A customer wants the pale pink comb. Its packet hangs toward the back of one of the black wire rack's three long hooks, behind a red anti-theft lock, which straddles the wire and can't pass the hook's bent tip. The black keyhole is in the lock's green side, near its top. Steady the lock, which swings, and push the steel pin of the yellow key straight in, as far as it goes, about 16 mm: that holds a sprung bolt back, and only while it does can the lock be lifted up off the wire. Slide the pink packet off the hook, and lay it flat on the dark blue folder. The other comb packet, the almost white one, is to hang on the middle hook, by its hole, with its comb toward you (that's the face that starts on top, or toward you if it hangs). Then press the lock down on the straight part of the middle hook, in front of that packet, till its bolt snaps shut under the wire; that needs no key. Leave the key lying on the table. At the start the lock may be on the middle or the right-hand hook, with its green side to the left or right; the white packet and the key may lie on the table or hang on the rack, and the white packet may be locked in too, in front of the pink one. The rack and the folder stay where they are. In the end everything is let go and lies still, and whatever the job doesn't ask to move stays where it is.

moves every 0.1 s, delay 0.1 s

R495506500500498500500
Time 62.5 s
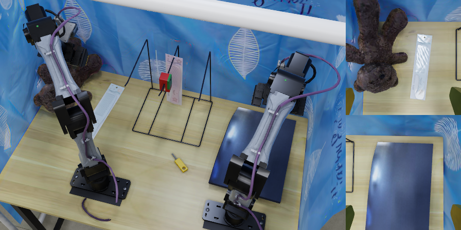C556 R582749427511589545597501475093 L420749472512588545597500474093

R491512499500495501500
R482523499500490501486
R474525499502486501486
R472520501504485500493
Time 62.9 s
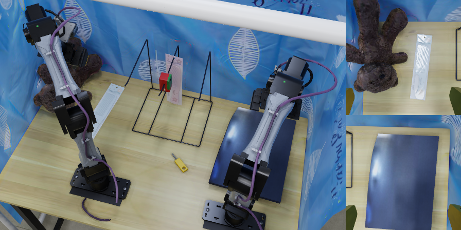C556 R578759425506592539598503480080 L420749472512588545597500474093

R472519503506484500488
R473521505506483501488
R471526504506482502494
R479515505506486501500
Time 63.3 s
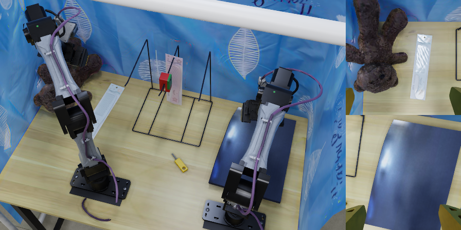C556 R570767424499592539600505493069 L420749472512588545597500474093

R478515506506486501489
R476517506507485501488
R470525503506483502493
R477516503505486501500
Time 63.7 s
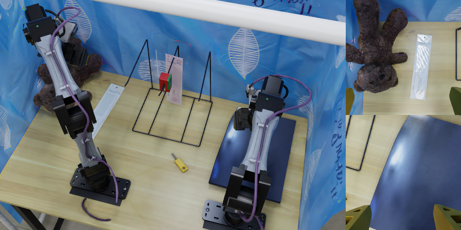C556 R562778423490592538599508507058 L420749472512588545597500474093

R477514505506486501489
R475516506506485501489
R469525502505483502495
R477516502504487502500
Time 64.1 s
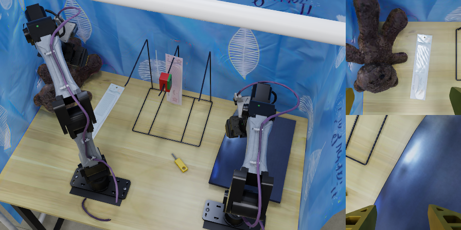C556 R556785423485592536598509519047 L420749472512588545597500474093

R475513502505488502500
R472513503506486502500
R464521499504484503500
R474513500503488503500
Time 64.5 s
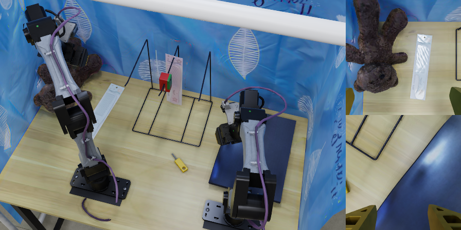C556 R547794421478592532594511534047 L420749472512588545597500474093

R473511500504489502500
R470512500504489502500
R462520495503486502500
R462518491504489501500
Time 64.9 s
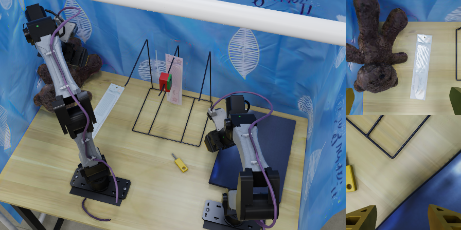C556 R539799419473592529588511545047 L420749472512588545597500474093

R462514490506491501500
R464510490508493500500
R469505492510496500500
R474501494511500500500
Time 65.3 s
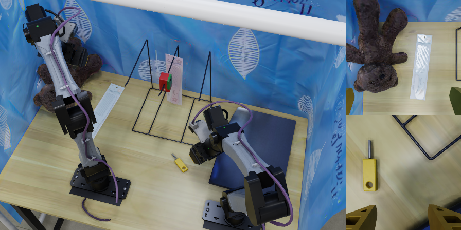C556 R524806412468591525579510561047 L420749472512588545597500474093

R480499497510502500500
R484498499509503500500
R488498501508504500500
R491498502507504500500
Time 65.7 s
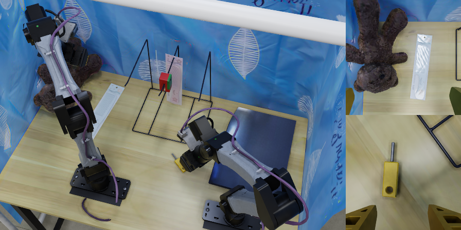C556 R518807409469590530577506564047 L420749472512588545597500474093

R493497502507503500500
R494496503506503500500
R493497502506502501500
R493497501506502501500
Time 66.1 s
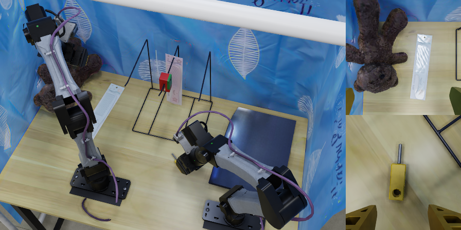C556 R515808407470590532577503564047 L420749472512588545597500474093

R493498501506502501500
R495496502505502501500
R497495504505503501500
R499495505504503501500
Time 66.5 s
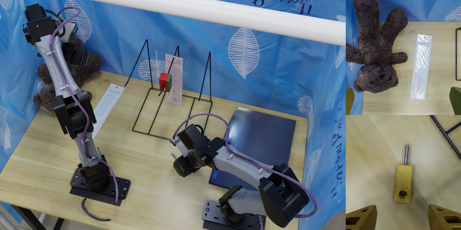C556 R514808406470589533576502565047 L420749472512588545597500474093

R499495505504502501500
R499495505504502502500
R499495505504502502500
R499496504503502501500
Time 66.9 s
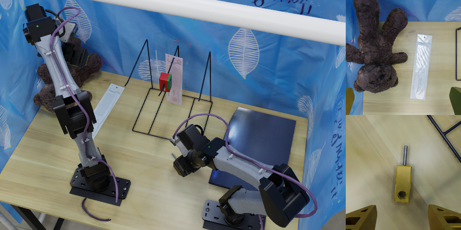C556 R514808407470589535577501564047 L420749472512588545597500474093

R500498502
R500499501
hold
hold
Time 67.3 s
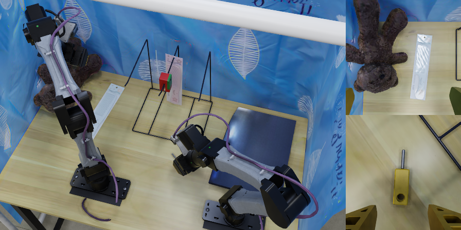C556 R514807408470588537578500563047 L420749472512588545597500474093

hold
R498508501500502500500
R496516502500504501500
R496524502500505500500
R497525503499505500500
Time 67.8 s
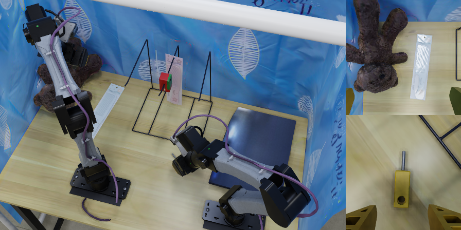C556 R513811407471588538579500561047 L420749472512588545597500474093

R496520505500504500500
R495514506501504501500
R496511505501503501500
R497511503
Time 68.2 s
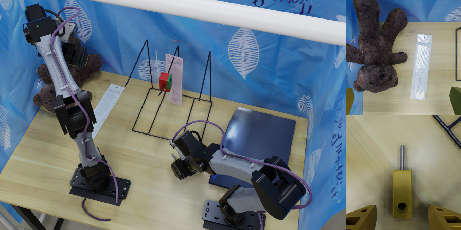C556 R512816408472588539581500558047 L420749472512588545597500474093

R499511503
R499512502
R500513501
R500511501
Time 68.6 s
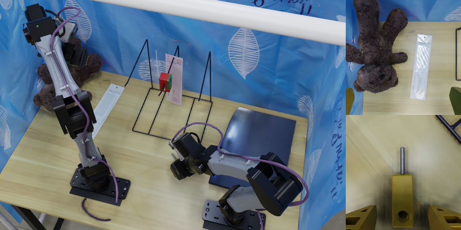C556 R512819409472587540582501557047 L420749472512588545597500474093

R501508500500500499495
R500504501500500499495
R501504500
R501504499
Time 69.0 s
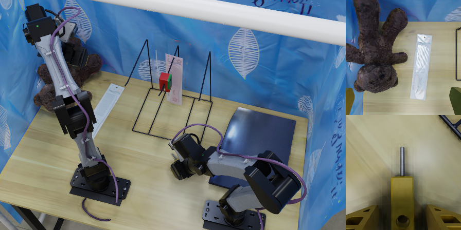C556 R511819409471587540582501557043 L420749472512588545597500474093

R502504499
R502504498
R502503499499500499494
R501502499499500499494
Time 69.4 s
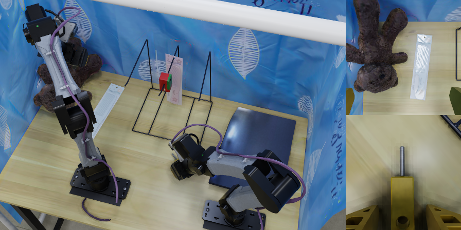C556 R512820409472587540582500557040 L420749472512588545597500474093

hold
hold
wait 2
R500500500500500500494
R501500500500500500494
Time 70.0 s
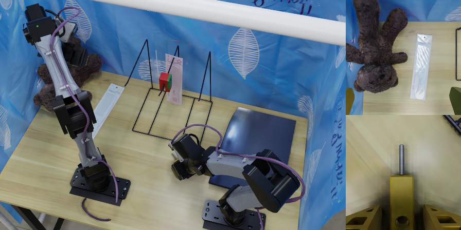C556 R512820409473588540582500557036 L420749472512588545597500474093

hold
hold
hold
hold
R500500499500500500469
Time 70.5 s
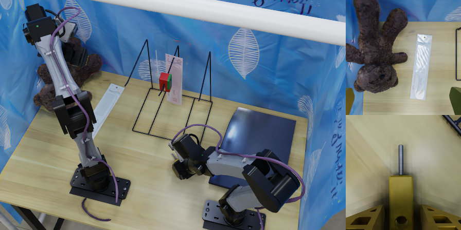C556 R512820409473588540582500557032 L420749472512588545597500474093

R500500499500500500469
R500500499500500500480
R500500499500500500480
R500500499500500500480
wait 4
R500496500
R500491500
R499480501500499500490
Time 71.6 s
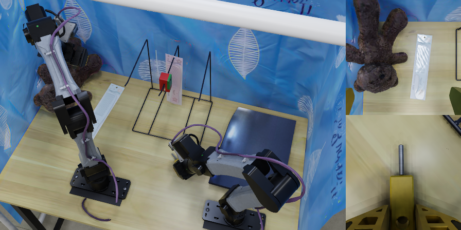C556 R512820409473588540582500557022 L420749472512588545597500474093

R496470504500498501490
R485466513501493501490
R476467521501488502490
R480478516500488500490
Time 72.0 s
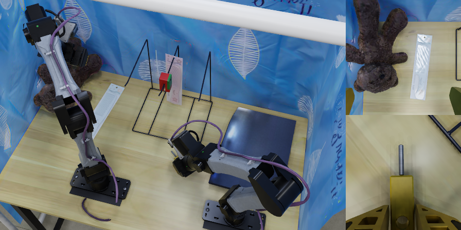C556 R509813411470587540580500560022 L420749472512588545597500474093

R483494514499488499490
R484503512499488499490
R484503513500489500490
R483500516503491503490
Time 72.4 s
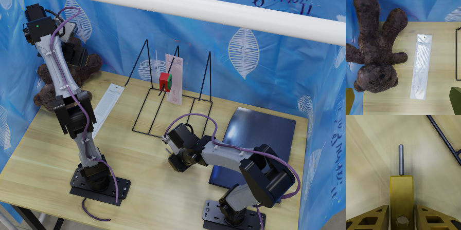C556 R508815412472590534575499566022 L420749472512588545597500474093

R483496517505494506490
R485496516505496506490
R488499513504497505490
R490502511503497504490
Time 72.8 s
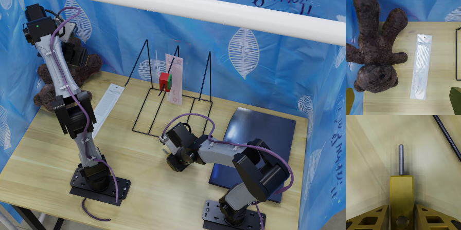C556 R505817414469589534572499569022 L420749472512588545597500474093

R493503508502497503490
R495505506501497502490
R496506506501498502490
R496506506
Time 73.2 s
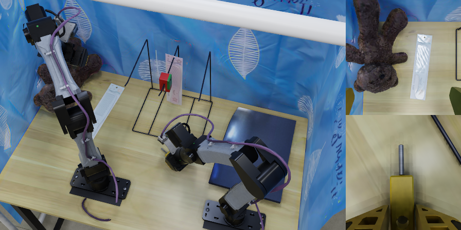C556 R504818415468588534572499570022 L420749472512588545597500474093

R496505505
R496502505501498502490
R496500506501498502490
R496500505
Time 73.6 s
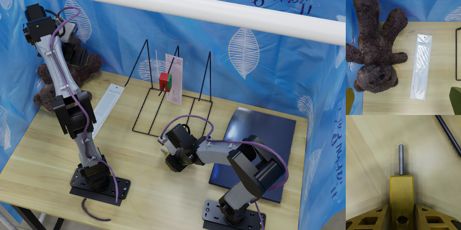C556 R504820415468588534572499570022 L420749472512588545597500474093

R496500505
R497500505
R497499504
R497498503
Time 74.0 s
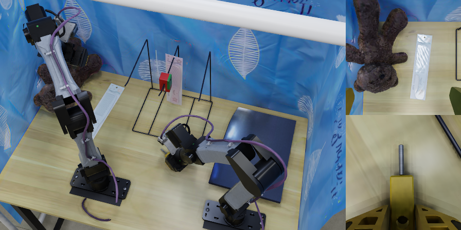C556 R504820415467588534571499570022 L420749472512588545597500474093

R497498502
R498498502
R499499501
R499498501
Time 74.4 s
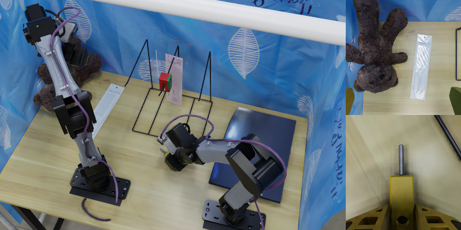C556 R503820416466588534570500571022 L420749472512588545597500474093

R499498501
R499498501
R499498501
R499498501
R499498501
R499498501
R499498501
R499498501
R499498501
R499498501
R500499501
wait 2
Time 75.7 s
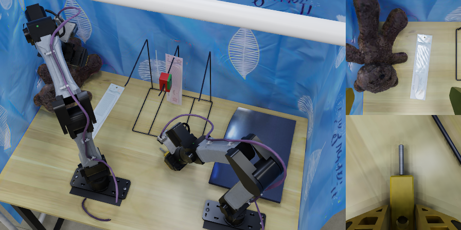C556 R503820416466588534570500571022 L420749472512588545597500474093

hold
R500500500500500500514
R500500500500500500508
R500500500500500500506
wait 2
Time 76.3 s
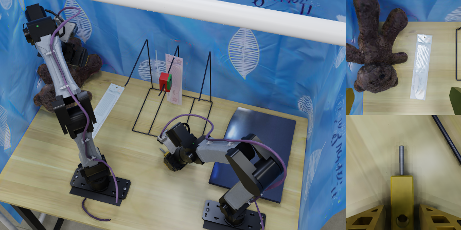C556 R503820416466588534570500571029 L420749472512588545597500474093

hold
hold
R500500500500500500506
R500500500500500500506
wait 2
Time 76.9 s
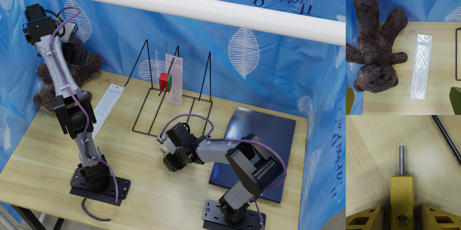C556 R503820416466588534570500571034 L420749472512588545597500474093

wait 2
R500500500500500500507
R500499500500500500507
R500492500500500500507
R500486500
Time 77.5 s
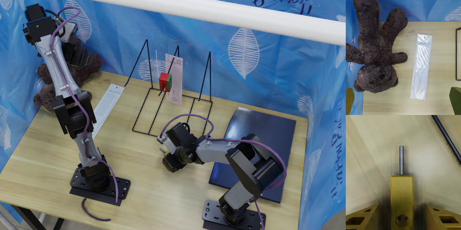C556 R503819416466588534570500571042 L420749472512588545597500474093

R501476499
R503470497
R504473496
R506481494
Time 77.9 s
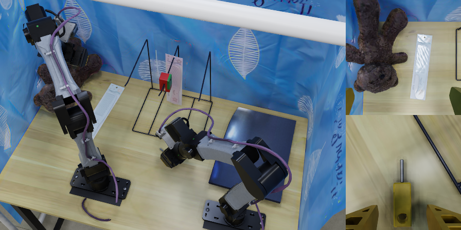C556 R501810418463586537570499571044 L420749472512588545597500474093

R508494492497500497500
R508500491497500497500
R506501493498500498500
R504500495
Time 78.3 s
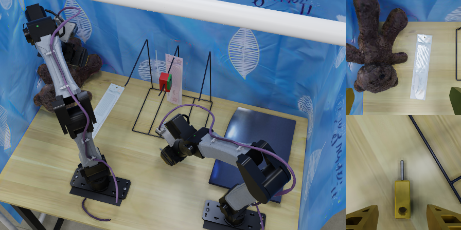C556 R502809417465587535570500571044 L420749472512588545597500474093

R504499496
R503499497
R503499497
R502501497
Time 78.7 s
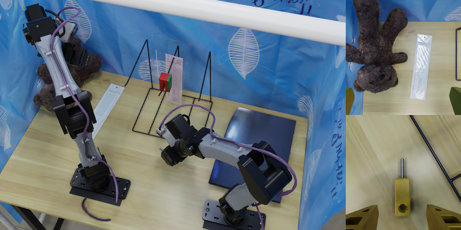C556 R502808417465587535570500571044 L420749472512588545597500474093

R502501498
R501502499
R501502499
hold
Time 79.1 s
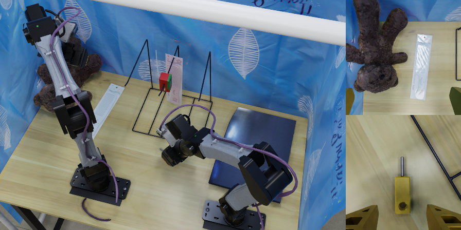C556 R503808416465587535570500571044 L420749472512588545597500474093

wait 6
R502501498501500501500 L507497498503500499500
R503501497503500503500 L515495497506500499500
R505501495506500506500 L528489494511501498488
R504500496509499509500 L539479492517501498488
R502497498510499510500 L540474494520501498493
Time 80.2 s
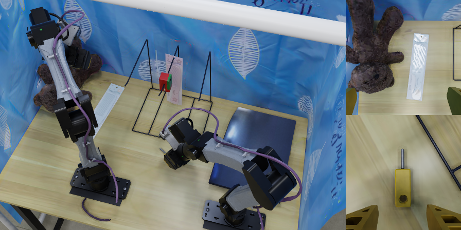C556 R506810413463586537570499571044 L426750469513587548596500473082

R500495501511499511500 L541473495522500496489
R498493502512499512500 L540475499522500495490
R498494501512498512500 L542476500521500494495
R496493503510498510500 L529478503517499495500
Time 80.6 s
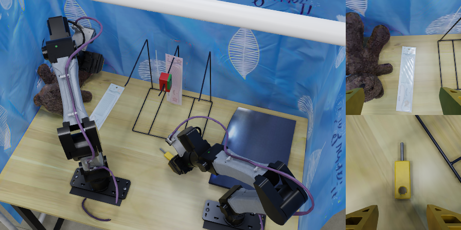C556 R508810411456579544571500571044 L440744465517576562595503470072

R495492505508498508500 L526477502517498496490
R494492506507498507500 L527478500517497496490
R496494504507498507500 L536478496519498496494
R496495503506498505500 L524478498516497497500
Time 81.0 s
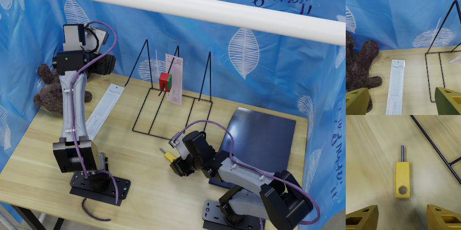C556 R508810411453575547570500571044 L450742464522569569594503467062

R495494504505498504500 L520476496515495496500
R494493505504498503500 L520477495512493496500
R494494505504498503500 L530479489511496496500
R494494505504498503500 L520480491510495496500
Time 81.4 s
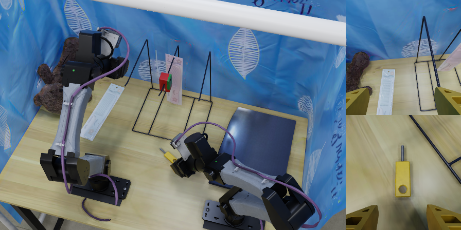C556 R509810410451573548570500571044 L461738460526561575593504464062

R494494505504498503500 L514480490508492495500
R496496504503499502500 L515481488506492495500
R498498502 L524480482506494495500
L515480485505493495500
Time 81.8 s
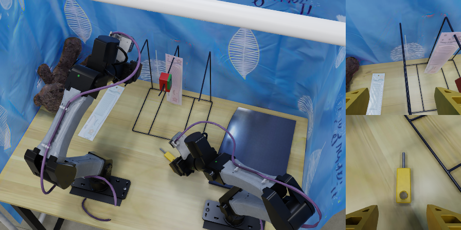C556 R507808411449570550569500572044 L472735454530558576592503462062

L511478485505491494500
L512479484505490494500
L521480479504493494500
L511484487504492495500
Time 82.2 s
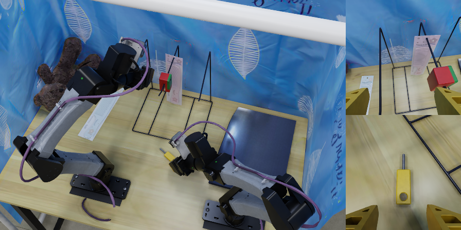C556 R507808412449570550569500572044 L483731444536554576591500458062

L508496493504488496500
L509506494505487497500
L514510491505489497500
L510518497505488498500
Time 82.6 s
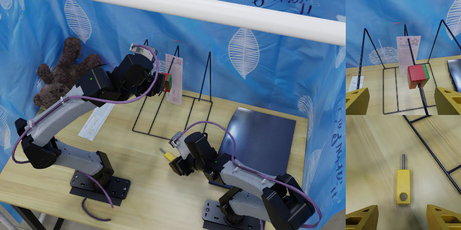C556 R507808412449570550569500572044 L490732439535552578591499460062

L505520503505487498500
L504519505506488497500
L507512505506490495500
L506504505507491494500
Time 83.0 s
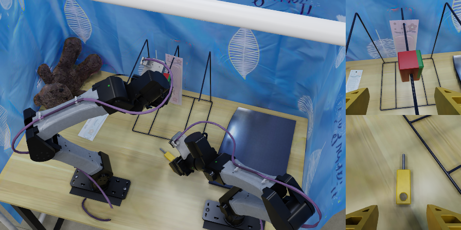C556 R507808412449570550569500572044 L493743439527554580594503466062

L505500505506492494500
L504500505506493495500
L503501504505494496500
L503501504505495496500
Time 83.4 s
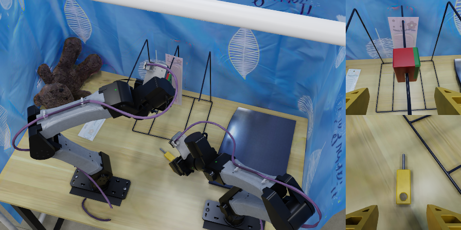C556 R507808412449570550569500572044 L494745439525552582595502469062

L504502503505495497500
L504502503505495497500
L503501503505495497500
L501498504504496497500
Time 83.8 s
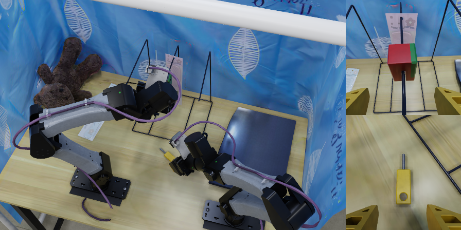C556 R507808412449570550569500572044 L496747439525551583596502471062

L500496504504496497500
L500494504504496497500
L499495503504496498500
L499495503504497498500
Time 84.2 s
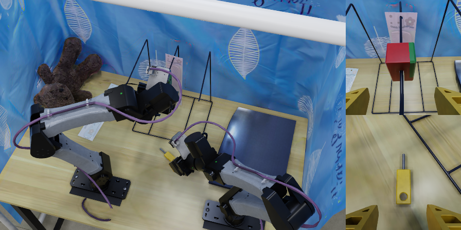C556 R507808412449570550569500572044 L496748439524550583596501471062

L499495503504497498500
L499496503503497498500
L499497502502498499500
L499498501
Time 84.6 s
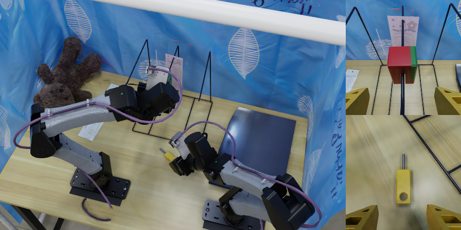C556 R507808412449570550569500572044 L496747440523548585596500474062

hold
hold
hold
R497508503
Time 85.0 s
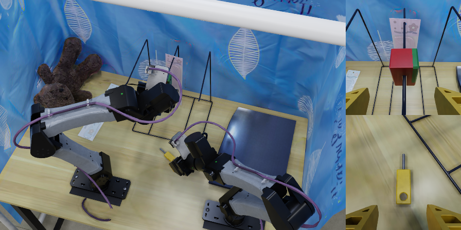C556 R507808412449570550569500572044 L496746440522547586597500475062

R495514506500500501500
R492517509
R490512512504501504500
R487502515507501507500
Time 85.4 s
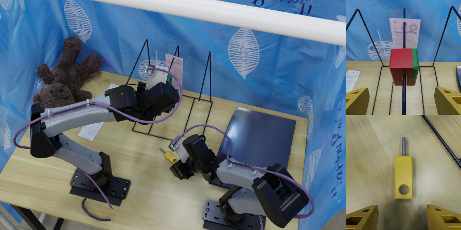C556 R508817411452575546569500572044 L496746440522547586597500475062

R486496516508501508500
R487494515508501507500
R488494514507501507500
R490495512506501506500
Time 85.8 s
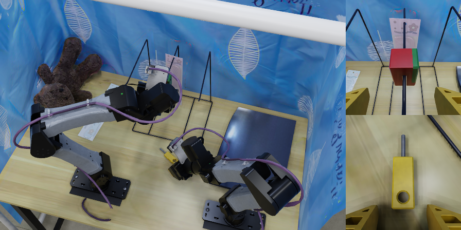C556 R506820413451573547569500572044 L496746440522547586597500475062

R492498510504501505500
R493501508503501504500
R495501505502501503500
R497501502
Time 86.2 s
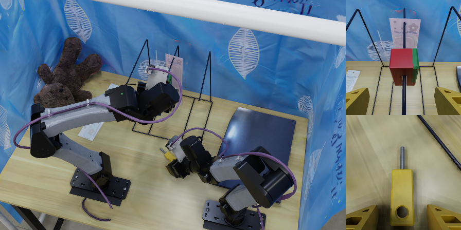C556 R504820415449570550569500572044 L496746440522547586597500475062

R500501500
hold
hold
R501501500500501501492
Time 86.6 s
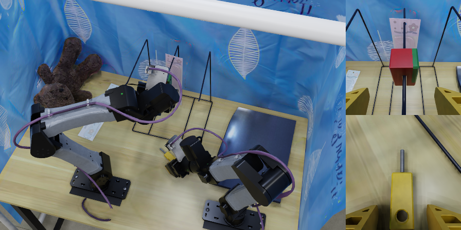C556 R504820415448569550569500572044 L496746440522547586597500475062

R500501500500501501492
R500501500500501501495
hold
hold
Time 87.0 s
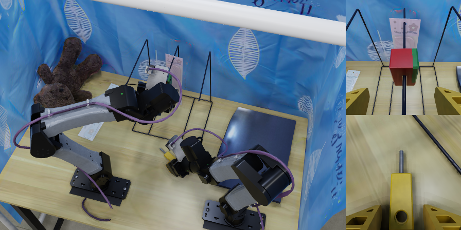C556 R504820416448568551570500571037 L496746440522547586597500475062

hold
R501501500500500499494
R501501499500500499494
hold
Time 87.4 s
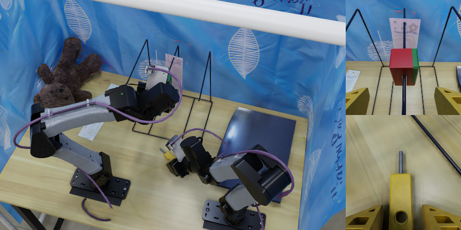C556 R504820416448568551570500571031 L496746440522547586597500475062

hold
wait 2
R500501499499499499492
R500501499499499499492
R500501499499499500484
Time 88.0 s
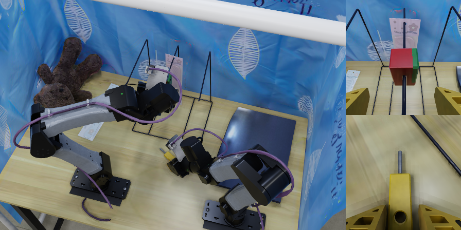C556 R504820416448568552571500571026 L496746440522547585597500475062

R500501499499499500485
R500501499499499500487
R500501499499499500492
R500501499499500500492
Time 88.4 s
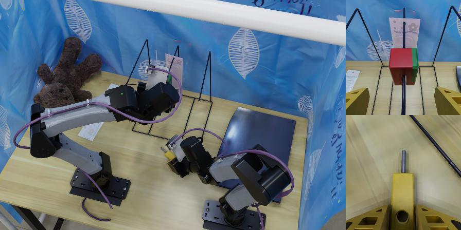C556 R504820416448568552571500571022 L496746440523547585597500474062

R500501499499499500492
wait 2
R499501498
R499501498
R499501498
R499501498
hold
R500496499
R500491499
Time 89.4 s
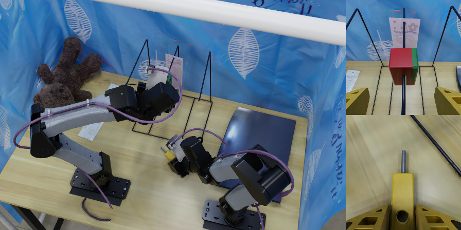C556 R504820416448568552570500571022 L496746440523547585597500474062

R503479500
R507468504500500499490
R519457512502499499490
R528449519504497499490
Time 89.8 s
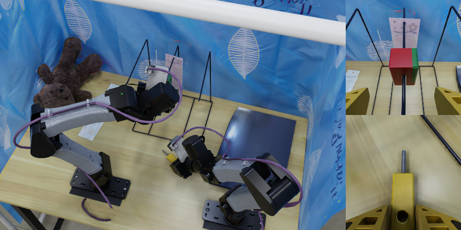C556 R507816414449572547570503572022 L496746440523547585597500474062

R540448521503494498490
R546452516502489496490
R547453512501486495490
R545453509502483495490
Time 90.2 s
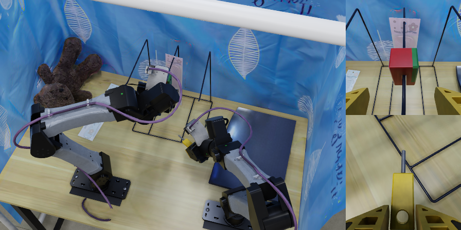C556 R522804421451574547572503570022 L496746440523547585597500474062

R541451506503481496490
R539450504504482496490
R535444501506483496490
R532440500508484495490
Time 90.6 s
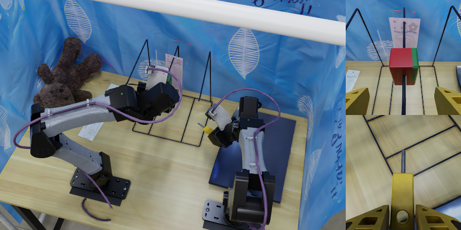C556 R539790426450576542566502575022 L496746440522547585597500474062

R523438502509484496490
R515438503510484496490
R498437507511483497490
R487435511513483497490
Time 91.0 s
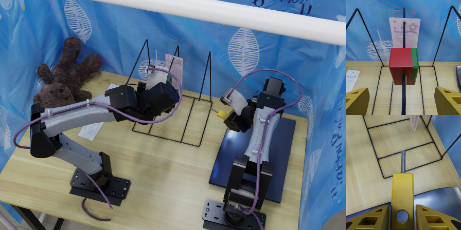C556 R548769430448574543555491583022 L496746440522547585597500474062

R480434515515483498490
R475434517515483499490
R474434519515483499490
R475435519515484499490
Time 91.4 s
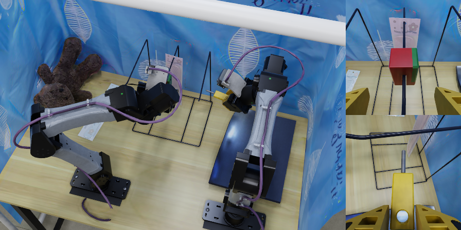C556 R543751436443569544542479588022 L496746440522547585597500474062

R473451516513486497490
R471468512511487494490
R472492507507491493490
R480505506505496491490
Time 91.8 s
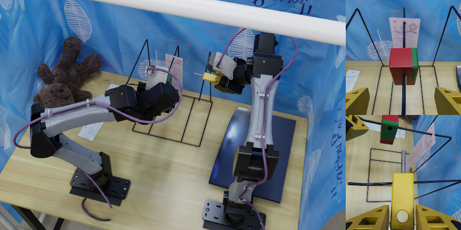C556 R533738440437566541527469591022 L496746440522547585597500474062

R489511508504500490490
R494510510505503491490
R497503511508503492490
R499498510509504494490
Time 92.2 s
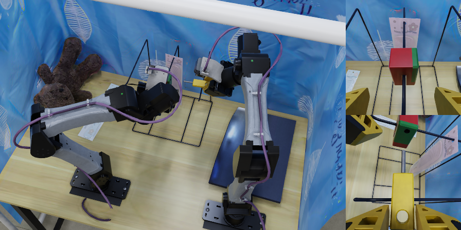C556 R527744440439572533519472594022 L496746440522547585597500474062

R500494509509504495490
R500493508510504495490
R498494508509503496490
R498495507509503496490
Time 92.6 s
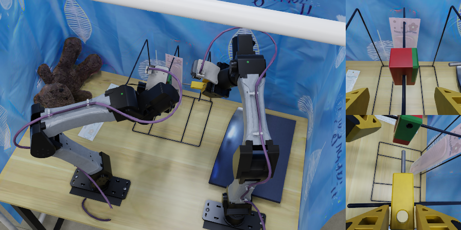C556 R526747440442574533518471594022 L496746440522547585597500474062

R498495508509503496490
R500492508509503496490
R501489508510503497490
R502489508509503498490
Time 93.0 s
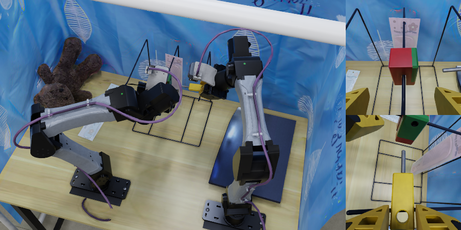C556 R525748440443575533517471594022 L496746440523547585597500474062

R502489508509503498490
R502489508509503498490
R502489508508503498490
R501490507508503499490
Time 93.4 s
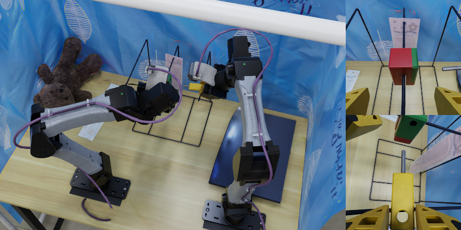C556 R525748441444575536518468593022 L496746440523547585597500474062

R501492505506502499490
R501495504504501500490
R500498503
hold
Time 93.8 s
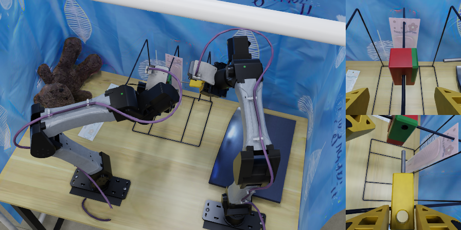C556 R525746442445573541519463591022 L496746440523547585597500474062

hold
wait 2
L502502504
L503503508
L506506515501501499500
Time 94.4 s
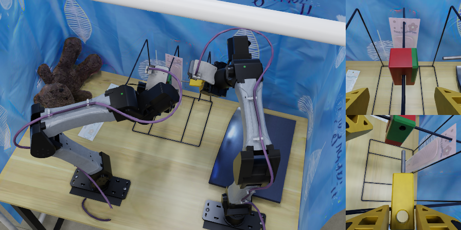C556 R525745442445573541519463591022 L496747440523547585597501474062

L509509521
L509509516
L510509513500503498500
L511508511501503498500
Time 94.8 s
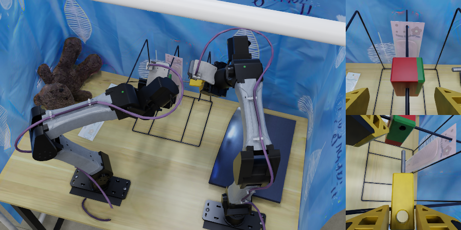C556 R525745442445573541519463591022 L496747444522547586597500475062

L508509510500502499493
L507509506500502499493
L506507504
L505507503
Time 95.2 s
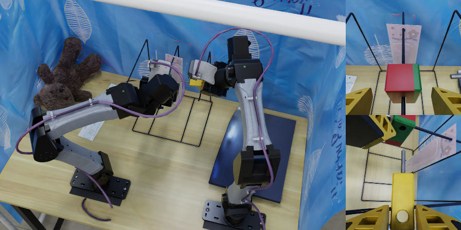C556 R525745442445573541519463591022 L498748446524546585596499473055

L503508503
L503508503
L502506503500500500493
L502502502501500499493
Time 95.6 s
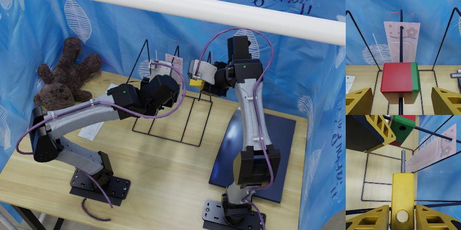C556 R525745442445573541519463591022 L498749447524547585596499473054

hold
hold
hold
hold
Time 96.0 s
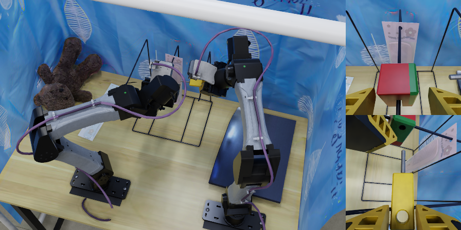C556 R525746442445573541519463591022 L499750447525546585596499473049

L499500500500500501493
L499500500500500501493
hold
hold
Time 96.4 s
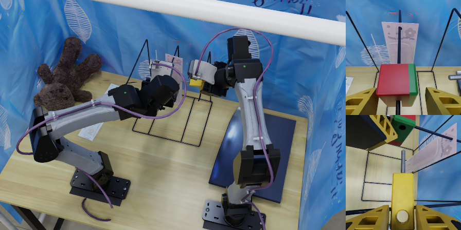C556 R525746442445573541519463591022 L499750447525546585596499472043

hold
hold
L499500500500500500460
L499500500500500500460
L499500499500500500467
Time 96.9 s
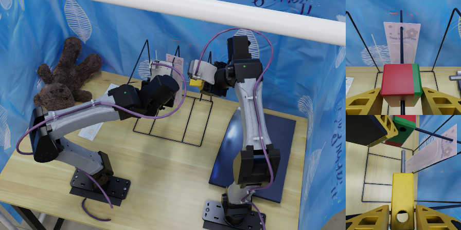C556 R525746442445573541519463591022 L499750447525546585596499473034

L499500499500500500467
L499500499500500500467
R498500500 L499500499499500497490
R496500500 L499500499498500494490
R492500501 L499500499497500492490
R490500502500500501490 L499500499497500490490
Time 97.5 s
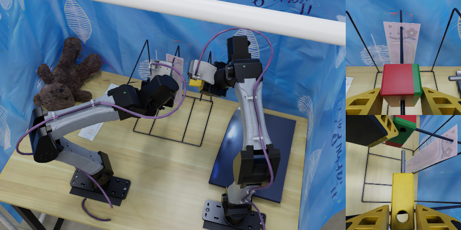C556 R524746442445573540518463591022 L499750447526546585596497472034

R492500504 L500500500497500491490
R494500506501501502490 L500500500498500493490
R493500507 L500500500499499495490
R491499508 L500500500499499496490
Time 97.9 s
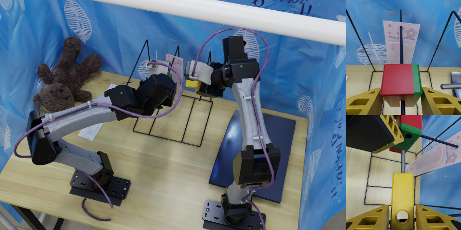C556 R522746442444573539518465592022 L499750447529546584596492472034

R491498508 L500500500499499496490
R492498509502502502490 L500500500499499497490
R496498509502502501490
R498498508502502501490
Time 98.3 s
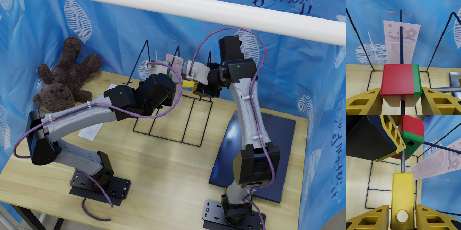C556 R520746442443573538517466592022 L499750447529546584596490472034

R499498508503502501490
R499497507503502501490
R499497507503502501490
R499497506503501501490
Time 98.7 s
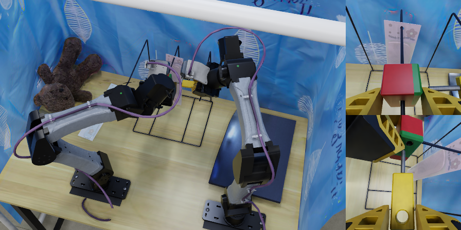C556 R519747442442573538518466592022 L499750447529546584596489473034

R499497505
R499498503
R500499502
hold
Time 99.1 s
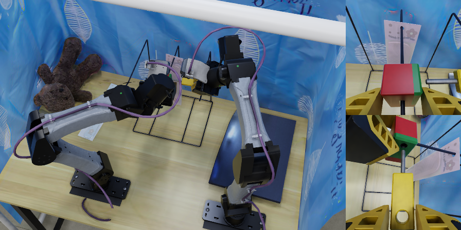C556 R519746444442571540519464591022 L499750447529546584596489473034

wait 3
R499499500
R498499500
R496499501
R496499501
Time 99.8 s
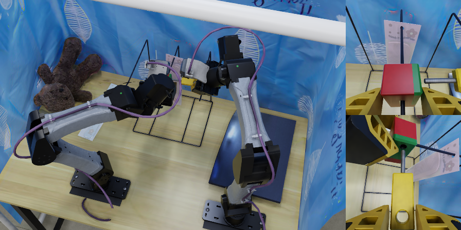C556 R519746444442571540519464591022 L499750447529546584596489473034

R496499502
R497499503
R497500503
R497500503
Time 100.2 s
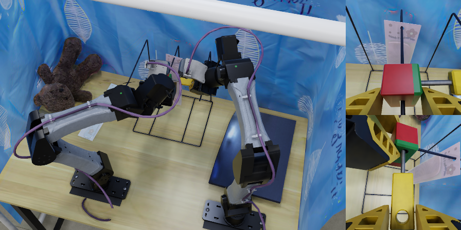C556 R517746444442571540519464591022 L499750447529546584596489473034

R497500503
R497500503
R498500502
R498500502
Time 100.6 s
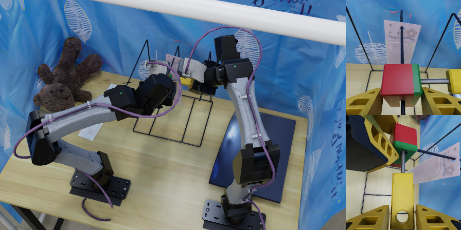C556 R517746444442571540519464591022 L499750447529546584596489473034

R499500502
hold
hold
hold
hold
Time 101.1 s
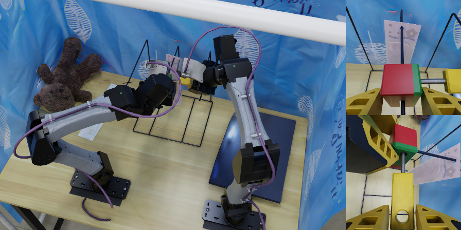C556 R516746444442571540519464591022 L499750447529546584596489473034

hold
R499499501
R498499501
R496499501
R494499502
R493500502 L501500500
R492500502
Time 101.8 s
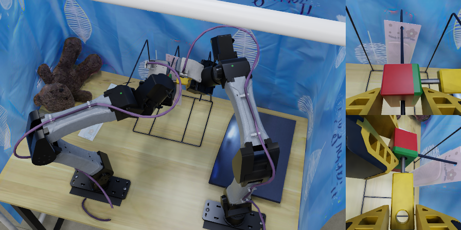C556 R514746445442571540519464591022 L499750447529546584596489473034

R493500502
R494500502 L502500499
R496500502 L502500499
R496500502
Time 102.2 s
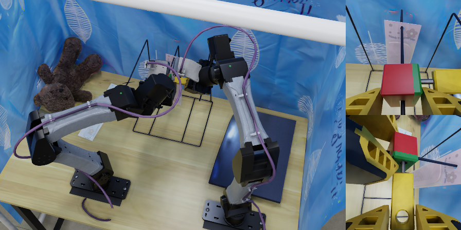C556 R513746445443571540519464591022 L499750447529546584596489473034

R496500502
R496500502
R496500502
R497500501
R497500501
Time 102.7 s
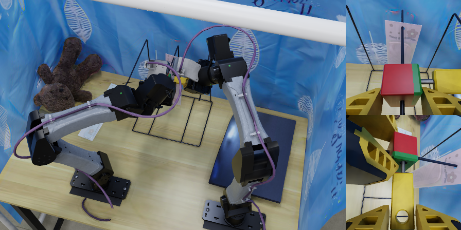C556 R513746445443572540519464591022 L498750447528546584596489474034

R498500501 L502500499
R498500501 L502500500
R498500501 L502500499
L502499499
L502500499
L502500499
L502499499
L502500499
L502499499
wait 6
R498499500 L501498500
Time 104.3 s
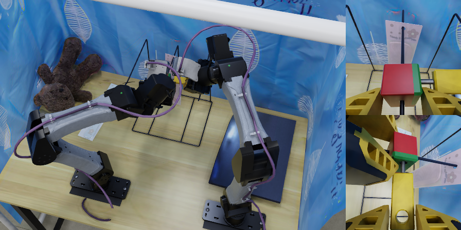C556 R513746445443572540519464591022 L498750448527546584596490474034

R498498500 L502497500
R497494500 L501493500
R497490500 L501488500
R496483500 L500482499
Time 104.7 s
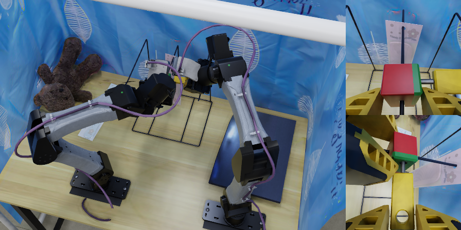C556 R513746446444573540519465592022 L498749448526547584596492475034

R495478500 L500476500501501497490
R495473500502500502490 L500470500501501495490
R495471500503500502490 L500469500501501495490
R496475500502500502490 L500473500501501496490
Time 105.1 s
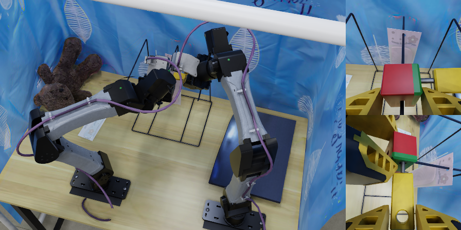C556 R512740446444573540519464591022 L497743448526547584596492475034

R496480500 L500477500501501497490
R498486500 L499485500501502497490
R501490499 L498489501500502497490
R505492498 L494492502501502497490
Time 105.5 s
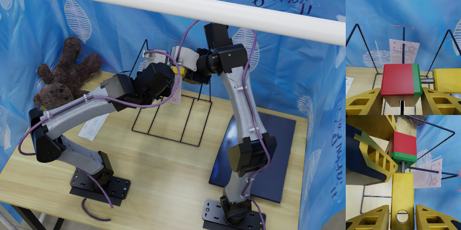C556 R512736446445573540519464591022 L497739448526547584596491475034

R508491497 L491492502501502497490
R510490496 L489491502501501497490
R511490494501499503490 L487491503502500498490
R513490494502499502490 L485492504
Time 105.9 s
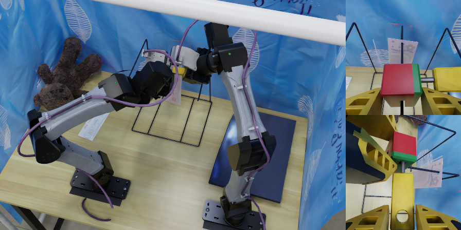C556 R512735446444573539519465592022 L497739447529548583595489472034

R514489495502499502490 L483493505503499499490
R512489495503499501490 L484493505503499499490
R512490495 L484494505503498499490
R513493495 L484496505503497500490
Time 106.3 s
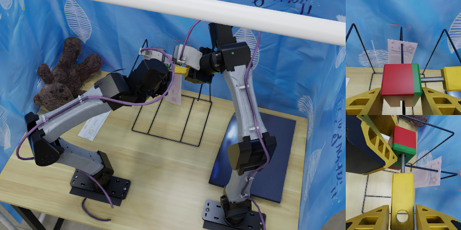C556 R513734445442572539518465592022 L496738448532548582595487470034

R512493494 L485497505503497501490
R511493494 L485497504503496501490
R510493495 L485497504504496500490
R510493495 L485497504504496500490
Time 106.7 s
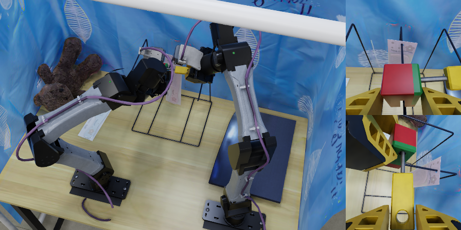C556 R514734445442572539518465592022 L496738448533548581594487470034

R510493495 L485497504504496500490
R509495495 L487498504503496501490
R504497493 L492498505502496501490
R501497492 L496499504502497501490
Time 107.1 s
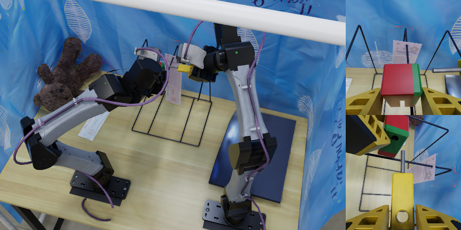C556 R516733446443572540519463591022 L493737448532547582595487470034

R500497492 L497500504502497501490
R500496493 L498500503
R500497495 L499499502
R500499498 L500498501
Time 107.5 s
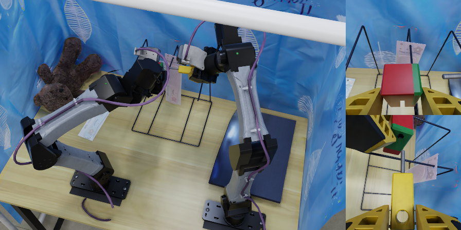C556 R517732444443571540518463591022 L492738449530546584595489472034

L500498501
R500503502
R500503502
R500503502
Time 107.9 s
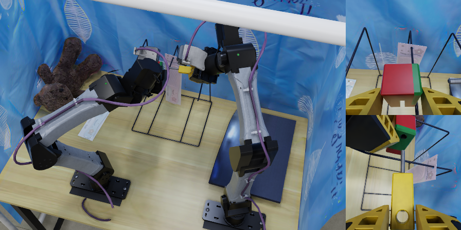C556 R517732444442571541518463591022 L492737449529546584596489473034

R500503502
R500503502
R500503502
R500503501
R500503501
R500502501
R500502502
R500502501
R500502501
R500502501 L497496498500499502490
R500502501 L493491496500497504490
R500502501 L484492491501493507490
R500502501 L475494486502489510490
R500502501 L472512482501489510490
R500502501 L470527483501489509490
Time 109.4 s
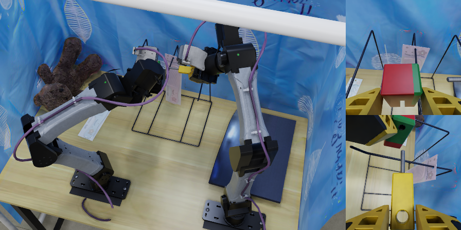C556 R517732444442571541518463591022 L489735446523545586597494478034

R500502501 L470535485501490507490
R500502501 L470542485500491506490
L472541486501492505490
L474542486501493504490
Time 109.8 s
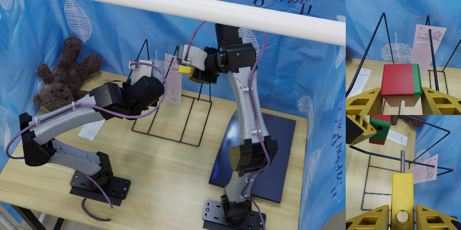C556 R517732444442571540518463591022 L483746442516546588599497484034

L478532489501494504490
R499502496499502500490 L478533490502494505490
R497503491498503500490 L477534489502493504490
R496503487498505499490 L475542487502493505490
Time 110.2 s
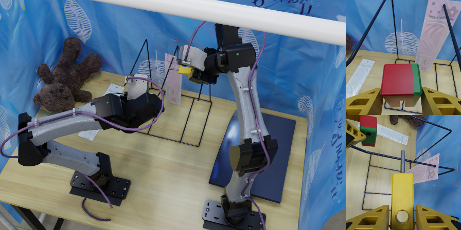C556 R517734444443572539518465592022 L481755438513546588599497486034

R497495488501505500490 L477531490502494505490
R495493478502508499490 L474531494503491505490
R493494470501511498490 L471532497504489504490
R491498463499513497490 L468540497503488505490
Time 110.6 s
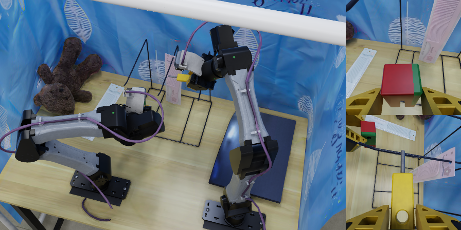C556 R514739438446577535521472594022 L477768435508547588600496492034

R495494475502512498490 L472528498503491506490
R498497478501515498490 L472525502503489505490
R497501476500517498490 L470526505504487504490
R493504468498518497490 L466535507503484505490
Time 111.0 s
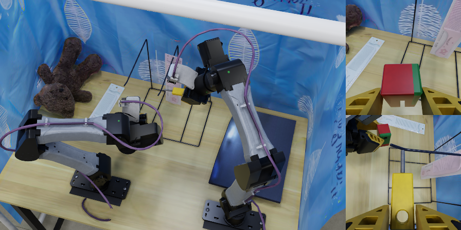C556 R511741428451580534526476593022 L472777435502548588600495501034

R497498476501516499490 L472525506503487504490
R499497478501518499490 L476524507503487503490
R500501475499520498490 L476527507503487502490
R496505467497520497490 L471535508502484503490
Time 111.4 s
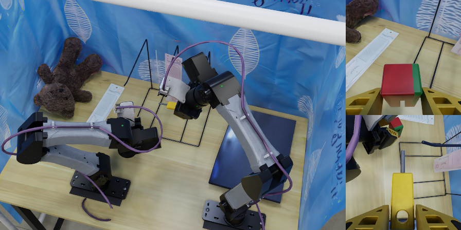C556 R507744418457584534534480592022 L466787436490548587599494515034

R500502475498518499490 L476526505502488504490
R505504476498520498490 L482523504502491503490
R506506474499522498490 L484524503502492503490
R502510465498521497490 L480530503501491504490
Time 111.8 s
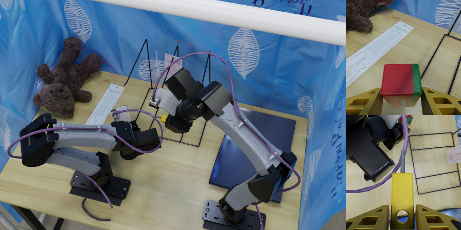C556 R503748408463587533542484589022 L461796439479549585596493527034

R505505476499518499490 L483522502501493505490
R509509482501520501490 L488518501501496504490
R510514483503522502490 L491517500502498503490
R507520476504521502490 L489521499501499504490
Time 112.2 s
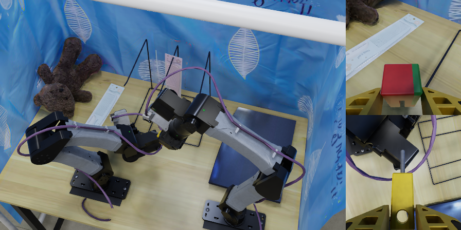C556 R501755396473591531553487584022 L459804440474549584594493533034

R503520479506520505490 L488518498501499505490
R502522486509522508490 L490513498501499505490
R501523489510522510490 L491510498500499506490
R498510497510519511490 L490507497500499507490
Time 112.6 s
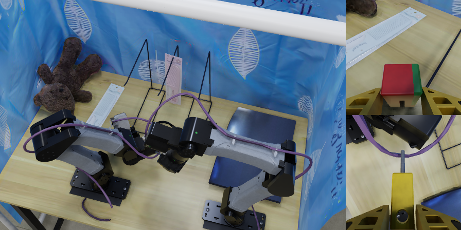C556 R502766386479592533560485579022 L459809440474549583594492534034

R496509497510519513490 L488504497500499506490
R494512495511519513490 L487502497500500507490
R495521488510518512490 L487502496500500507490
R496511495509516511490 L486502496500500507490
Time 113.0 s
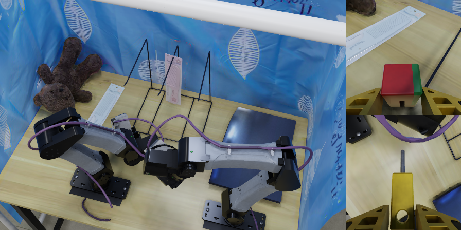C556 R502775380481590539569483571022 L459810440474548584594492534034

R495513498509517513490 L486502496499500507490
R494518497510518513490 L487502496499500507490
R495526493511517512490 L490502496498500506490
R495528503512517514490 L491502497498500506490
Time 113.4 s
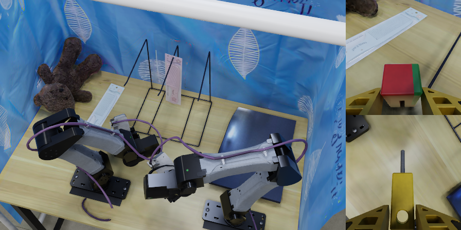C556 R503784375483588544577484562022 L458810440473547584594492534034

R496529514513517518490 L493502497498500505490
R496525519513515519490 L495502498499500504490
R495521523513513520490 L497501498
R492517526513511523490
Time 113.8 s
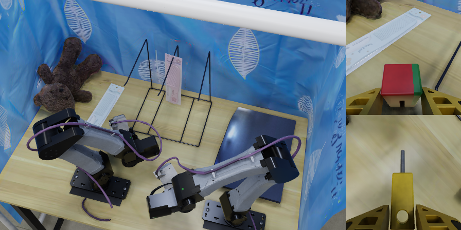C556 R505799376485584553585484550022 L456810440471546584594497534034

R493518530514510524490
R492507525512508520490
R489505522512506519490
R487504519511505518490
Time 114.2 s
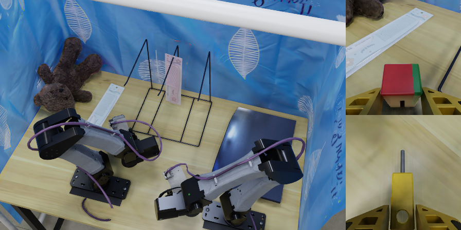C556 R508809381480578559590490543022 L455810440470546584594497535034

R491508520511505516490
R492502517510505513490
R489499514509503511490
R489498511509502509490
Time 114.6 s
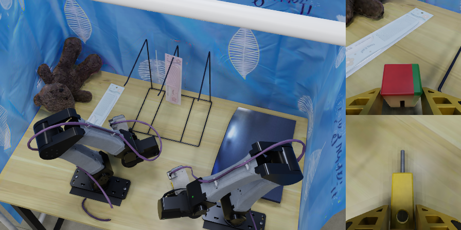C556 R507815384476575562592498539022 L455810440470546584594497535034

R493501510509502506490
R494500510509502505490
R494498509508502505490
R495495509508501505490
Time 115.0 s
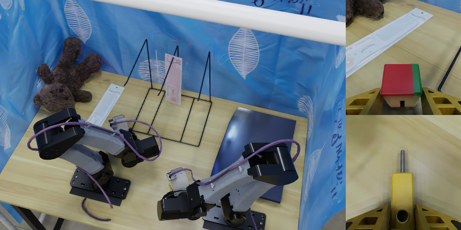C556 R506819385474573563592500538022 L455810440470546584594497535034

R496496509508501504490
R498499508507501503490
R499500507507501502490
R500500506505501501490
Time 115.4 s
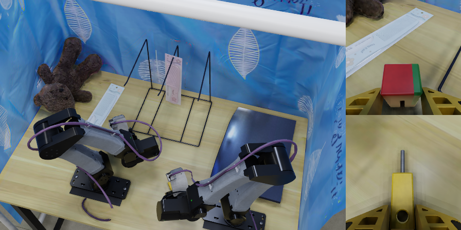C556 R505820386472570566593502538022 L455810440470546584594497535034

R501499505504501501490
R502499504503500500490
R502499503503500500490
R503499503503500500490
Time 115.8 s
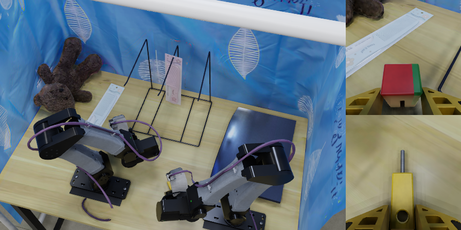C556 R504820387471569567593502538022 L455810440470546584594497535034

R503499503
R503499503
R503499502
R503499502
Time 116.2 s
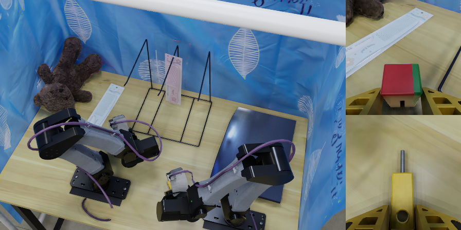C556 R504820387471568567593502538022 L455810440470546584594497535034

R502499502502500499514 L501500500499500499514
R502499501501500499509 L501500500499500499509
R501499501501500499505 L501501500499500499507
hold
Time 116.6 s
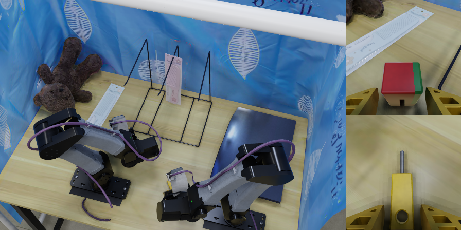C556 R505820387471568568593502538031 L455811439470547583594497535043

L501498501
L501498501
L501498501
R500499500500500500506 L500498501501500500507
R500499500500500500506 L500498501501500500507
L500498501
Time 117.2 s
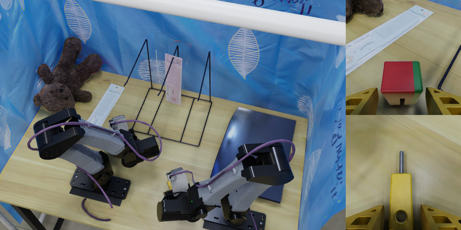C556 R505820387471568568593502538033 L455811439471547583594497535045

L501498501
L501498501
hold
R500497500500500500508 L500498500501500501508
R500496500500500500508 L500496500501500501508
R499486500500500500506 L500487498501500500506
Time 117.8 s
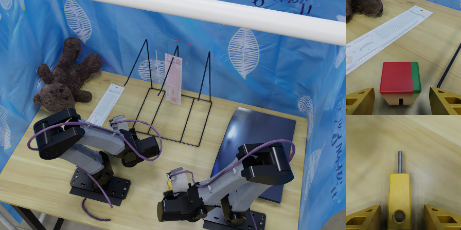C556 R505820387472568568593500538040 L456811439471547583594497535053

R496477499 L500479496
R493467505502502503505 L496466494498501499496
R491461511504504503500 L488458492495501499500
R494467522507507502518 L480456492491503500483
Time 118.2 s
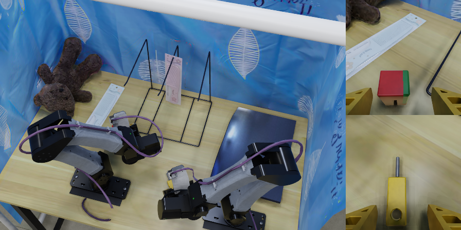C556 R505813388473568569593500536048 L458800439475548584594490533053

R496473531511509501517 L475461492487506503485
R496478533513509500509 L473470493484507506492
R492479536515509502517 L482472493484511509500
R487478538516509503517 L492471494484515510500
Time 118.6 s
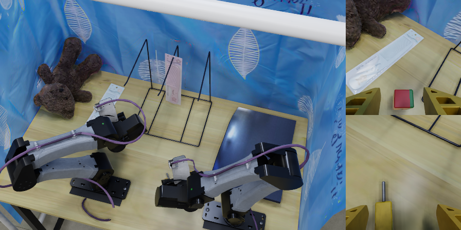C556 R509810397484563576596492526072 L450784439479554582593487533038

R483477540517510506509 L500469496486517508500
R480475541518510507508 L505466497489517506500
R478473543518510508508 L510466498490517506500
R477471546519510509500 L514464499491518505500
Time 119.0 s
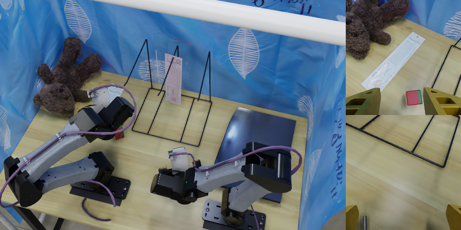C556 R509808407494555583598486516086 L448772438483559579597495524038

R478473535515507509500 L512479500492513505500
R478472536516507509500 L512479500493513504500
R478470541517508509500 L513476500493514504500
R479470550518510509500 L514464502494514503500
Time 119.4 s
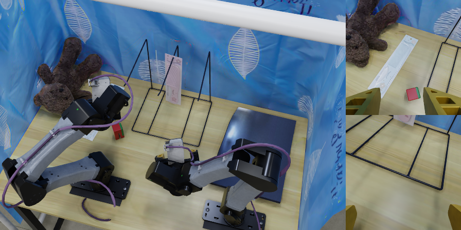C556 R507806417501546589599485507088 L449762437489562578599502513038

R481472539515508509500 L513474503495511501500
R479469538517507510500 L514477502494512502500
R480468542518508510500 L514475501493513503500
R481468549519511509500 L516463503494514502500
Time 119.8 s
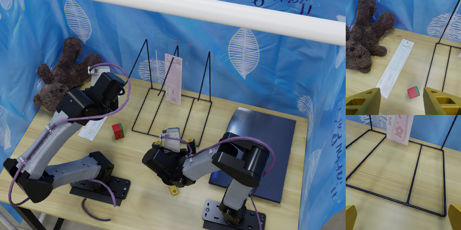C556 R505803429508535593599484497088 L451749438494565576600506503038

R485470539516509509500 L515474503495512500500
R485467538517509509500 L515477502495512501500
R487465540519509509500 L515476502494514502500
R488466547520511508500 L517466504495514501500
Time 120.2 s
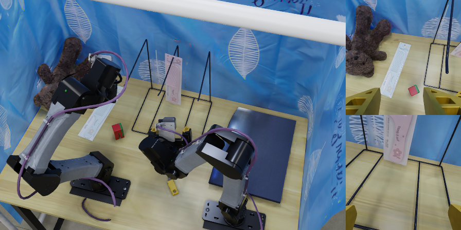C556 R503799440516525595598485487088 L452738438499567574599510493038

R491465550520512508500 L520475510495514499500
R491462549521512509500 L524489513494514499500
R492461547521511509500 L525498515494513498500
R496464543519509509500 L531508521496513495500
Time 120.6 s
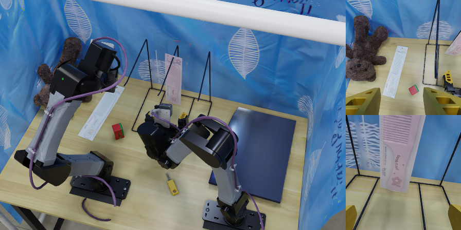C556 R501794455527512595596487475088 L455731440503570571598512484038

R499468540517508508500 L533516527499511492500
R501470537515506509500 L535521531501510490500
R500476529512504508500 L537521534502509488500
R499481520510501508500 L535514534505507487500
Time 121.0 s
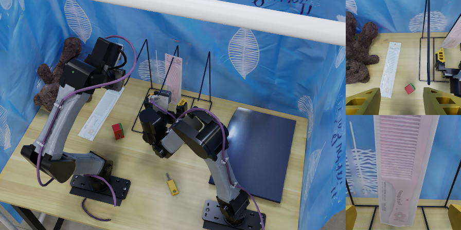C556 R502790465534505594594491467088 L459738444507575566597511478038

R496485514508499507500 L533509532506506487500
R495488513507498507500 L530506529506506489500
R494489513507498507500 L527504527505505490500
R494490512507498506500 L523503524505504490500
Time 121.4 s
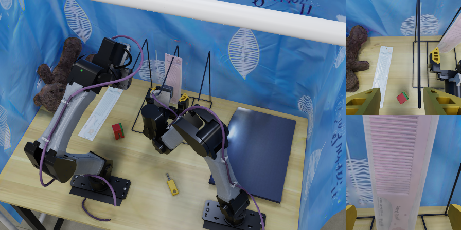C556 R504787468536503593593493464088 L464743450512574566597506475038

R493492510506497506500 L521503521504504491500
R492492508506497506500 L520504519504504492500
R492491507506497506500 L520503518504504492500
R493491507506497506500 L519503518504504492500
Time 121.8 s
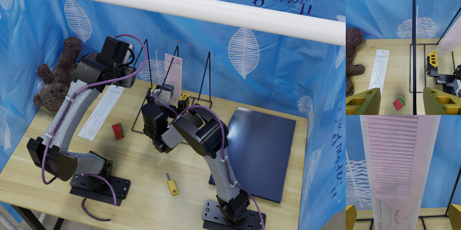C556 R504787469537502593593493464088 L466746453514574566597505474038

R493491507506497506500 L519504518504504492500
R494491506506498506500 L518502517503504492500
R496493504505499505500 L517501515503503493500
R498495502504499503500 L515499514503503493500
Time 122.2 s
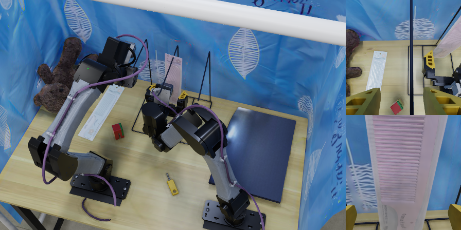C556 R502786470535500594594498465088 L468747455516574566596503473038

R499497501 L515498513504503493500
L514499512503503493500
L514499512503503494500
L512498511503502495500
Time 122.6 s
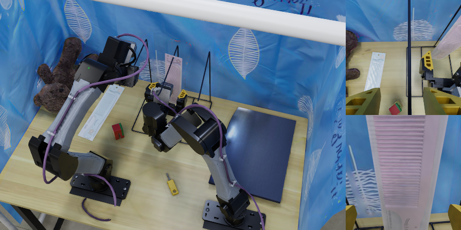C556 R502785471534499594594501466088 L469748456518573566596501472038

L510497509503502496500
L506496506503501497500
L503496504503501498500
L501498502
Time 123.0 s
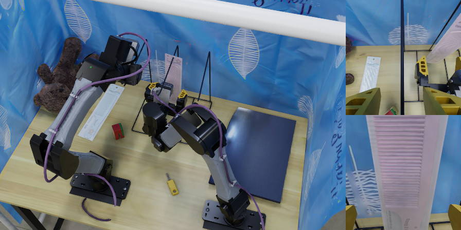C556 R502785471534499594594500466088 L471747458521571567596499471038

hold
hold
L498499498
L498499498
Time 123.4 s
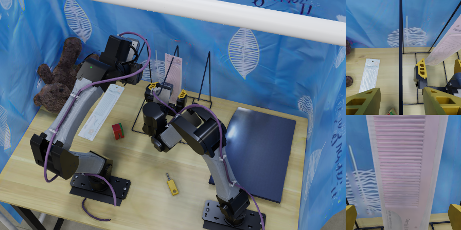C556 R502785471534499594594500466088 L472747458522570568596499470038

L499499498
L498499498
L498499499
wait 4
R503501504499501500500 L501505503
R505501507 L502508506
R505501510500502500500 L503510508
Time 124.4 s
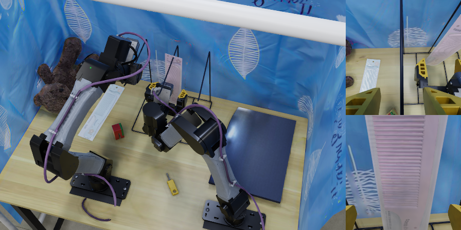C556 R503785471535499594594500465088 L471747458522570568596499470038

R502501507 L503506508
R500501506 L504504509
R500500505 L505504510
R502498507500500501500 L505506511
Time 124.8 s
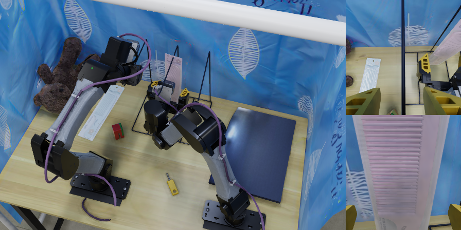C556 R504786473536499593593500463088 L471750459521571568596499471038

R502498508500501500500 L506508511
R502499508 L506508511
R500501505500500500495 L506506509499500499491
R499502502499500500495 L505503507499500499491
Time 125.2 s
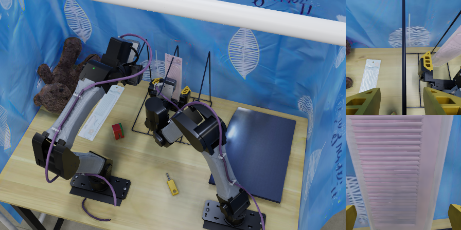C556 R505785475538498593593501462088 L472751461521571568596500471036

R498501501 L505502506499500499495
R498500501 L505501505
R498499501 L504500505
R498499500 L504500504
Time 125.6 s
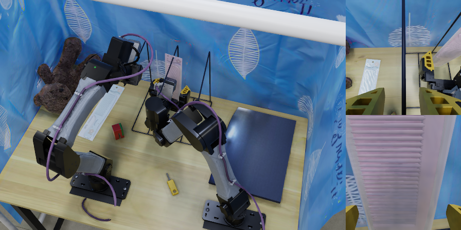C556 R505786476538499593593500462084 L472752462520571567596500471030

R498499500500499500493 L503498503501500498491
R498499500501499500493 L502497502501500498491
R498499500 L501498501501500499495
hold
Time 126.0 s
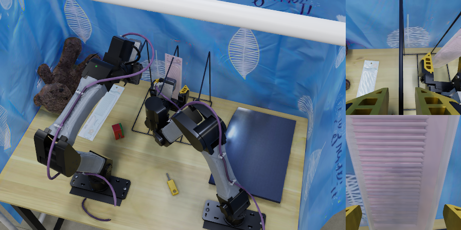C556 R505786476538499593593499462078 L473752462522571567596499471022

hold
hold
R500498500501500501493 L499499500500500500492
R500498500501500501493 L499499499500500500492
R500498500 L500499499
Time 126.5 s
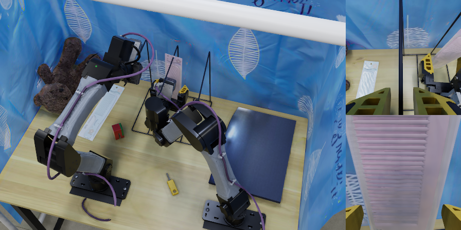C556 R505786476537499593593499463073 L473752463522571567596499471016

R500498500
hold
hold
R500499500500500500460 L500500499500500500486
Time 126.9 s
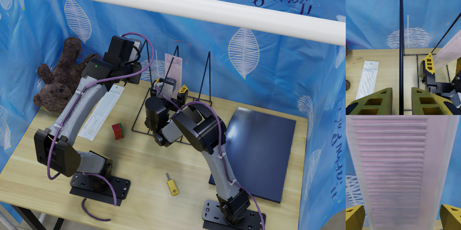C556 R505786476537499593593500463071 L473752463522571567596499471014

R500499500500500500460 L500499499500500500485
R500499500500500500460
R500499500500500500460
R500499500500500500460
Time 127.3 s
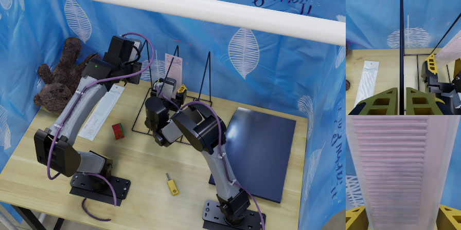C556 R505786476537499593593500463060 L473752463521571567596499471004

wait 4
R500499497
R499500495
R498500487500499501490
R497500479
R494500468500496501490
R493500460499495500490
R493502456498494499490
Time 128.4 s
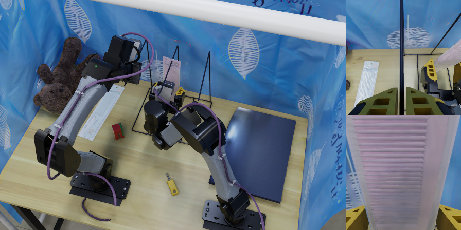C556 R503786472534498594594501466060 L473752463521571567596499471004

R493504456497493499490
R494508454494492498490
R495512452490492497490
R499512465491495497490
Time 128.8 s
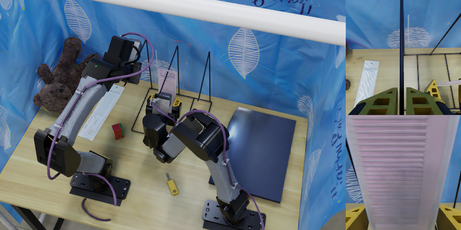C556 R499786459525500597597501475061 L473752462521571567596499471004

R501513464489496496490
R502515460487496495490
R503514463488497495490
R505514461487497495490
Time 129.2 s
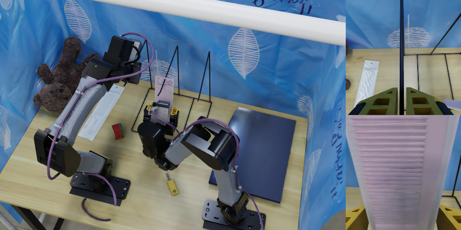C556 R496786449518507598598503482061 L473752462521571567596499471004

R507514461485498494490
R508512457483498493490
R509509456482499494490
R509504461484501495490
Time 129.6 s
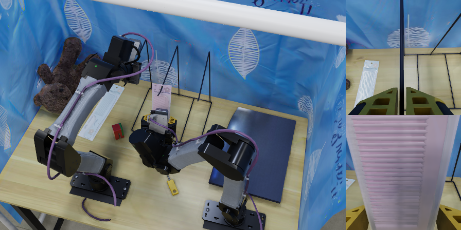C556 R493785437512521597599503487061 L473752462521571567596499471004

R508498464485502495490
R507494468488502496490
R506490471491501496490
R508490472494500494490
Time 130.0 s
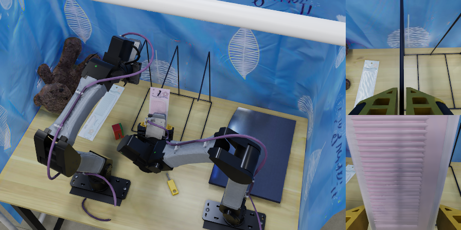C556 R491783429512532594599504486061 L473752462521571567596499471004

R508489474497500494490
R508489476498501494490
R508488479499501494490
R509490484500502494490
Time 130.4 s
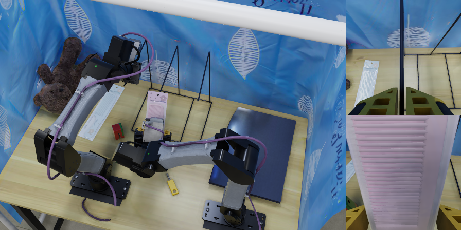C556 R488780422510536593599506487061 L473752462521571567596499471004

R510494487501502493490
R510497490502502492490
R508497491502501493490
R507494492503501494490
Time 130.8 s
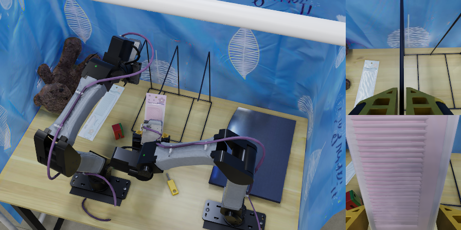C556 R488779419510537592599505487060 L473752462521571567596499471004

R508494494503501494490
R507494495503501494490
R506495495503501494490
R506495496503501494490
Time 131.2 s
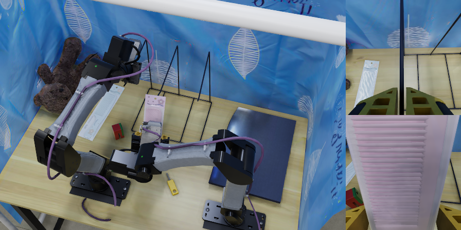C556 R487778417510538592599506487060 L473752462521571567596499471004

R507495497503501493490
R509496499504501493490
R509496499504501493490
R509496499504500493490
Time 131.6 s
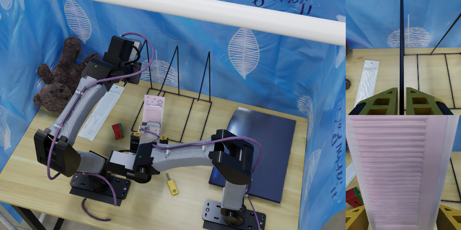C556 R487778417510538592599506487060 L473752462521571567596499471004

R509497499504500493490
R508497499504500494490
R508497500503501494490
R507498500502501495490
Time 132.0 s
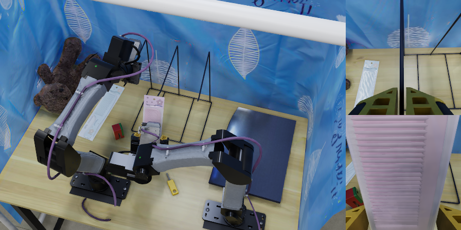C556 R488777416511536593599503487060 L473752462521571567596499471004

R505499500501501497490
R502500501
hold
hold
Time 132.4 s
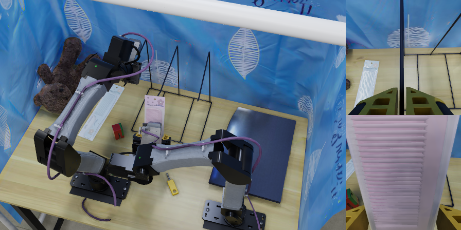C556 R489777416513535593599500487060 L473752462521571567596499471004

hold
R506505499498500501490
R512508498495501501490
R525516496490502502490
R536520493485503505490
R537519492484503506490
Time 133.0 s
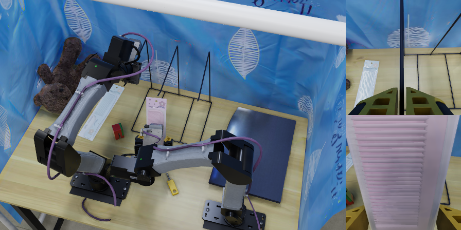C556 R494781415514539591599497486060 L473752462521571567596499471004

R539519493483504508490
R539523492481504507490
R541527491480503506490
R540525493479502505490
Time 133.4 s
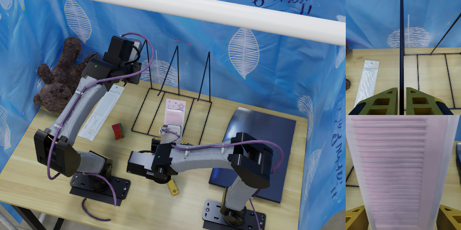C556 R507786414517552584598501480060 L473752462521571567596499471004

R539524495478500504490
R534521496479499503490
R531519500478496502490
R530518503478493501490
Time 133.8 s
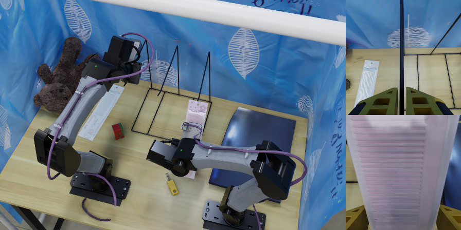C556 R522791414521566572597497474060 L473752462521571567596499471004

R526516505479492501490
R524515506480490502490
R521514508479488503490
R519513508482488504490
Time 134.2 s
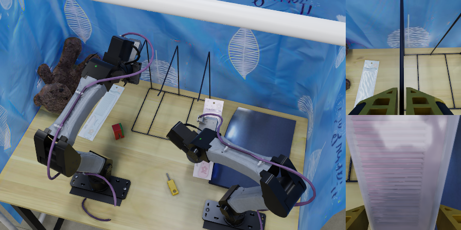C556 R536795417527579556595488472060 L473752462521571567596499471004

R519512508482488506490
R518510509483489509490
R513507509487490510490
R514506510488492512490
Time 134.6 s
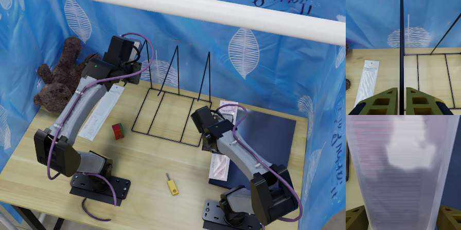C556 R548799418527588539595483473060 L473752462521571567596499471004

R515504512488494515490
R510500513492496514490
R513500512492497515490
R515501511491497516490
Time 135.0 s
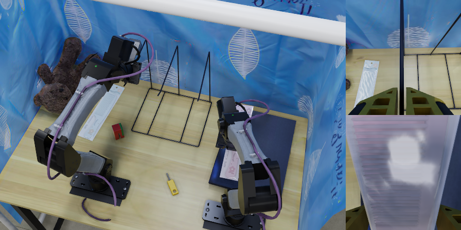C556 R558802419522594524595485471060 L473752462521571567596499471004

R514500510493498515490
R517502510492499515490
R516502509492498515490
R513501510494499514490
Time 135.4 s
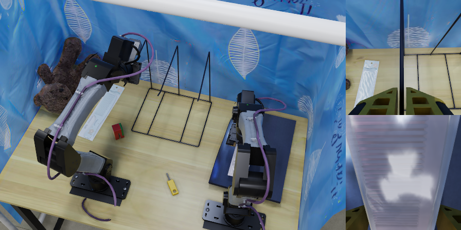C556 R567804420515598510594489467060 L473752462521571567596499471004

R510506509496499512490
R504508507498498511490
R502508508499498511490
R500509509502498509490
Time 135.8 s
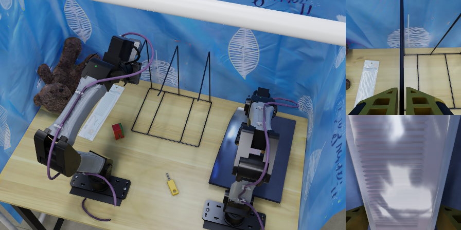C556 R574809419508600497593492464060 L473752462521571567596499471004

R496507511505497507490
R494507512506497506490
R494509512507497506490
R493511511506498506490
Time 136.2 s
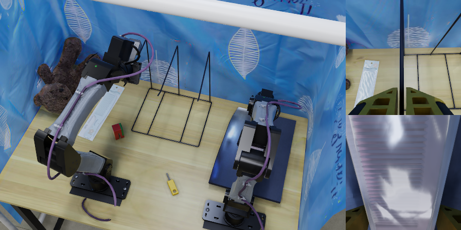C556 R575810420507600496593492464060 L473752462521571567596499471004

R493510509506498507490
R493510508505498507490
R492511508505498506490
R492511508505498506490
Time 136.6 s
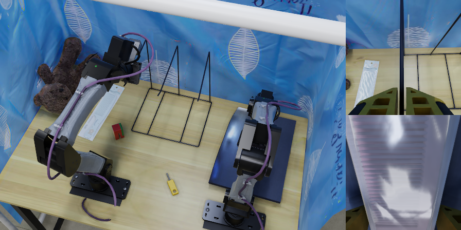C556 R575813420507600496593492465060 L473752462521571567596499471004

R492509507505498506490
R493506508506499506490
R492505508506499506490
R492505507505498507490
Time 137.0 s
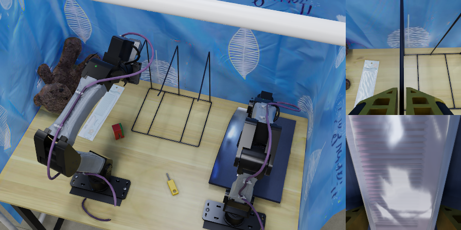C556 R575814420507600497593492465060 L473752462521571567596499471004

R492504507505498507490
R492504507505498507490
R493503506504499506490
R494502505503499504490
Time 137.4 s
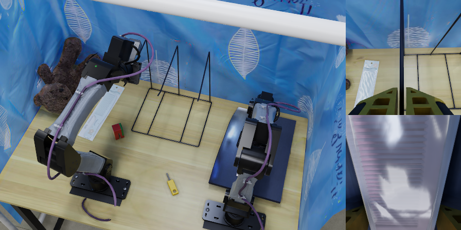C556 R574815421505600499594495465060 L473752462521571567596499471004

R496501503502499503490
R498501501
hold
hold
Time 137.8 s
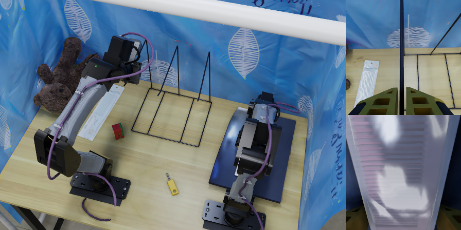C556 R573815422501600501594499466061 L473752462521571567596499471004

hold
hold
R501499500500501499514 L500500500500500500514
R501499500500501499508 L500500500500500500509
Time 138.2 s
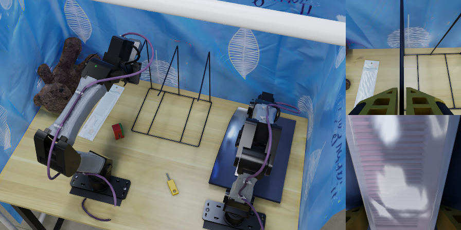C556 R573815422501600501594499466061 L473752462521571567596499471004

R501500499500501499507 L500501500500500500506
R500500500 L499505498
L498507497497500502500
L498507497496500502500
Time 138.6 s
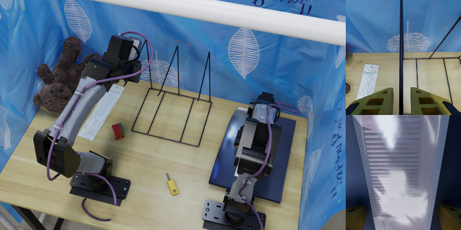C556 R573815422501600501594499466069 L473750463522568569596498471013

L498507497496500502500
R500499500500501500508 L498507497496500502510
R500499500500501500508 L499507497497500502510
L499506497497500501506
L499505499
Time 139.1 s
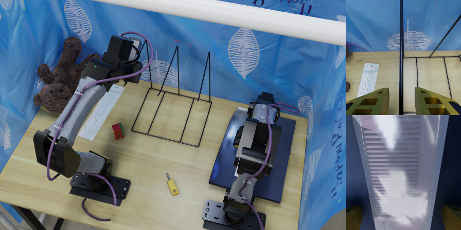C556 R573815422501600501594499466075 L473751463522569569596498471021

L499504499
L500503500
R500499500500500500508 L500500499499500500512
R500498500500499500508 L499498498500500500512
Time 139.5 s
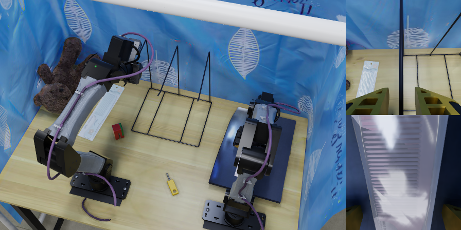C556 R573815422501600501594499465079 L473752462522571567596498471027

R500491500500499500509 L497489491500500500508
R500485500500499500505 L495481484
R500476500 L491475473498500499518
R501468502 L488475463496499498517
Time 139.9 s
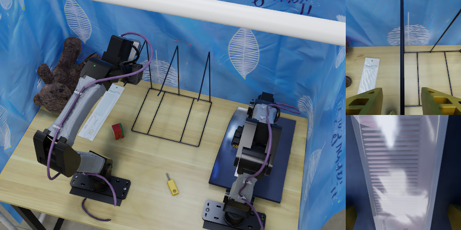C556 R573814421501600499594499465088 L472749460521572566596499471042

R501467503 L488480462495499497509
R500472500 L486489457492498497528
R499478497 L484496454488498497528
R499481497 L484500452486498497515
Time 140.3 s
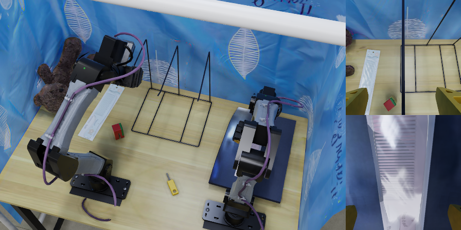C556 R573808423501600501594499465088 L468744450522575563596496472071

R500483499 L480509455486498498509
R500485501 L476519459485497500509
R500488501 L477522466486496501505
R501488502 L477532474486497503500
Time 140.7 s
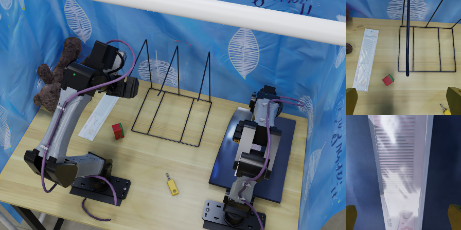C556 R573807422501600499594499465088 L461746438521582553597490477087

R501488502 L478539480486498504500
R501488502 L476544483487499505500
R500490502 L484531487491501503500
R500494501 L485530488492502503500
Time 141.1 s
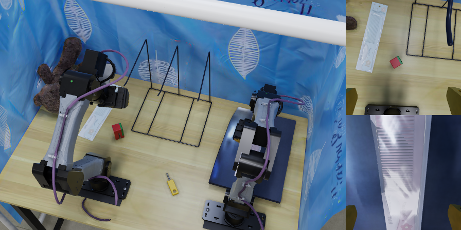C556 R573805422501600501594499465088 L454756433515588544598491484087

L484531488492502503500
L479539487490501504500
L486529490492502503500
L487529497492505503500
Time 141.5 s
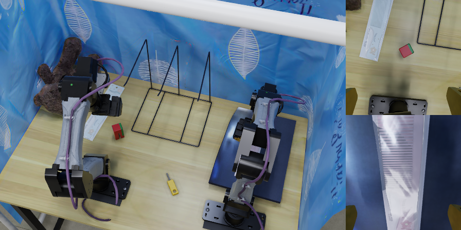C556 R573804422501600501594499466088 L447767430510593534599493490087

L486532503491506504500
L484537506489505504500
L486536518489507505500
L487533527490509505500
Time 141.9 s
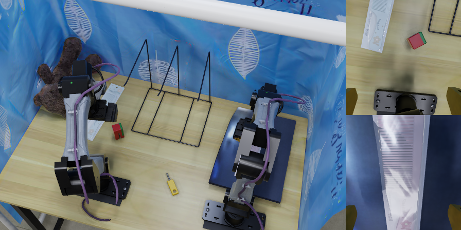C556 R573804422501600501594499466088 L443777431508597522599494487087

L486532534490510506500
L484532536490510507500
L484531536490510508500
L483529536491510509500
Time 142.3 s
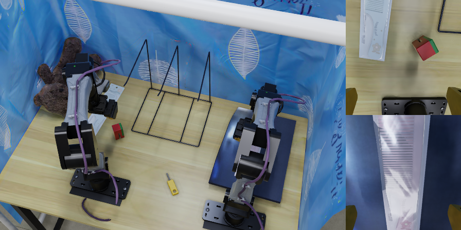C556 R573804422501600501594499466088 L441788441508600505598493479087

L486517527495508508500
L486515529496508508500
L485516531494509508500
L485521534491509508500
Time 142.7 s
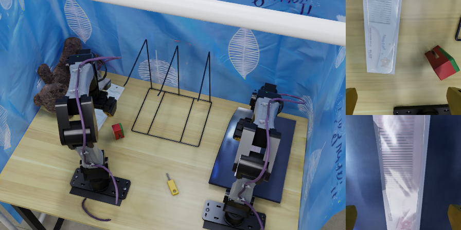C556 R573804422501600501594499466088 L438794449504600497597495475087

L488518525493508507500
L490516518495508506500
L492513514497507506500
L492514515496507505500
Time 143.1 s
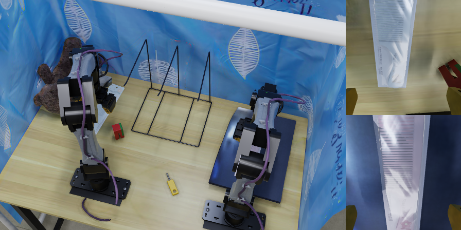C556 R573804422501600501594499466088 L435801457501599489595496470087

L493514512496506505500
L494512510497505505500
L494508508497505505500
L495507506498504504500
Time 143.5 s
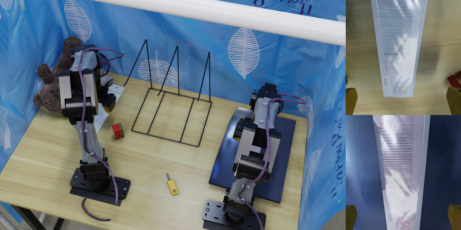C556 R573804422501600501594499466088 L435806461499599486594497467087

L496508504498504504500
L496509502498503503500
L497510501498503503500
L497509499498503503500
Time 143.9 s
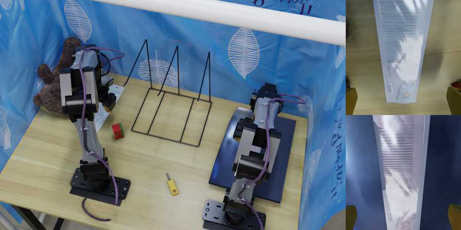C556 R573804422501600501594499466088 L434808463498599487594497466087

L497507498497503503500
L497506495497503503500
L497506494496503503500
L497505494496503503500
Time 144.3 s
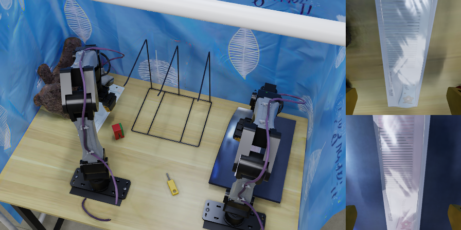C556 R573804422501600501594499466088 L434809465498599488594498465087

L497505493496503503500
L498504493496502503500
L498503493497502502500
L499503493497501501500
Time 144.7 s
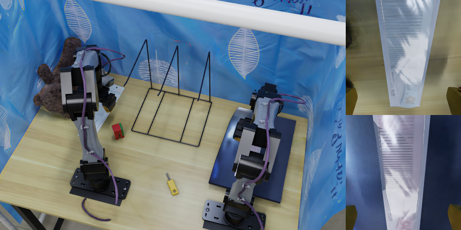C556 R573804422501600501594499466088 L434809464495599487593500463087

L499502494
L500501497
L500500497
L500500498
L501500498
L501500498
L500499498
L500499498
L501499498
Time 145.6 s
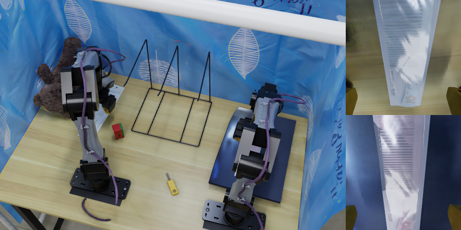C556 R573804422501600501594499466088 L433810463494599485593500463087

hold
hold
hold
hold
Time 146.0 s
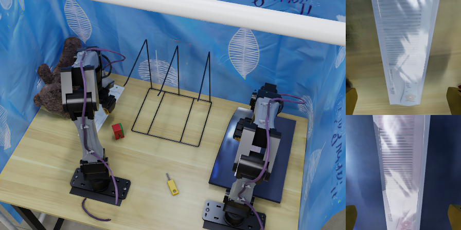C556 R573804422501600501594499466088 L433810463494599484593499463087

hold
L501508500500500500492
L502515499499500500492
L502515499500500500495
L502517503502500500495
L501515508504500500500
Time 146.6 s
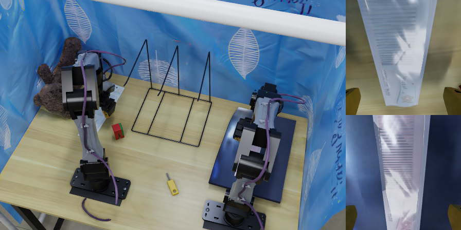C556 R573804422501600501594499466088 L434813460495598480593497463079

L501515510505500500500
L501515510504500500500
L501513510505500500500
L501512510505500500500
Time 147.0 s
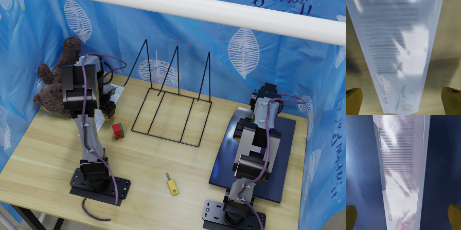C556 R573804422501600501594499466088 L434817460495598479593497462076

L501511510505500500500
L501512509504500500500
L501510509504500500500
L501508509504500500500
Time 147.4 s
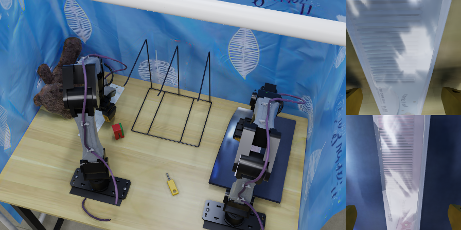C556 R573804422501600501594499466088 L434820460495598479593497462076

L501505509505500500500
L501504509504500500500
L501504509504500500500
L501504509505500500500
L501504509504500500500
L501503508504500500500
L501503507504499499500
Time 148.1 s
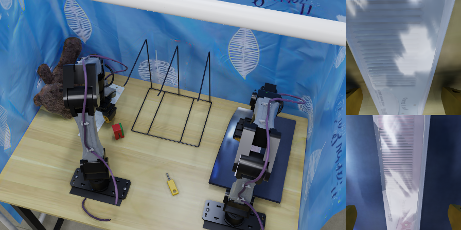C556 R573804422501600501594499466088 L434820460494598479592498462076

L501503507504499499500
L501503507504499499500
L501503507504500499494
L500503507504500499494
L501503507503500499500
L503502506503500498500
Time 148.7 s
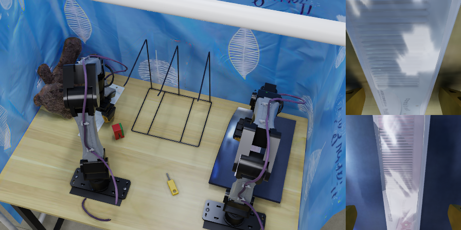C556 R573804422501600501594499466088 L433820460492598480593499462070

L503502506503499498500
L503502506503499498500
L503502506503500498460
L503502506503500498460
L503502506503500498460
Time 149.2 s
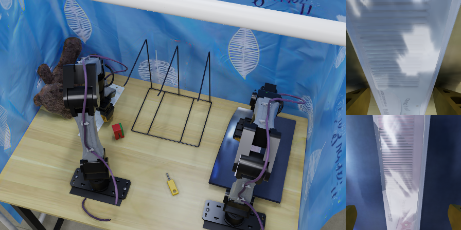C556 R573804422501600501594499466088 L433820460492598480593500462060

L503503506503499498460
L503503506503499498460
L503502506503499498490
L503502506503500498490
L503502506503500498490
L503502506503500498490
L503502506503499498490
L503502506503499498490
L503502506503499498490
L503502506503500498490
L503497506503500498490
L503492506503500498490
L502479506503499497490
L501465507504499497490
L498451508506500496490
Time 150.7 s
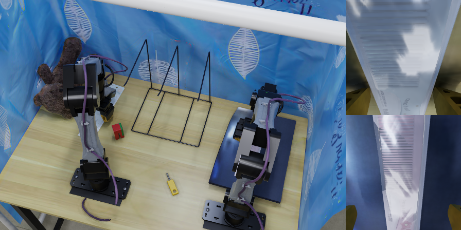C556 R573804422501600501594499466088 L433820461493598481593499462060

L495440504506500495490
L494439498505501495490
L490440494504500494490
L489442491503501493490
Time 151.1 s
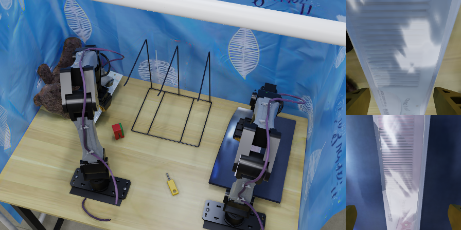C556 R573804422501600501594499466088 L432806465495599490592500462060

L489440491503501492490
L493450490503502493490
L495449489504501492490
L495447486505500492490
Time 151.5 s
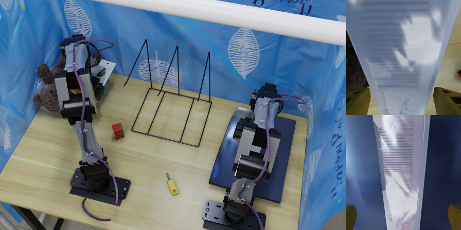C556 R573804422501600501594499466088 L428796466500600493593498462060

L494444488506499492490
L497443484510495491490
L502445478511491489490
L506449473513487488490
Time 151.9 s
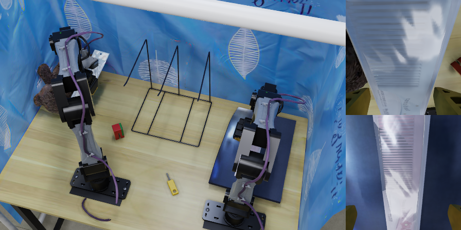C556 R573804422501600501594499466088 L424784465507600502594494466060

L509451473514483488490
L511455474515481487490
L513459473515479486490
L513464472514478485490
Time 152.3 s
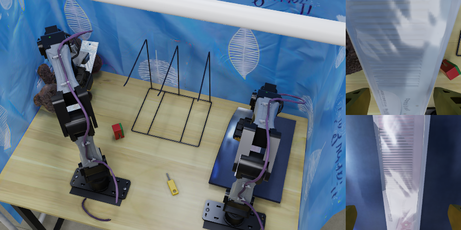C556 R573804422501600501594499466088 L424771459513597520598491481060

L514466473513478485490
L519463475514481486490
L523460477516485487490
R497496499501499500500 L531457480517492490490
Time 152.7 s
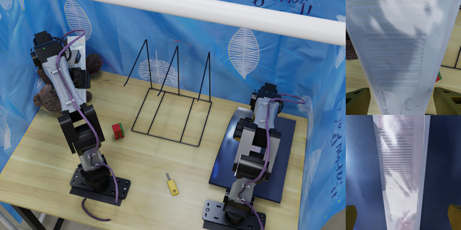C556 R573804422501600501594499466088 L427762453516592537599483498060

R493491498502497500500 L535457483516497492490
R490488497503496500500 L537458486515501494490
R477471494506489499486 L543450488518505496490
R466456491510484499486 L548439488523507498490
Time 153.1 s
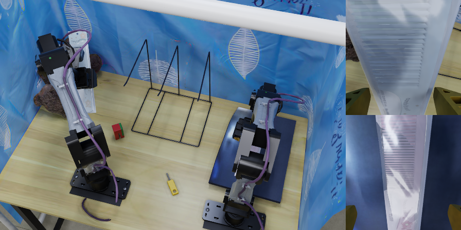C556 R572803422502600502595499468085 L435754450519586547598480497060

R456443486512479499481 L552430486527509499490
R454439483512477500488 L552427486528508500490
R453441480509477500482 L546428488528506500490
R453444478508477500487 L540430492529503501490
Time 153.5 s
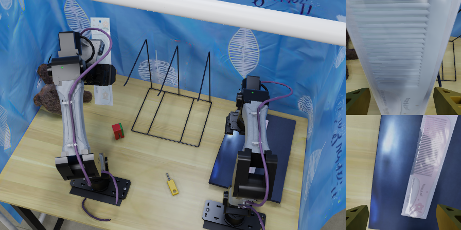C556 R557783422502598521600500492058 L456735445531574560595483472060

R458452478506480500482 L526445495525498500490
R465459478505483500488 L515457496523493499490
R471465480505486500494 L505465497521489498490
R482476483503492500500 L497469500518488497490
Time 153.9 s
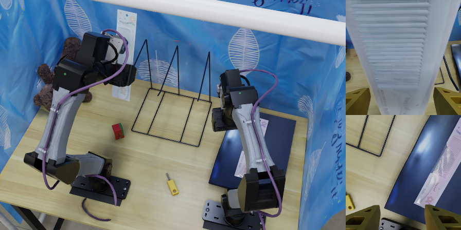C556 R543769418495596528599500516040 L470727441536565567591492459060

R481477486504492500500 L495485499515488496490
R477476487506492499500 L493500497512487495490
R470471489508489499500 L499511490511490496490
R480478492506493499500 L495499495511489494490
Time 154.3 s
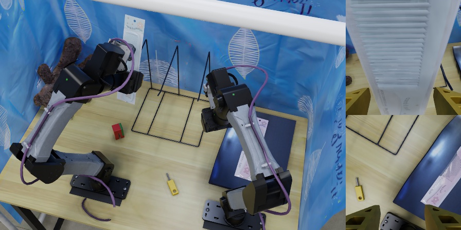C556 R535763416491595531596500528040 L473731438534563570591497459060

R482480494506495499500 L494499498511487492490
R479482495506494498500 L493504498510485491490
R470479495508490498500 L499517492508488492490
R478483497506494499500 L495508496508488492490
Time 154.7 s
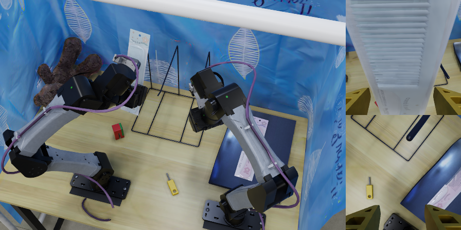C556 R523755414485592537591498542040 L477740432533561572591500458060

R481484499507495499500 L492507498508486491490
R479483499507494498500 L492511496507486491490
R471479498509490498500 L494521492506488494490
R479483499508493499500 L491514496506489495490
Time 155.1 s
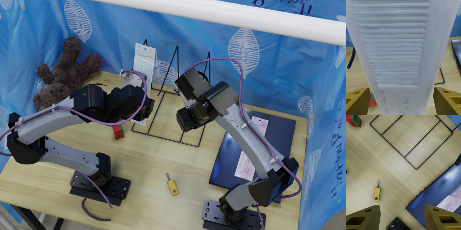C556 R515750413481590540586496550040 L480747428533559574592498461060

R488487501508494499500 L491514498506488495490
R492489502509493499500 L494517497506489495490
R487486503511489499500 L498525493506491497490
R488487504510490500500 L496516497506491497490
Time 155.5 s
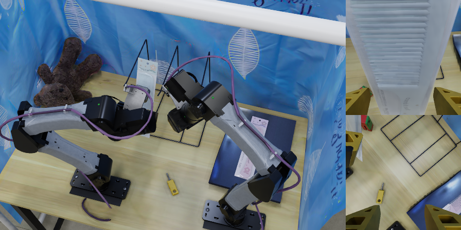C556 R510748412479588542581492558040 L482757423531559575593497464060

R492487506511489501500 L497515498506491496490
R495489508513488501500 L498516497506492495490
R496490507514486501500 L500524493507493496490
R498492505512488502500 L499515497507494497490
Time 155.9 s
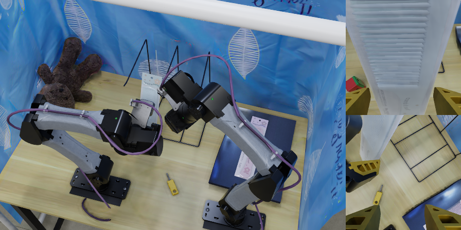C556 R508746412475586544574488566040 L485767419528559576594498467060

R499493504512488502500 L500513499507494496490
R497494504512487502500 L501510500506494495490
R496495504511487502500 L502511499506496494490
R496494504510488503500 L505508499506497494490
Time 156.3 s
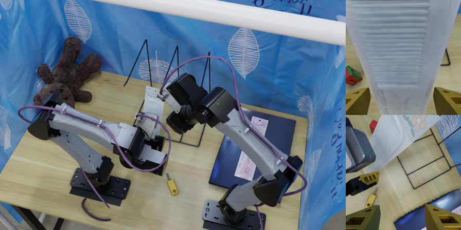C556 R508745412470582548566482573040 L486777415523559577595502470060

R496494504509490503500 L504503500505497494490
R496494503509490503500 L505500503505498494490
R496495502509489503500 L505499506505498494490
R496495503509489503500 L504499507505499495490
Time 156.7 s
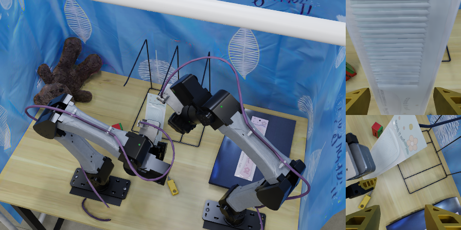C556 R508745413466580550559477577040 L488782413522559578596501472060

R496494503508490504500 L504498508505499496490
R495494503508490504500 L504497508506499497490
R495494502507492504500 L503495508506499498490
R495495501508491504500 L502493511506499498490
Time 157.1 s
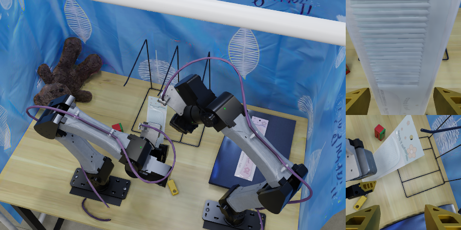C556 R508745413462578550552474581040 L489786413523559577596498472060

R495494501508491504500 L501492514506500498490
R496495502507493504500 L499491513507500499490
R496494502506495504500 L499488511507500498490
R496495502505496504500 L499486509506500498490
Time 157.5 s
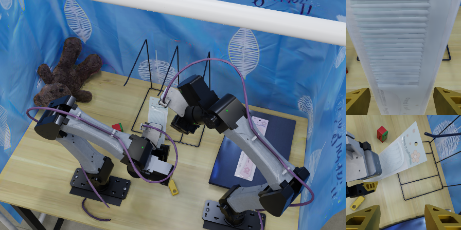C556 R508745413459576550547471583040 L490787414523559577596499473060

R497495502505497503500 L499486509506500498490
R497495502505498504500 L499486509506500498490
R497495501504499503500 L498486509506500498490
R498496501503499503500 L498487508506500498490
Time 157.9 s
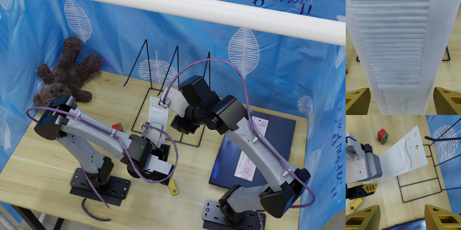C556 R507744413457574551546470583040 L490787414523558578596498473060

R498498501 L498490506505500499490
L498493504503500500490
L498496503
L498497501
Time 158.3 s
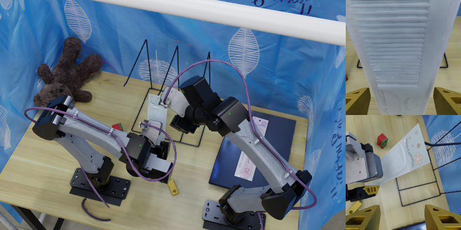C556 R507743413455572552546469583040 L490784416524554580596497473060

L499499500
hold
hold
hold
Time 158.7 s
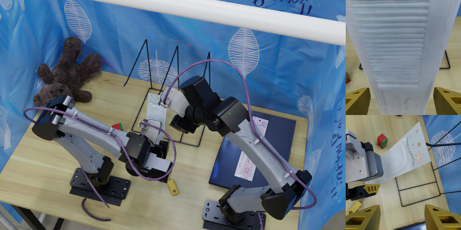C556 R507743413455572552546469583040 L489784416524554581596498473060

hold
L500499500
L500498501
L499497502
L499497502
L499498501
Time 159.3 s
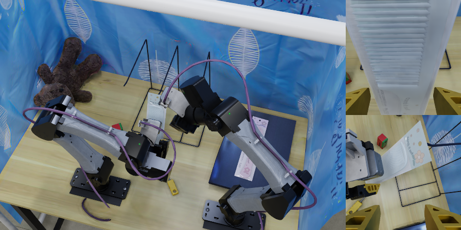C556 R507743413455572552546469583040 L489784417524554581596499473060

hold
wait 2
L500499501500499501490
L499500503
L498501504501499503490
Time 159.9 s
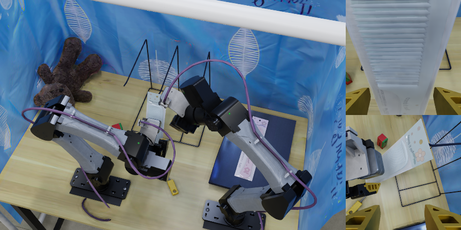C556 R507743413455572552546469583040 L489783417523554581596499473060

L497502504501499504490
L498503504501498504490
L498504505501498505490
L498504504501498505490
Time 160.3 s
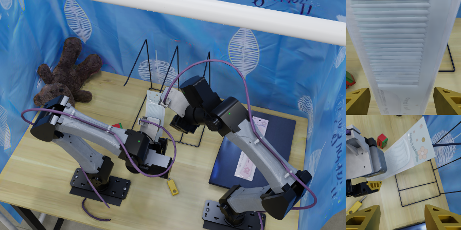C556 R507743413455572552546469583040 L488783419520554582597501475060

L499505503501498505490
L500504502501499504490
L500504501500499503490
L500503500
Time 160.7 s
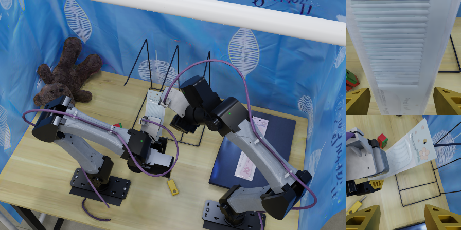C556 R507743413455572552546469583040 L488784420518554582597504477060

L500503500
L500503500
L500503500
L500503499
L501502499
hold
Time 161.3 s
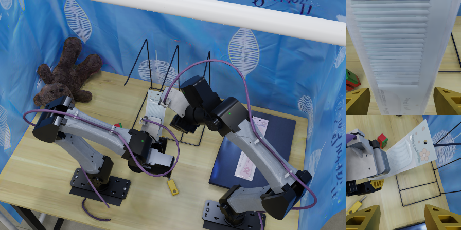C556 R507743413455572552546469583040 L487784420516554583597506477060

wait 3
L500501500
L499501501500500501490
L499501501
L499501501500500502490
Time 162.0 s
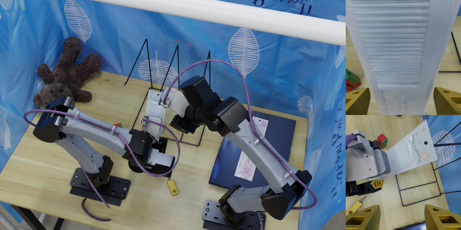C556 R507743413455572552546469583040 L487784420516554583597506477060

L498501502
L498502502500499503490
L499502501
hold
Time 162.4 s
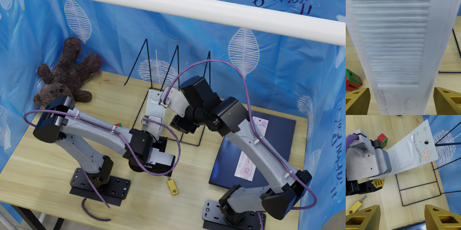C556 R507743413455572552546469583040 L487784421514554583597508478060

hold
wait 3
L499500501
L498500502500499501490
L498501503501499502490
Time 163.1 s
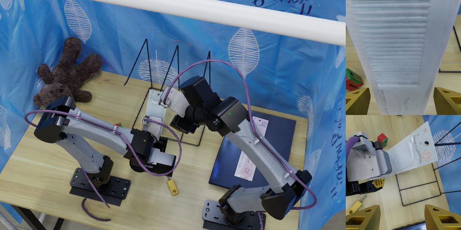C556 R507743413455572552546469583040 L487785421514554583597509478060

L498501503501499503490
L498501503501499503490
L499500502
L499500501
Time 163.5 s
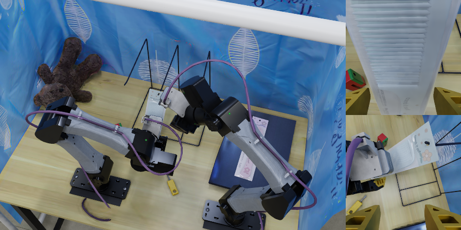C556 R507743413455572552546469583040 L486785422511554583597511480060

hold
hold
R506497506500503501500 L503500502501501500490
R512495512501506502500 L507501503501502499490
R521490520503510503500 L511501507503503496490
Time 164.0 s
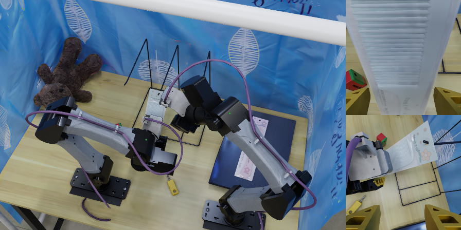C556 R508743414456572553548469582040 L486785422510554583597513480060

R525486524504511504500 L516502509504504493490
R526483526505511505500 L518503511506505492490
R526479528507510507500 L517503513508505491490
R525475529509509507500 L517502515510505491490
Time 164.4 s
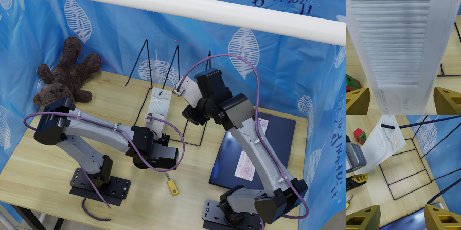C556 R520743423466572560564471572040 L489786425514553584597511478060

R524471531510510508500 L517500517511505490490
R513471524510505507500 L514498513510504491490
R515470522511506507500 L516496514510504490490
R521472523511507507500 L517495515510504489490
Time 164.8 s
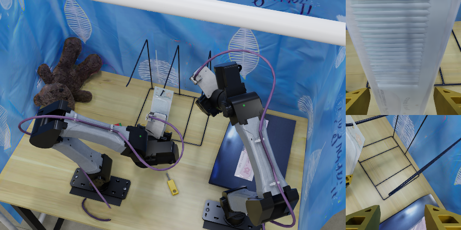C556 R529740428470569566573472562040 L491788428518548586596509475060

R531472525511510507500 L516495518511503488490
R521474520511506506500 L515493514509503489490
R520473516512505506500 L517490515510503487490
R523472514512506506500 L518488518510503486490
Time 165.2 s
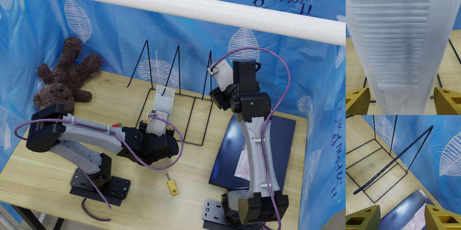C556 R540738433477565572583475550040 L494789434523541588596507472060

R533471513513510507500 L519487521511503484490
R522473510512506505500 L518486515509503485490
R521473509514508505500 L521486520510505484490
R524474510514511506500 L522489529511505484490
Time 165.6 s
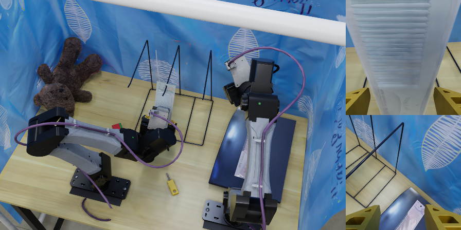C556 R551735435483560578590477537040 L496788440525533591596505472060

R529476510515517508500 L519495537511504486490
R530481510515520510500 L519496538511504487490
R527483510514521511500 L517498532507506490490
R530482511515524510500 L515499528505506493490
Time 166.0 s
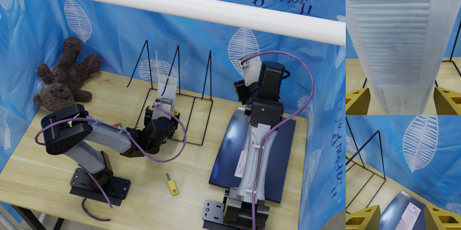C556 R559732435493553585596481520040 L498790452522525594597503476060

R533480511515526510500 L511500520502506495490
R535481510515527509500 L510501515501505496490
R536480510515527509500 L509501508500505496490
R536480509515527509500 L508501504500505496490
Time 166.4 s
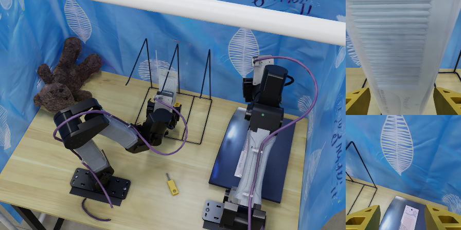C556 R568731437510546588599491493040 L500790460523521595597502476060

R530480508514523507500 L507501500500505497490
R525481506513519505500 L506501499500504497490
R518483505511513503500 L506501498500504497516
R512484504509509501500 L506501498500504497516
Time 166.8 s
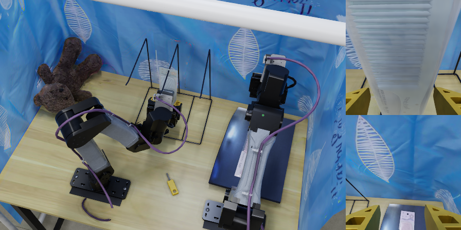C556 R575730438523541588597498475040 L500790460523521595597502476060

R509485504508506500500 L506501498500504497515
R507485504507504499500 L504498499501503496500
R505486504507503499500 L502495499501502496500
R505486504507503499500 L501495500502501496500
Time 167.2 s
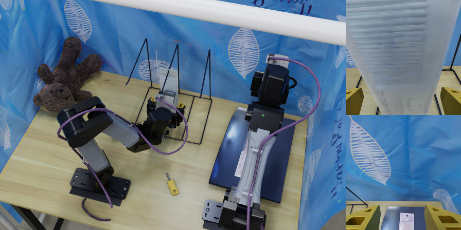C556 R576730438525540588596499473040 L502792460526523594596502472074

R504488504506502499500 L499496498502500497510
R503491503504502499500 L498497497501500498510
R502495502 L495499489500499499508
R501498501 L493500481
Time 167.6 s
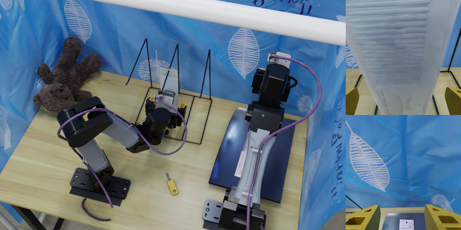C556 R577726439528535589595500470040 L502791460528522594596500472085

L480499474498496498492
L468500471496492498490
L465501477495490500494
L458506482491486502484
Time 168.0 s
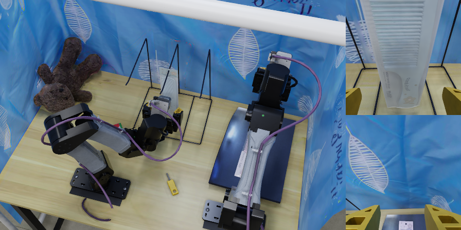C556 R577726439529535589595500470040 L498788451530521593595493471078

L451512485488484505484
L448513486487483506491
L446512487486481506500
L445510487484479507500
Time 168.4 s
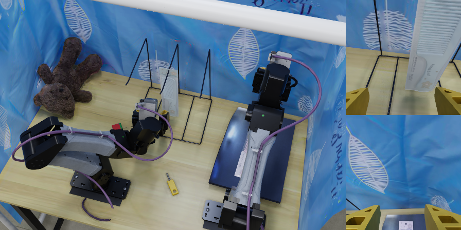C556 R577726439529535589595500470040 L487790448521530593598489481062

L455506490487482507500
L451503489487480507500
L446504488486478508500
L454499491490482506500
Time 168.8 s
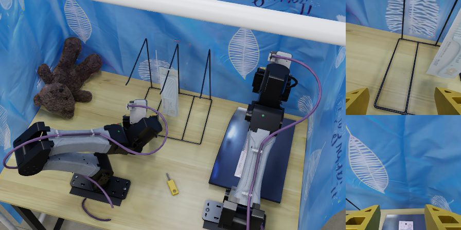C556 R577726439529535589595500470040 L477792445507545589599490497062

L453498490491482505500
L456499489490483505500
L459498489490484505500
L465500489490486504500
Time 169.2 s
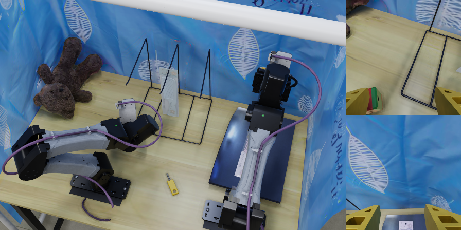C556 R577726439529535589595500470040 L465793443490555583598493517062

L470504489490488503500
L475505490491489503500
L479502492493491502500
L483499493495492502500
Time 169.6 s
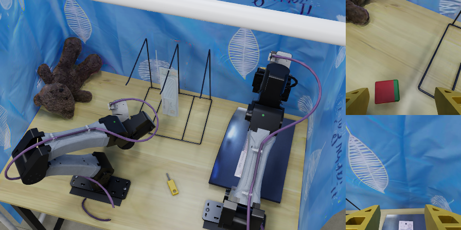C556 R577726439528535589595500470040 L459797441482562576596495527062

L486499494496493502500
L489500495496494502500
L490501495496494502500
L490501495496495503500
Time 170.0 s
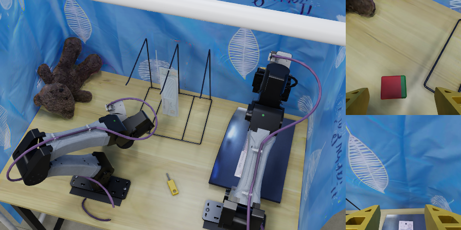C556 R577726439528535589595500470040 L458799440480565573595494532062

L491498496497496503500
L491496497499497503500
L491495497499497504500
L491494497500498504500
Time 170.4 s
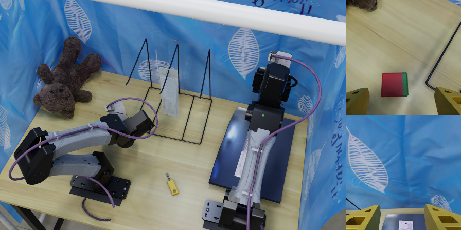C556 R577727439528535589595500470040 L457800440479568571594494534062

L491494497500498504500
L491494497500498504500
L492493498500498504500
L493494499500499503500
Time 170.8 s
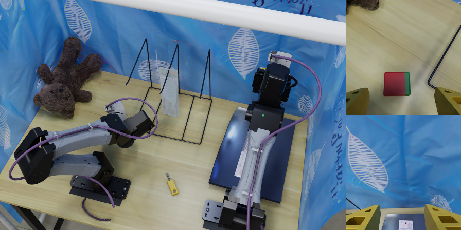C556 R577727439528535589595500470040 L457800439477568570594495535062

L495495500501499503500
L495497500
L497498501
L498497501
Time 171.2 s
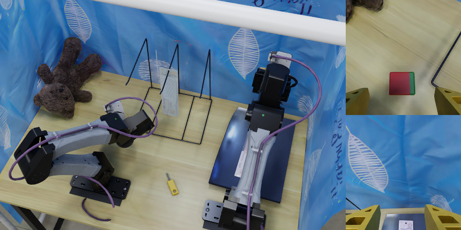C556 R577727439528535589595500470040 L455799439476568569593497536062

L500498501
L501498501
hold
hold
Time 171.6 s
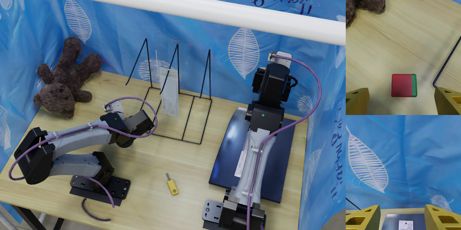C556 R577726439528535589595500470040 L455799439475567570593498536062

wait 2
L500507502
L499513505
L499519506
L499524506
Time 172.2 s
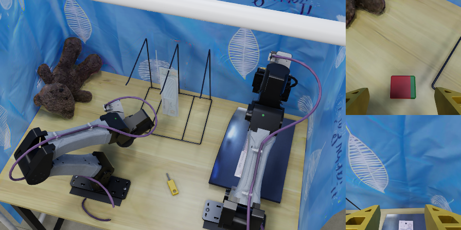C556 R577726439528535589595500470040 L455799440474567570593497537062

L500524505498503501500
L502522506498503500500
L503518504498503500500
L504518503498504500500
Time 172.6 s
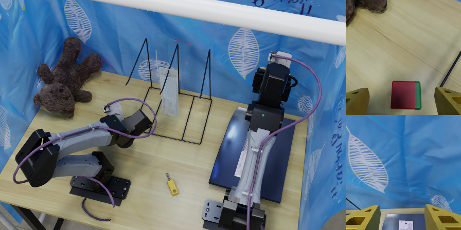C556 R577726439528535589595500470040 L453803441473566570592498538062

L504519502497504499500
L503521501497503499500
L503521501497503499500
L504519500496503499500
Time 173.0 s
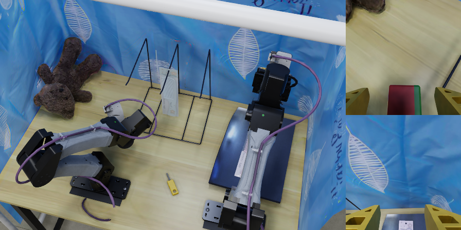C556 R577726439528535589595500470040 L453805443473565571593498538062

L503516500496503499494
L503514499496503498494
L503513498496503498500
L503514497496503499500
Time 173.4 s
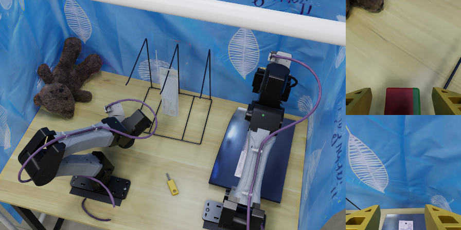C556 R577726439528535589595500470040 L453806444473565571593498538057

L503514496496503499500
L503511497497503499500
L503506498498502499492
L502503500499501499492
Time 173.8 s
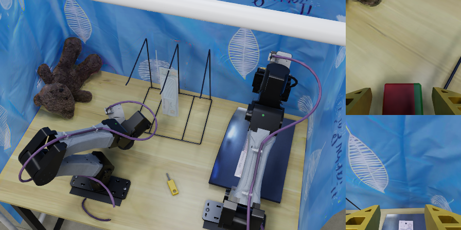C556 R577726439528535589595500470040 L454809443474567570593499536055

hold
hold
hold
hold
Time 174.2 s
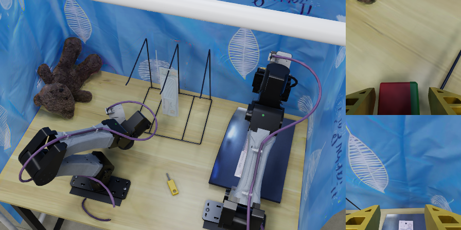C556 R577726439528535589595500470040 L455809443476568570594498535049

L499500499500499501493
L499500499500500500493
hold
hold
hold
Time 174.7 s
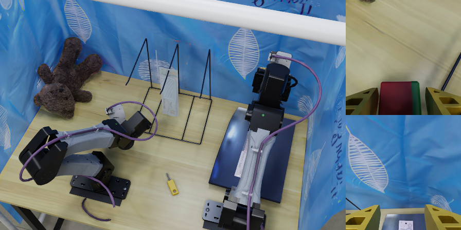C556 R577726439528535589595500470040 L454810443475568569594499535043

hold
L499500500500500501460
L499500500500499501460
L499500500500500500467
L499499500501500500467
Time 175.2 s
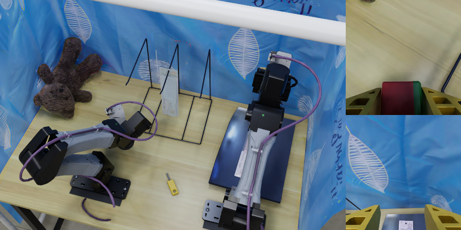C556 R577726439528535589595500470040 L454810443475568569594499535034

L499499500501500500467
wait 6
L500494500
L500488500
L501473496501501500490
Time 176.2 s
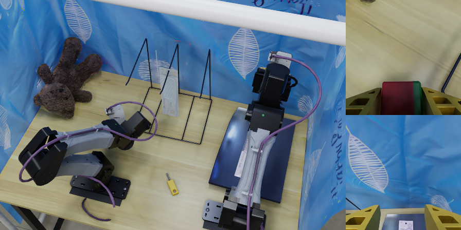C556 R577726439528535589595500470040 L454810443475568569594499535034

L504457494502503499490
L510441487505508495490
L511434479506512494490
L507434471506514496490
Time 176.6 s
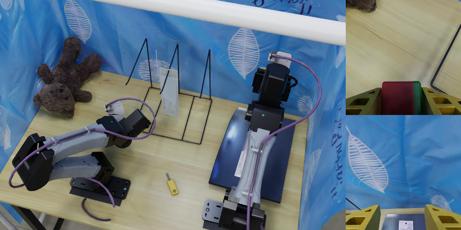C556 R577726439528535589595500470040 L457799440483567572596494527034

L502435468505513498490
L497434476502511502490
L494430485501509504490
L492428497499508509490
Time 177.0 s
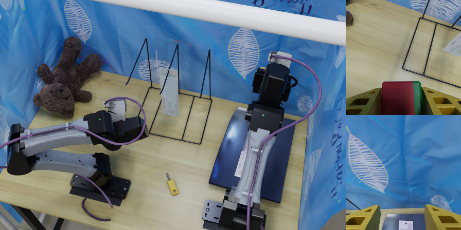C556 R577726439528535589595500470040 L464779430505565575599486505034

L497428503497511513490
L508435508496514514490
L517442511495515513490
L533453515495516510490
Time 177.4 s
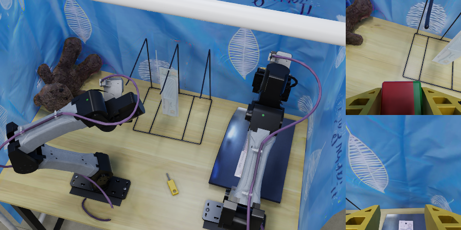C556 R577726439528535589595500470040 L464756432505566575600492500034

L545459519497516506490
L554462523499515503490
L560460526501514498490
L563456528502512494490
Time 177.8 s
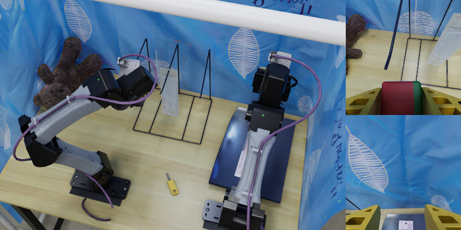C556 R577726439528535589595500470040 L477744439506570571599505487034

L563454529503511492490
L553461524503509492490
L541469519503508492490
L531478513502506493490
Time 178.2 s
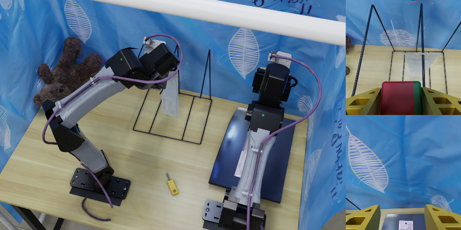C556 R577726439528535589595500470040 L493735447511569571598505480034

L523487510502505493490
L520494507502504492490
L516496506502503492490
L514499504502502493490
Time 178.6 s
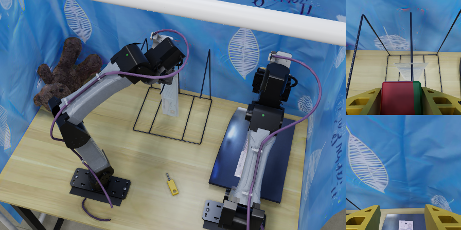C556 R577726439528535589595500470040 L496735449513570571597505477034

L511497503502502492490
L510497503502502492490
L509495502502502492490
L508493502503502491490
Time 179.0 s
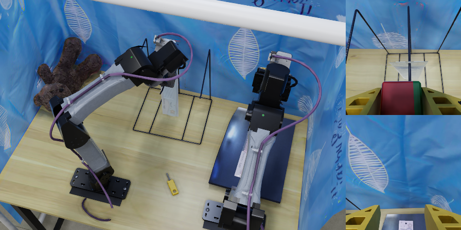C556 R577726439528535589595500470040 L497738449512570570597506477034

L508493502503502491490
L508493502502502492490
L508492502502502493490
L508492502501502494490
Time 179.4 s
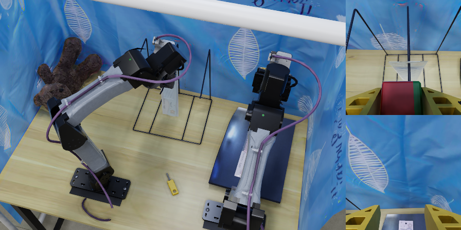C556 R577726439528535589595500470040 L497739449514569571597504477034

L508492502501502494490
L508492502501501494490
L508492502501501494490
L507492502501501494490
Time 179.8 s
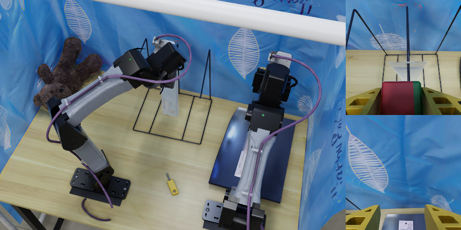C556 R577726439528535589595500470040 L497739449515569571597503477034

L506493502501501495490
L504493501501501496490
L503494500501501497490
L501495500
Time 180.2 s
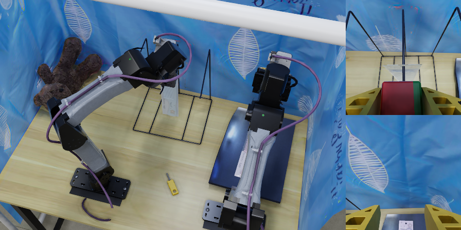C556 R577726439528535589595500470040 L499738450518568571597500476034

L500495500
L499496500
L499496500
L499497500
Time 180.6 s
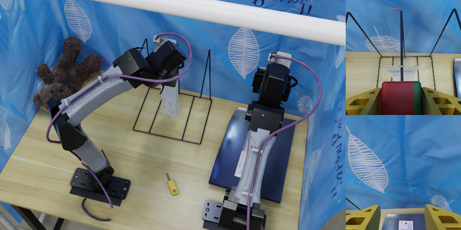C556 R577726439528535589595500470040 L499738450519568571597499475034

L499497500
hold
hold
hold
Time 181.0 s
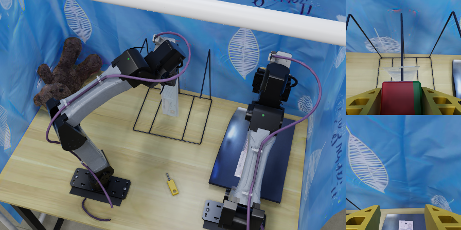C556 R577726439528535589595500470040 L499737450519567571597499475034

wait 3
L500501500501499500490
hold
L500502501
L500504501
L501507501
L501511501
L500515501
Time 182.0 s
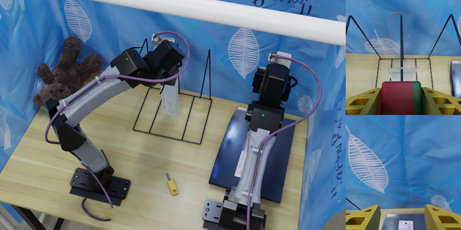C556 R577726439528535589595500470040 L499736450520566572597497475034

L500517501
L501516501
L501516502
L501514502
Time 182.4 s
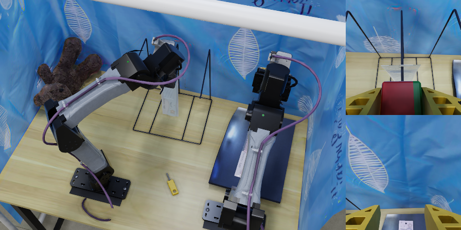C556 R577726439528535589595500470040 L499740450520567572597498475034

L501514501
L501514501
L501514501
L501515501
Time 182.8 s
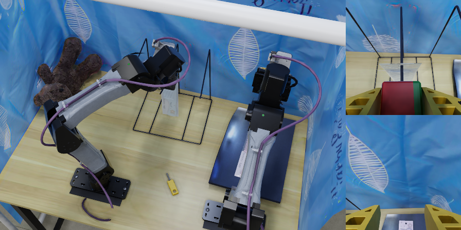C556 R577726439528535589595500470040 L499742450520567572597497475034

L501516501
L501515501
L500515501
L501515501
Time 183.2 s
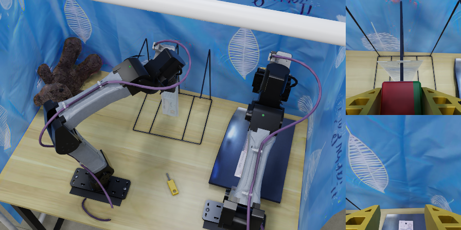C556 R577726439528535589595500470040 L499744450520567572597498475034

L500514501
L500515501
L500515501
L501516501
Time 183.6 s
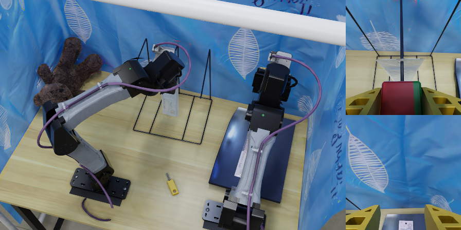C556 R577726439528535589595500470040 L499746450521566572597497475034

L501518501
L500519501
L500517501
L500515501
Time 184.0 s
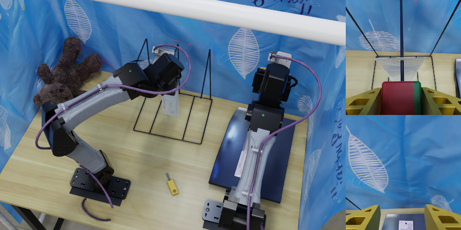C556 R577726439528535589595500470040 L500748450521565573597496475034

L499513500499499503490
L499512500
L500512500
L499512500
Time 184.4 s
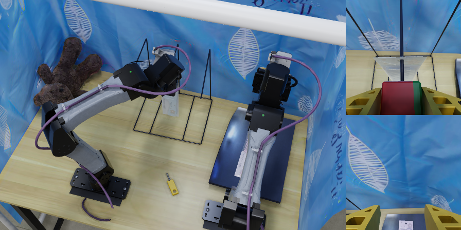C556 R577726439528535589595500470040 L500749450521566572597496475034

L499510500
L499510500498500503490
L498510499498500503490
L499510499498500504490
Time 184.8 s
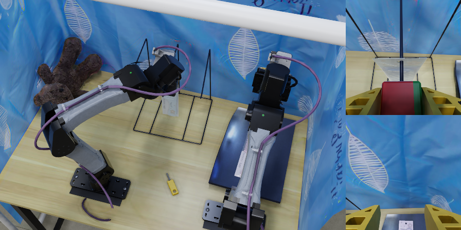C556 R577726439528535589595500470040 L500749451521565573597496476034

L498510498498500504490
L498510498497500504490
L498510499497500504490
L498507499498500503490
L499504498498500502490
L500502499499500501514
L500500499500500500514
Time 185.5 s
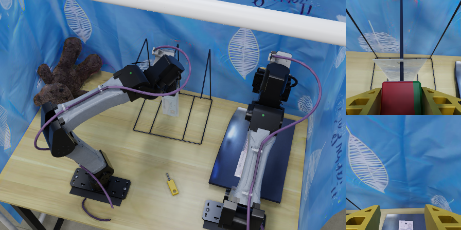C556 R577726439528535589595500470040 L500749451521564574597495476034

L500499499500500500520
L500496500500500499508
L500487499500500499508
L500480497500500499505
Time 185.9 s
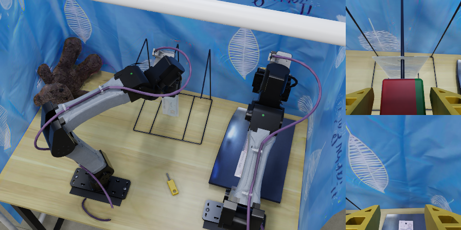C556 R577726439528535589595500470040 L499750451520565573597497476054

L499466492
L497453488501500497500
L494447479501500497500
L489449473
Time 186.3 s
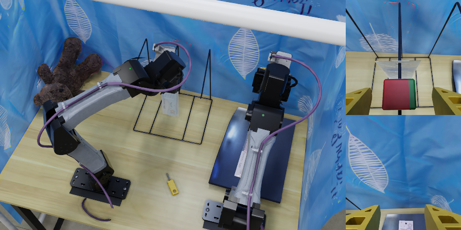C556 R577726439528535589595500470040 L500742449522565573597495475057

L486461475
L484472480500497503500
L484485489500496504500
L487491494501496503500
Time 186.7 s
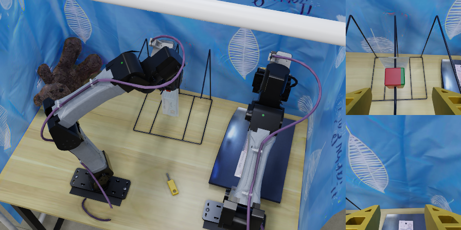C556 R577726439528535589595500470040 L499730441524565573596494474057

L490493498501497501500
L493491499
L495491499
L495490500
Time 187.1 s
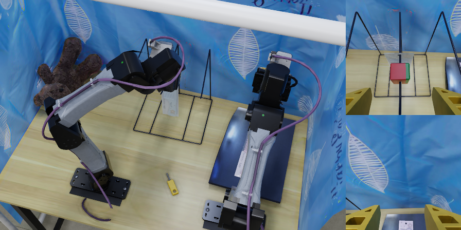C556 R577726439528535589595500470040 L498731441521566573597496476057

L497491500
L498493500
L499497500
hold
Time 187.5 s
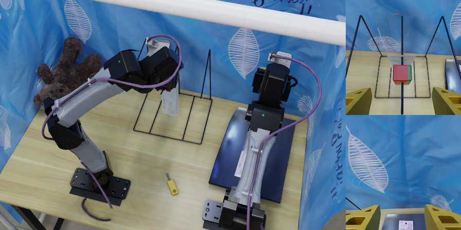C556 R577726439528535589595500470040 L497729441521564574597495477057

hold
hold
hold
hold
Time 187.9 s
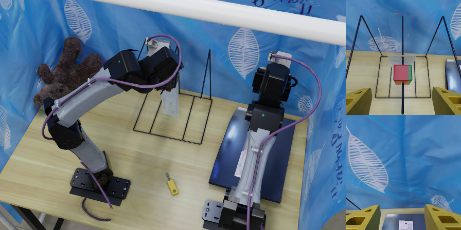C556 R577726439528535589595500470040 L497728441521564574597495477057

hold
hold
hold
hold
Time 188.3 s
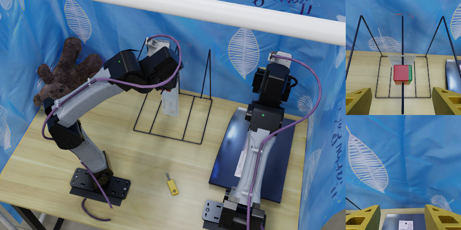C556 R577726439528535589595500470040 L497728441521564574597495477057

hold
hold
hold
hold
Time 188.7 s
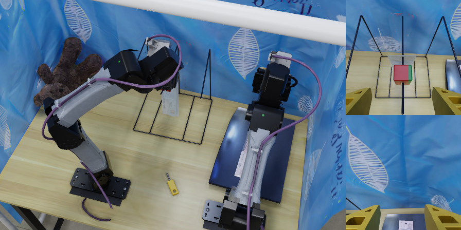C556 R577726439528535589595500470040 L497728441521564574597495477057

done
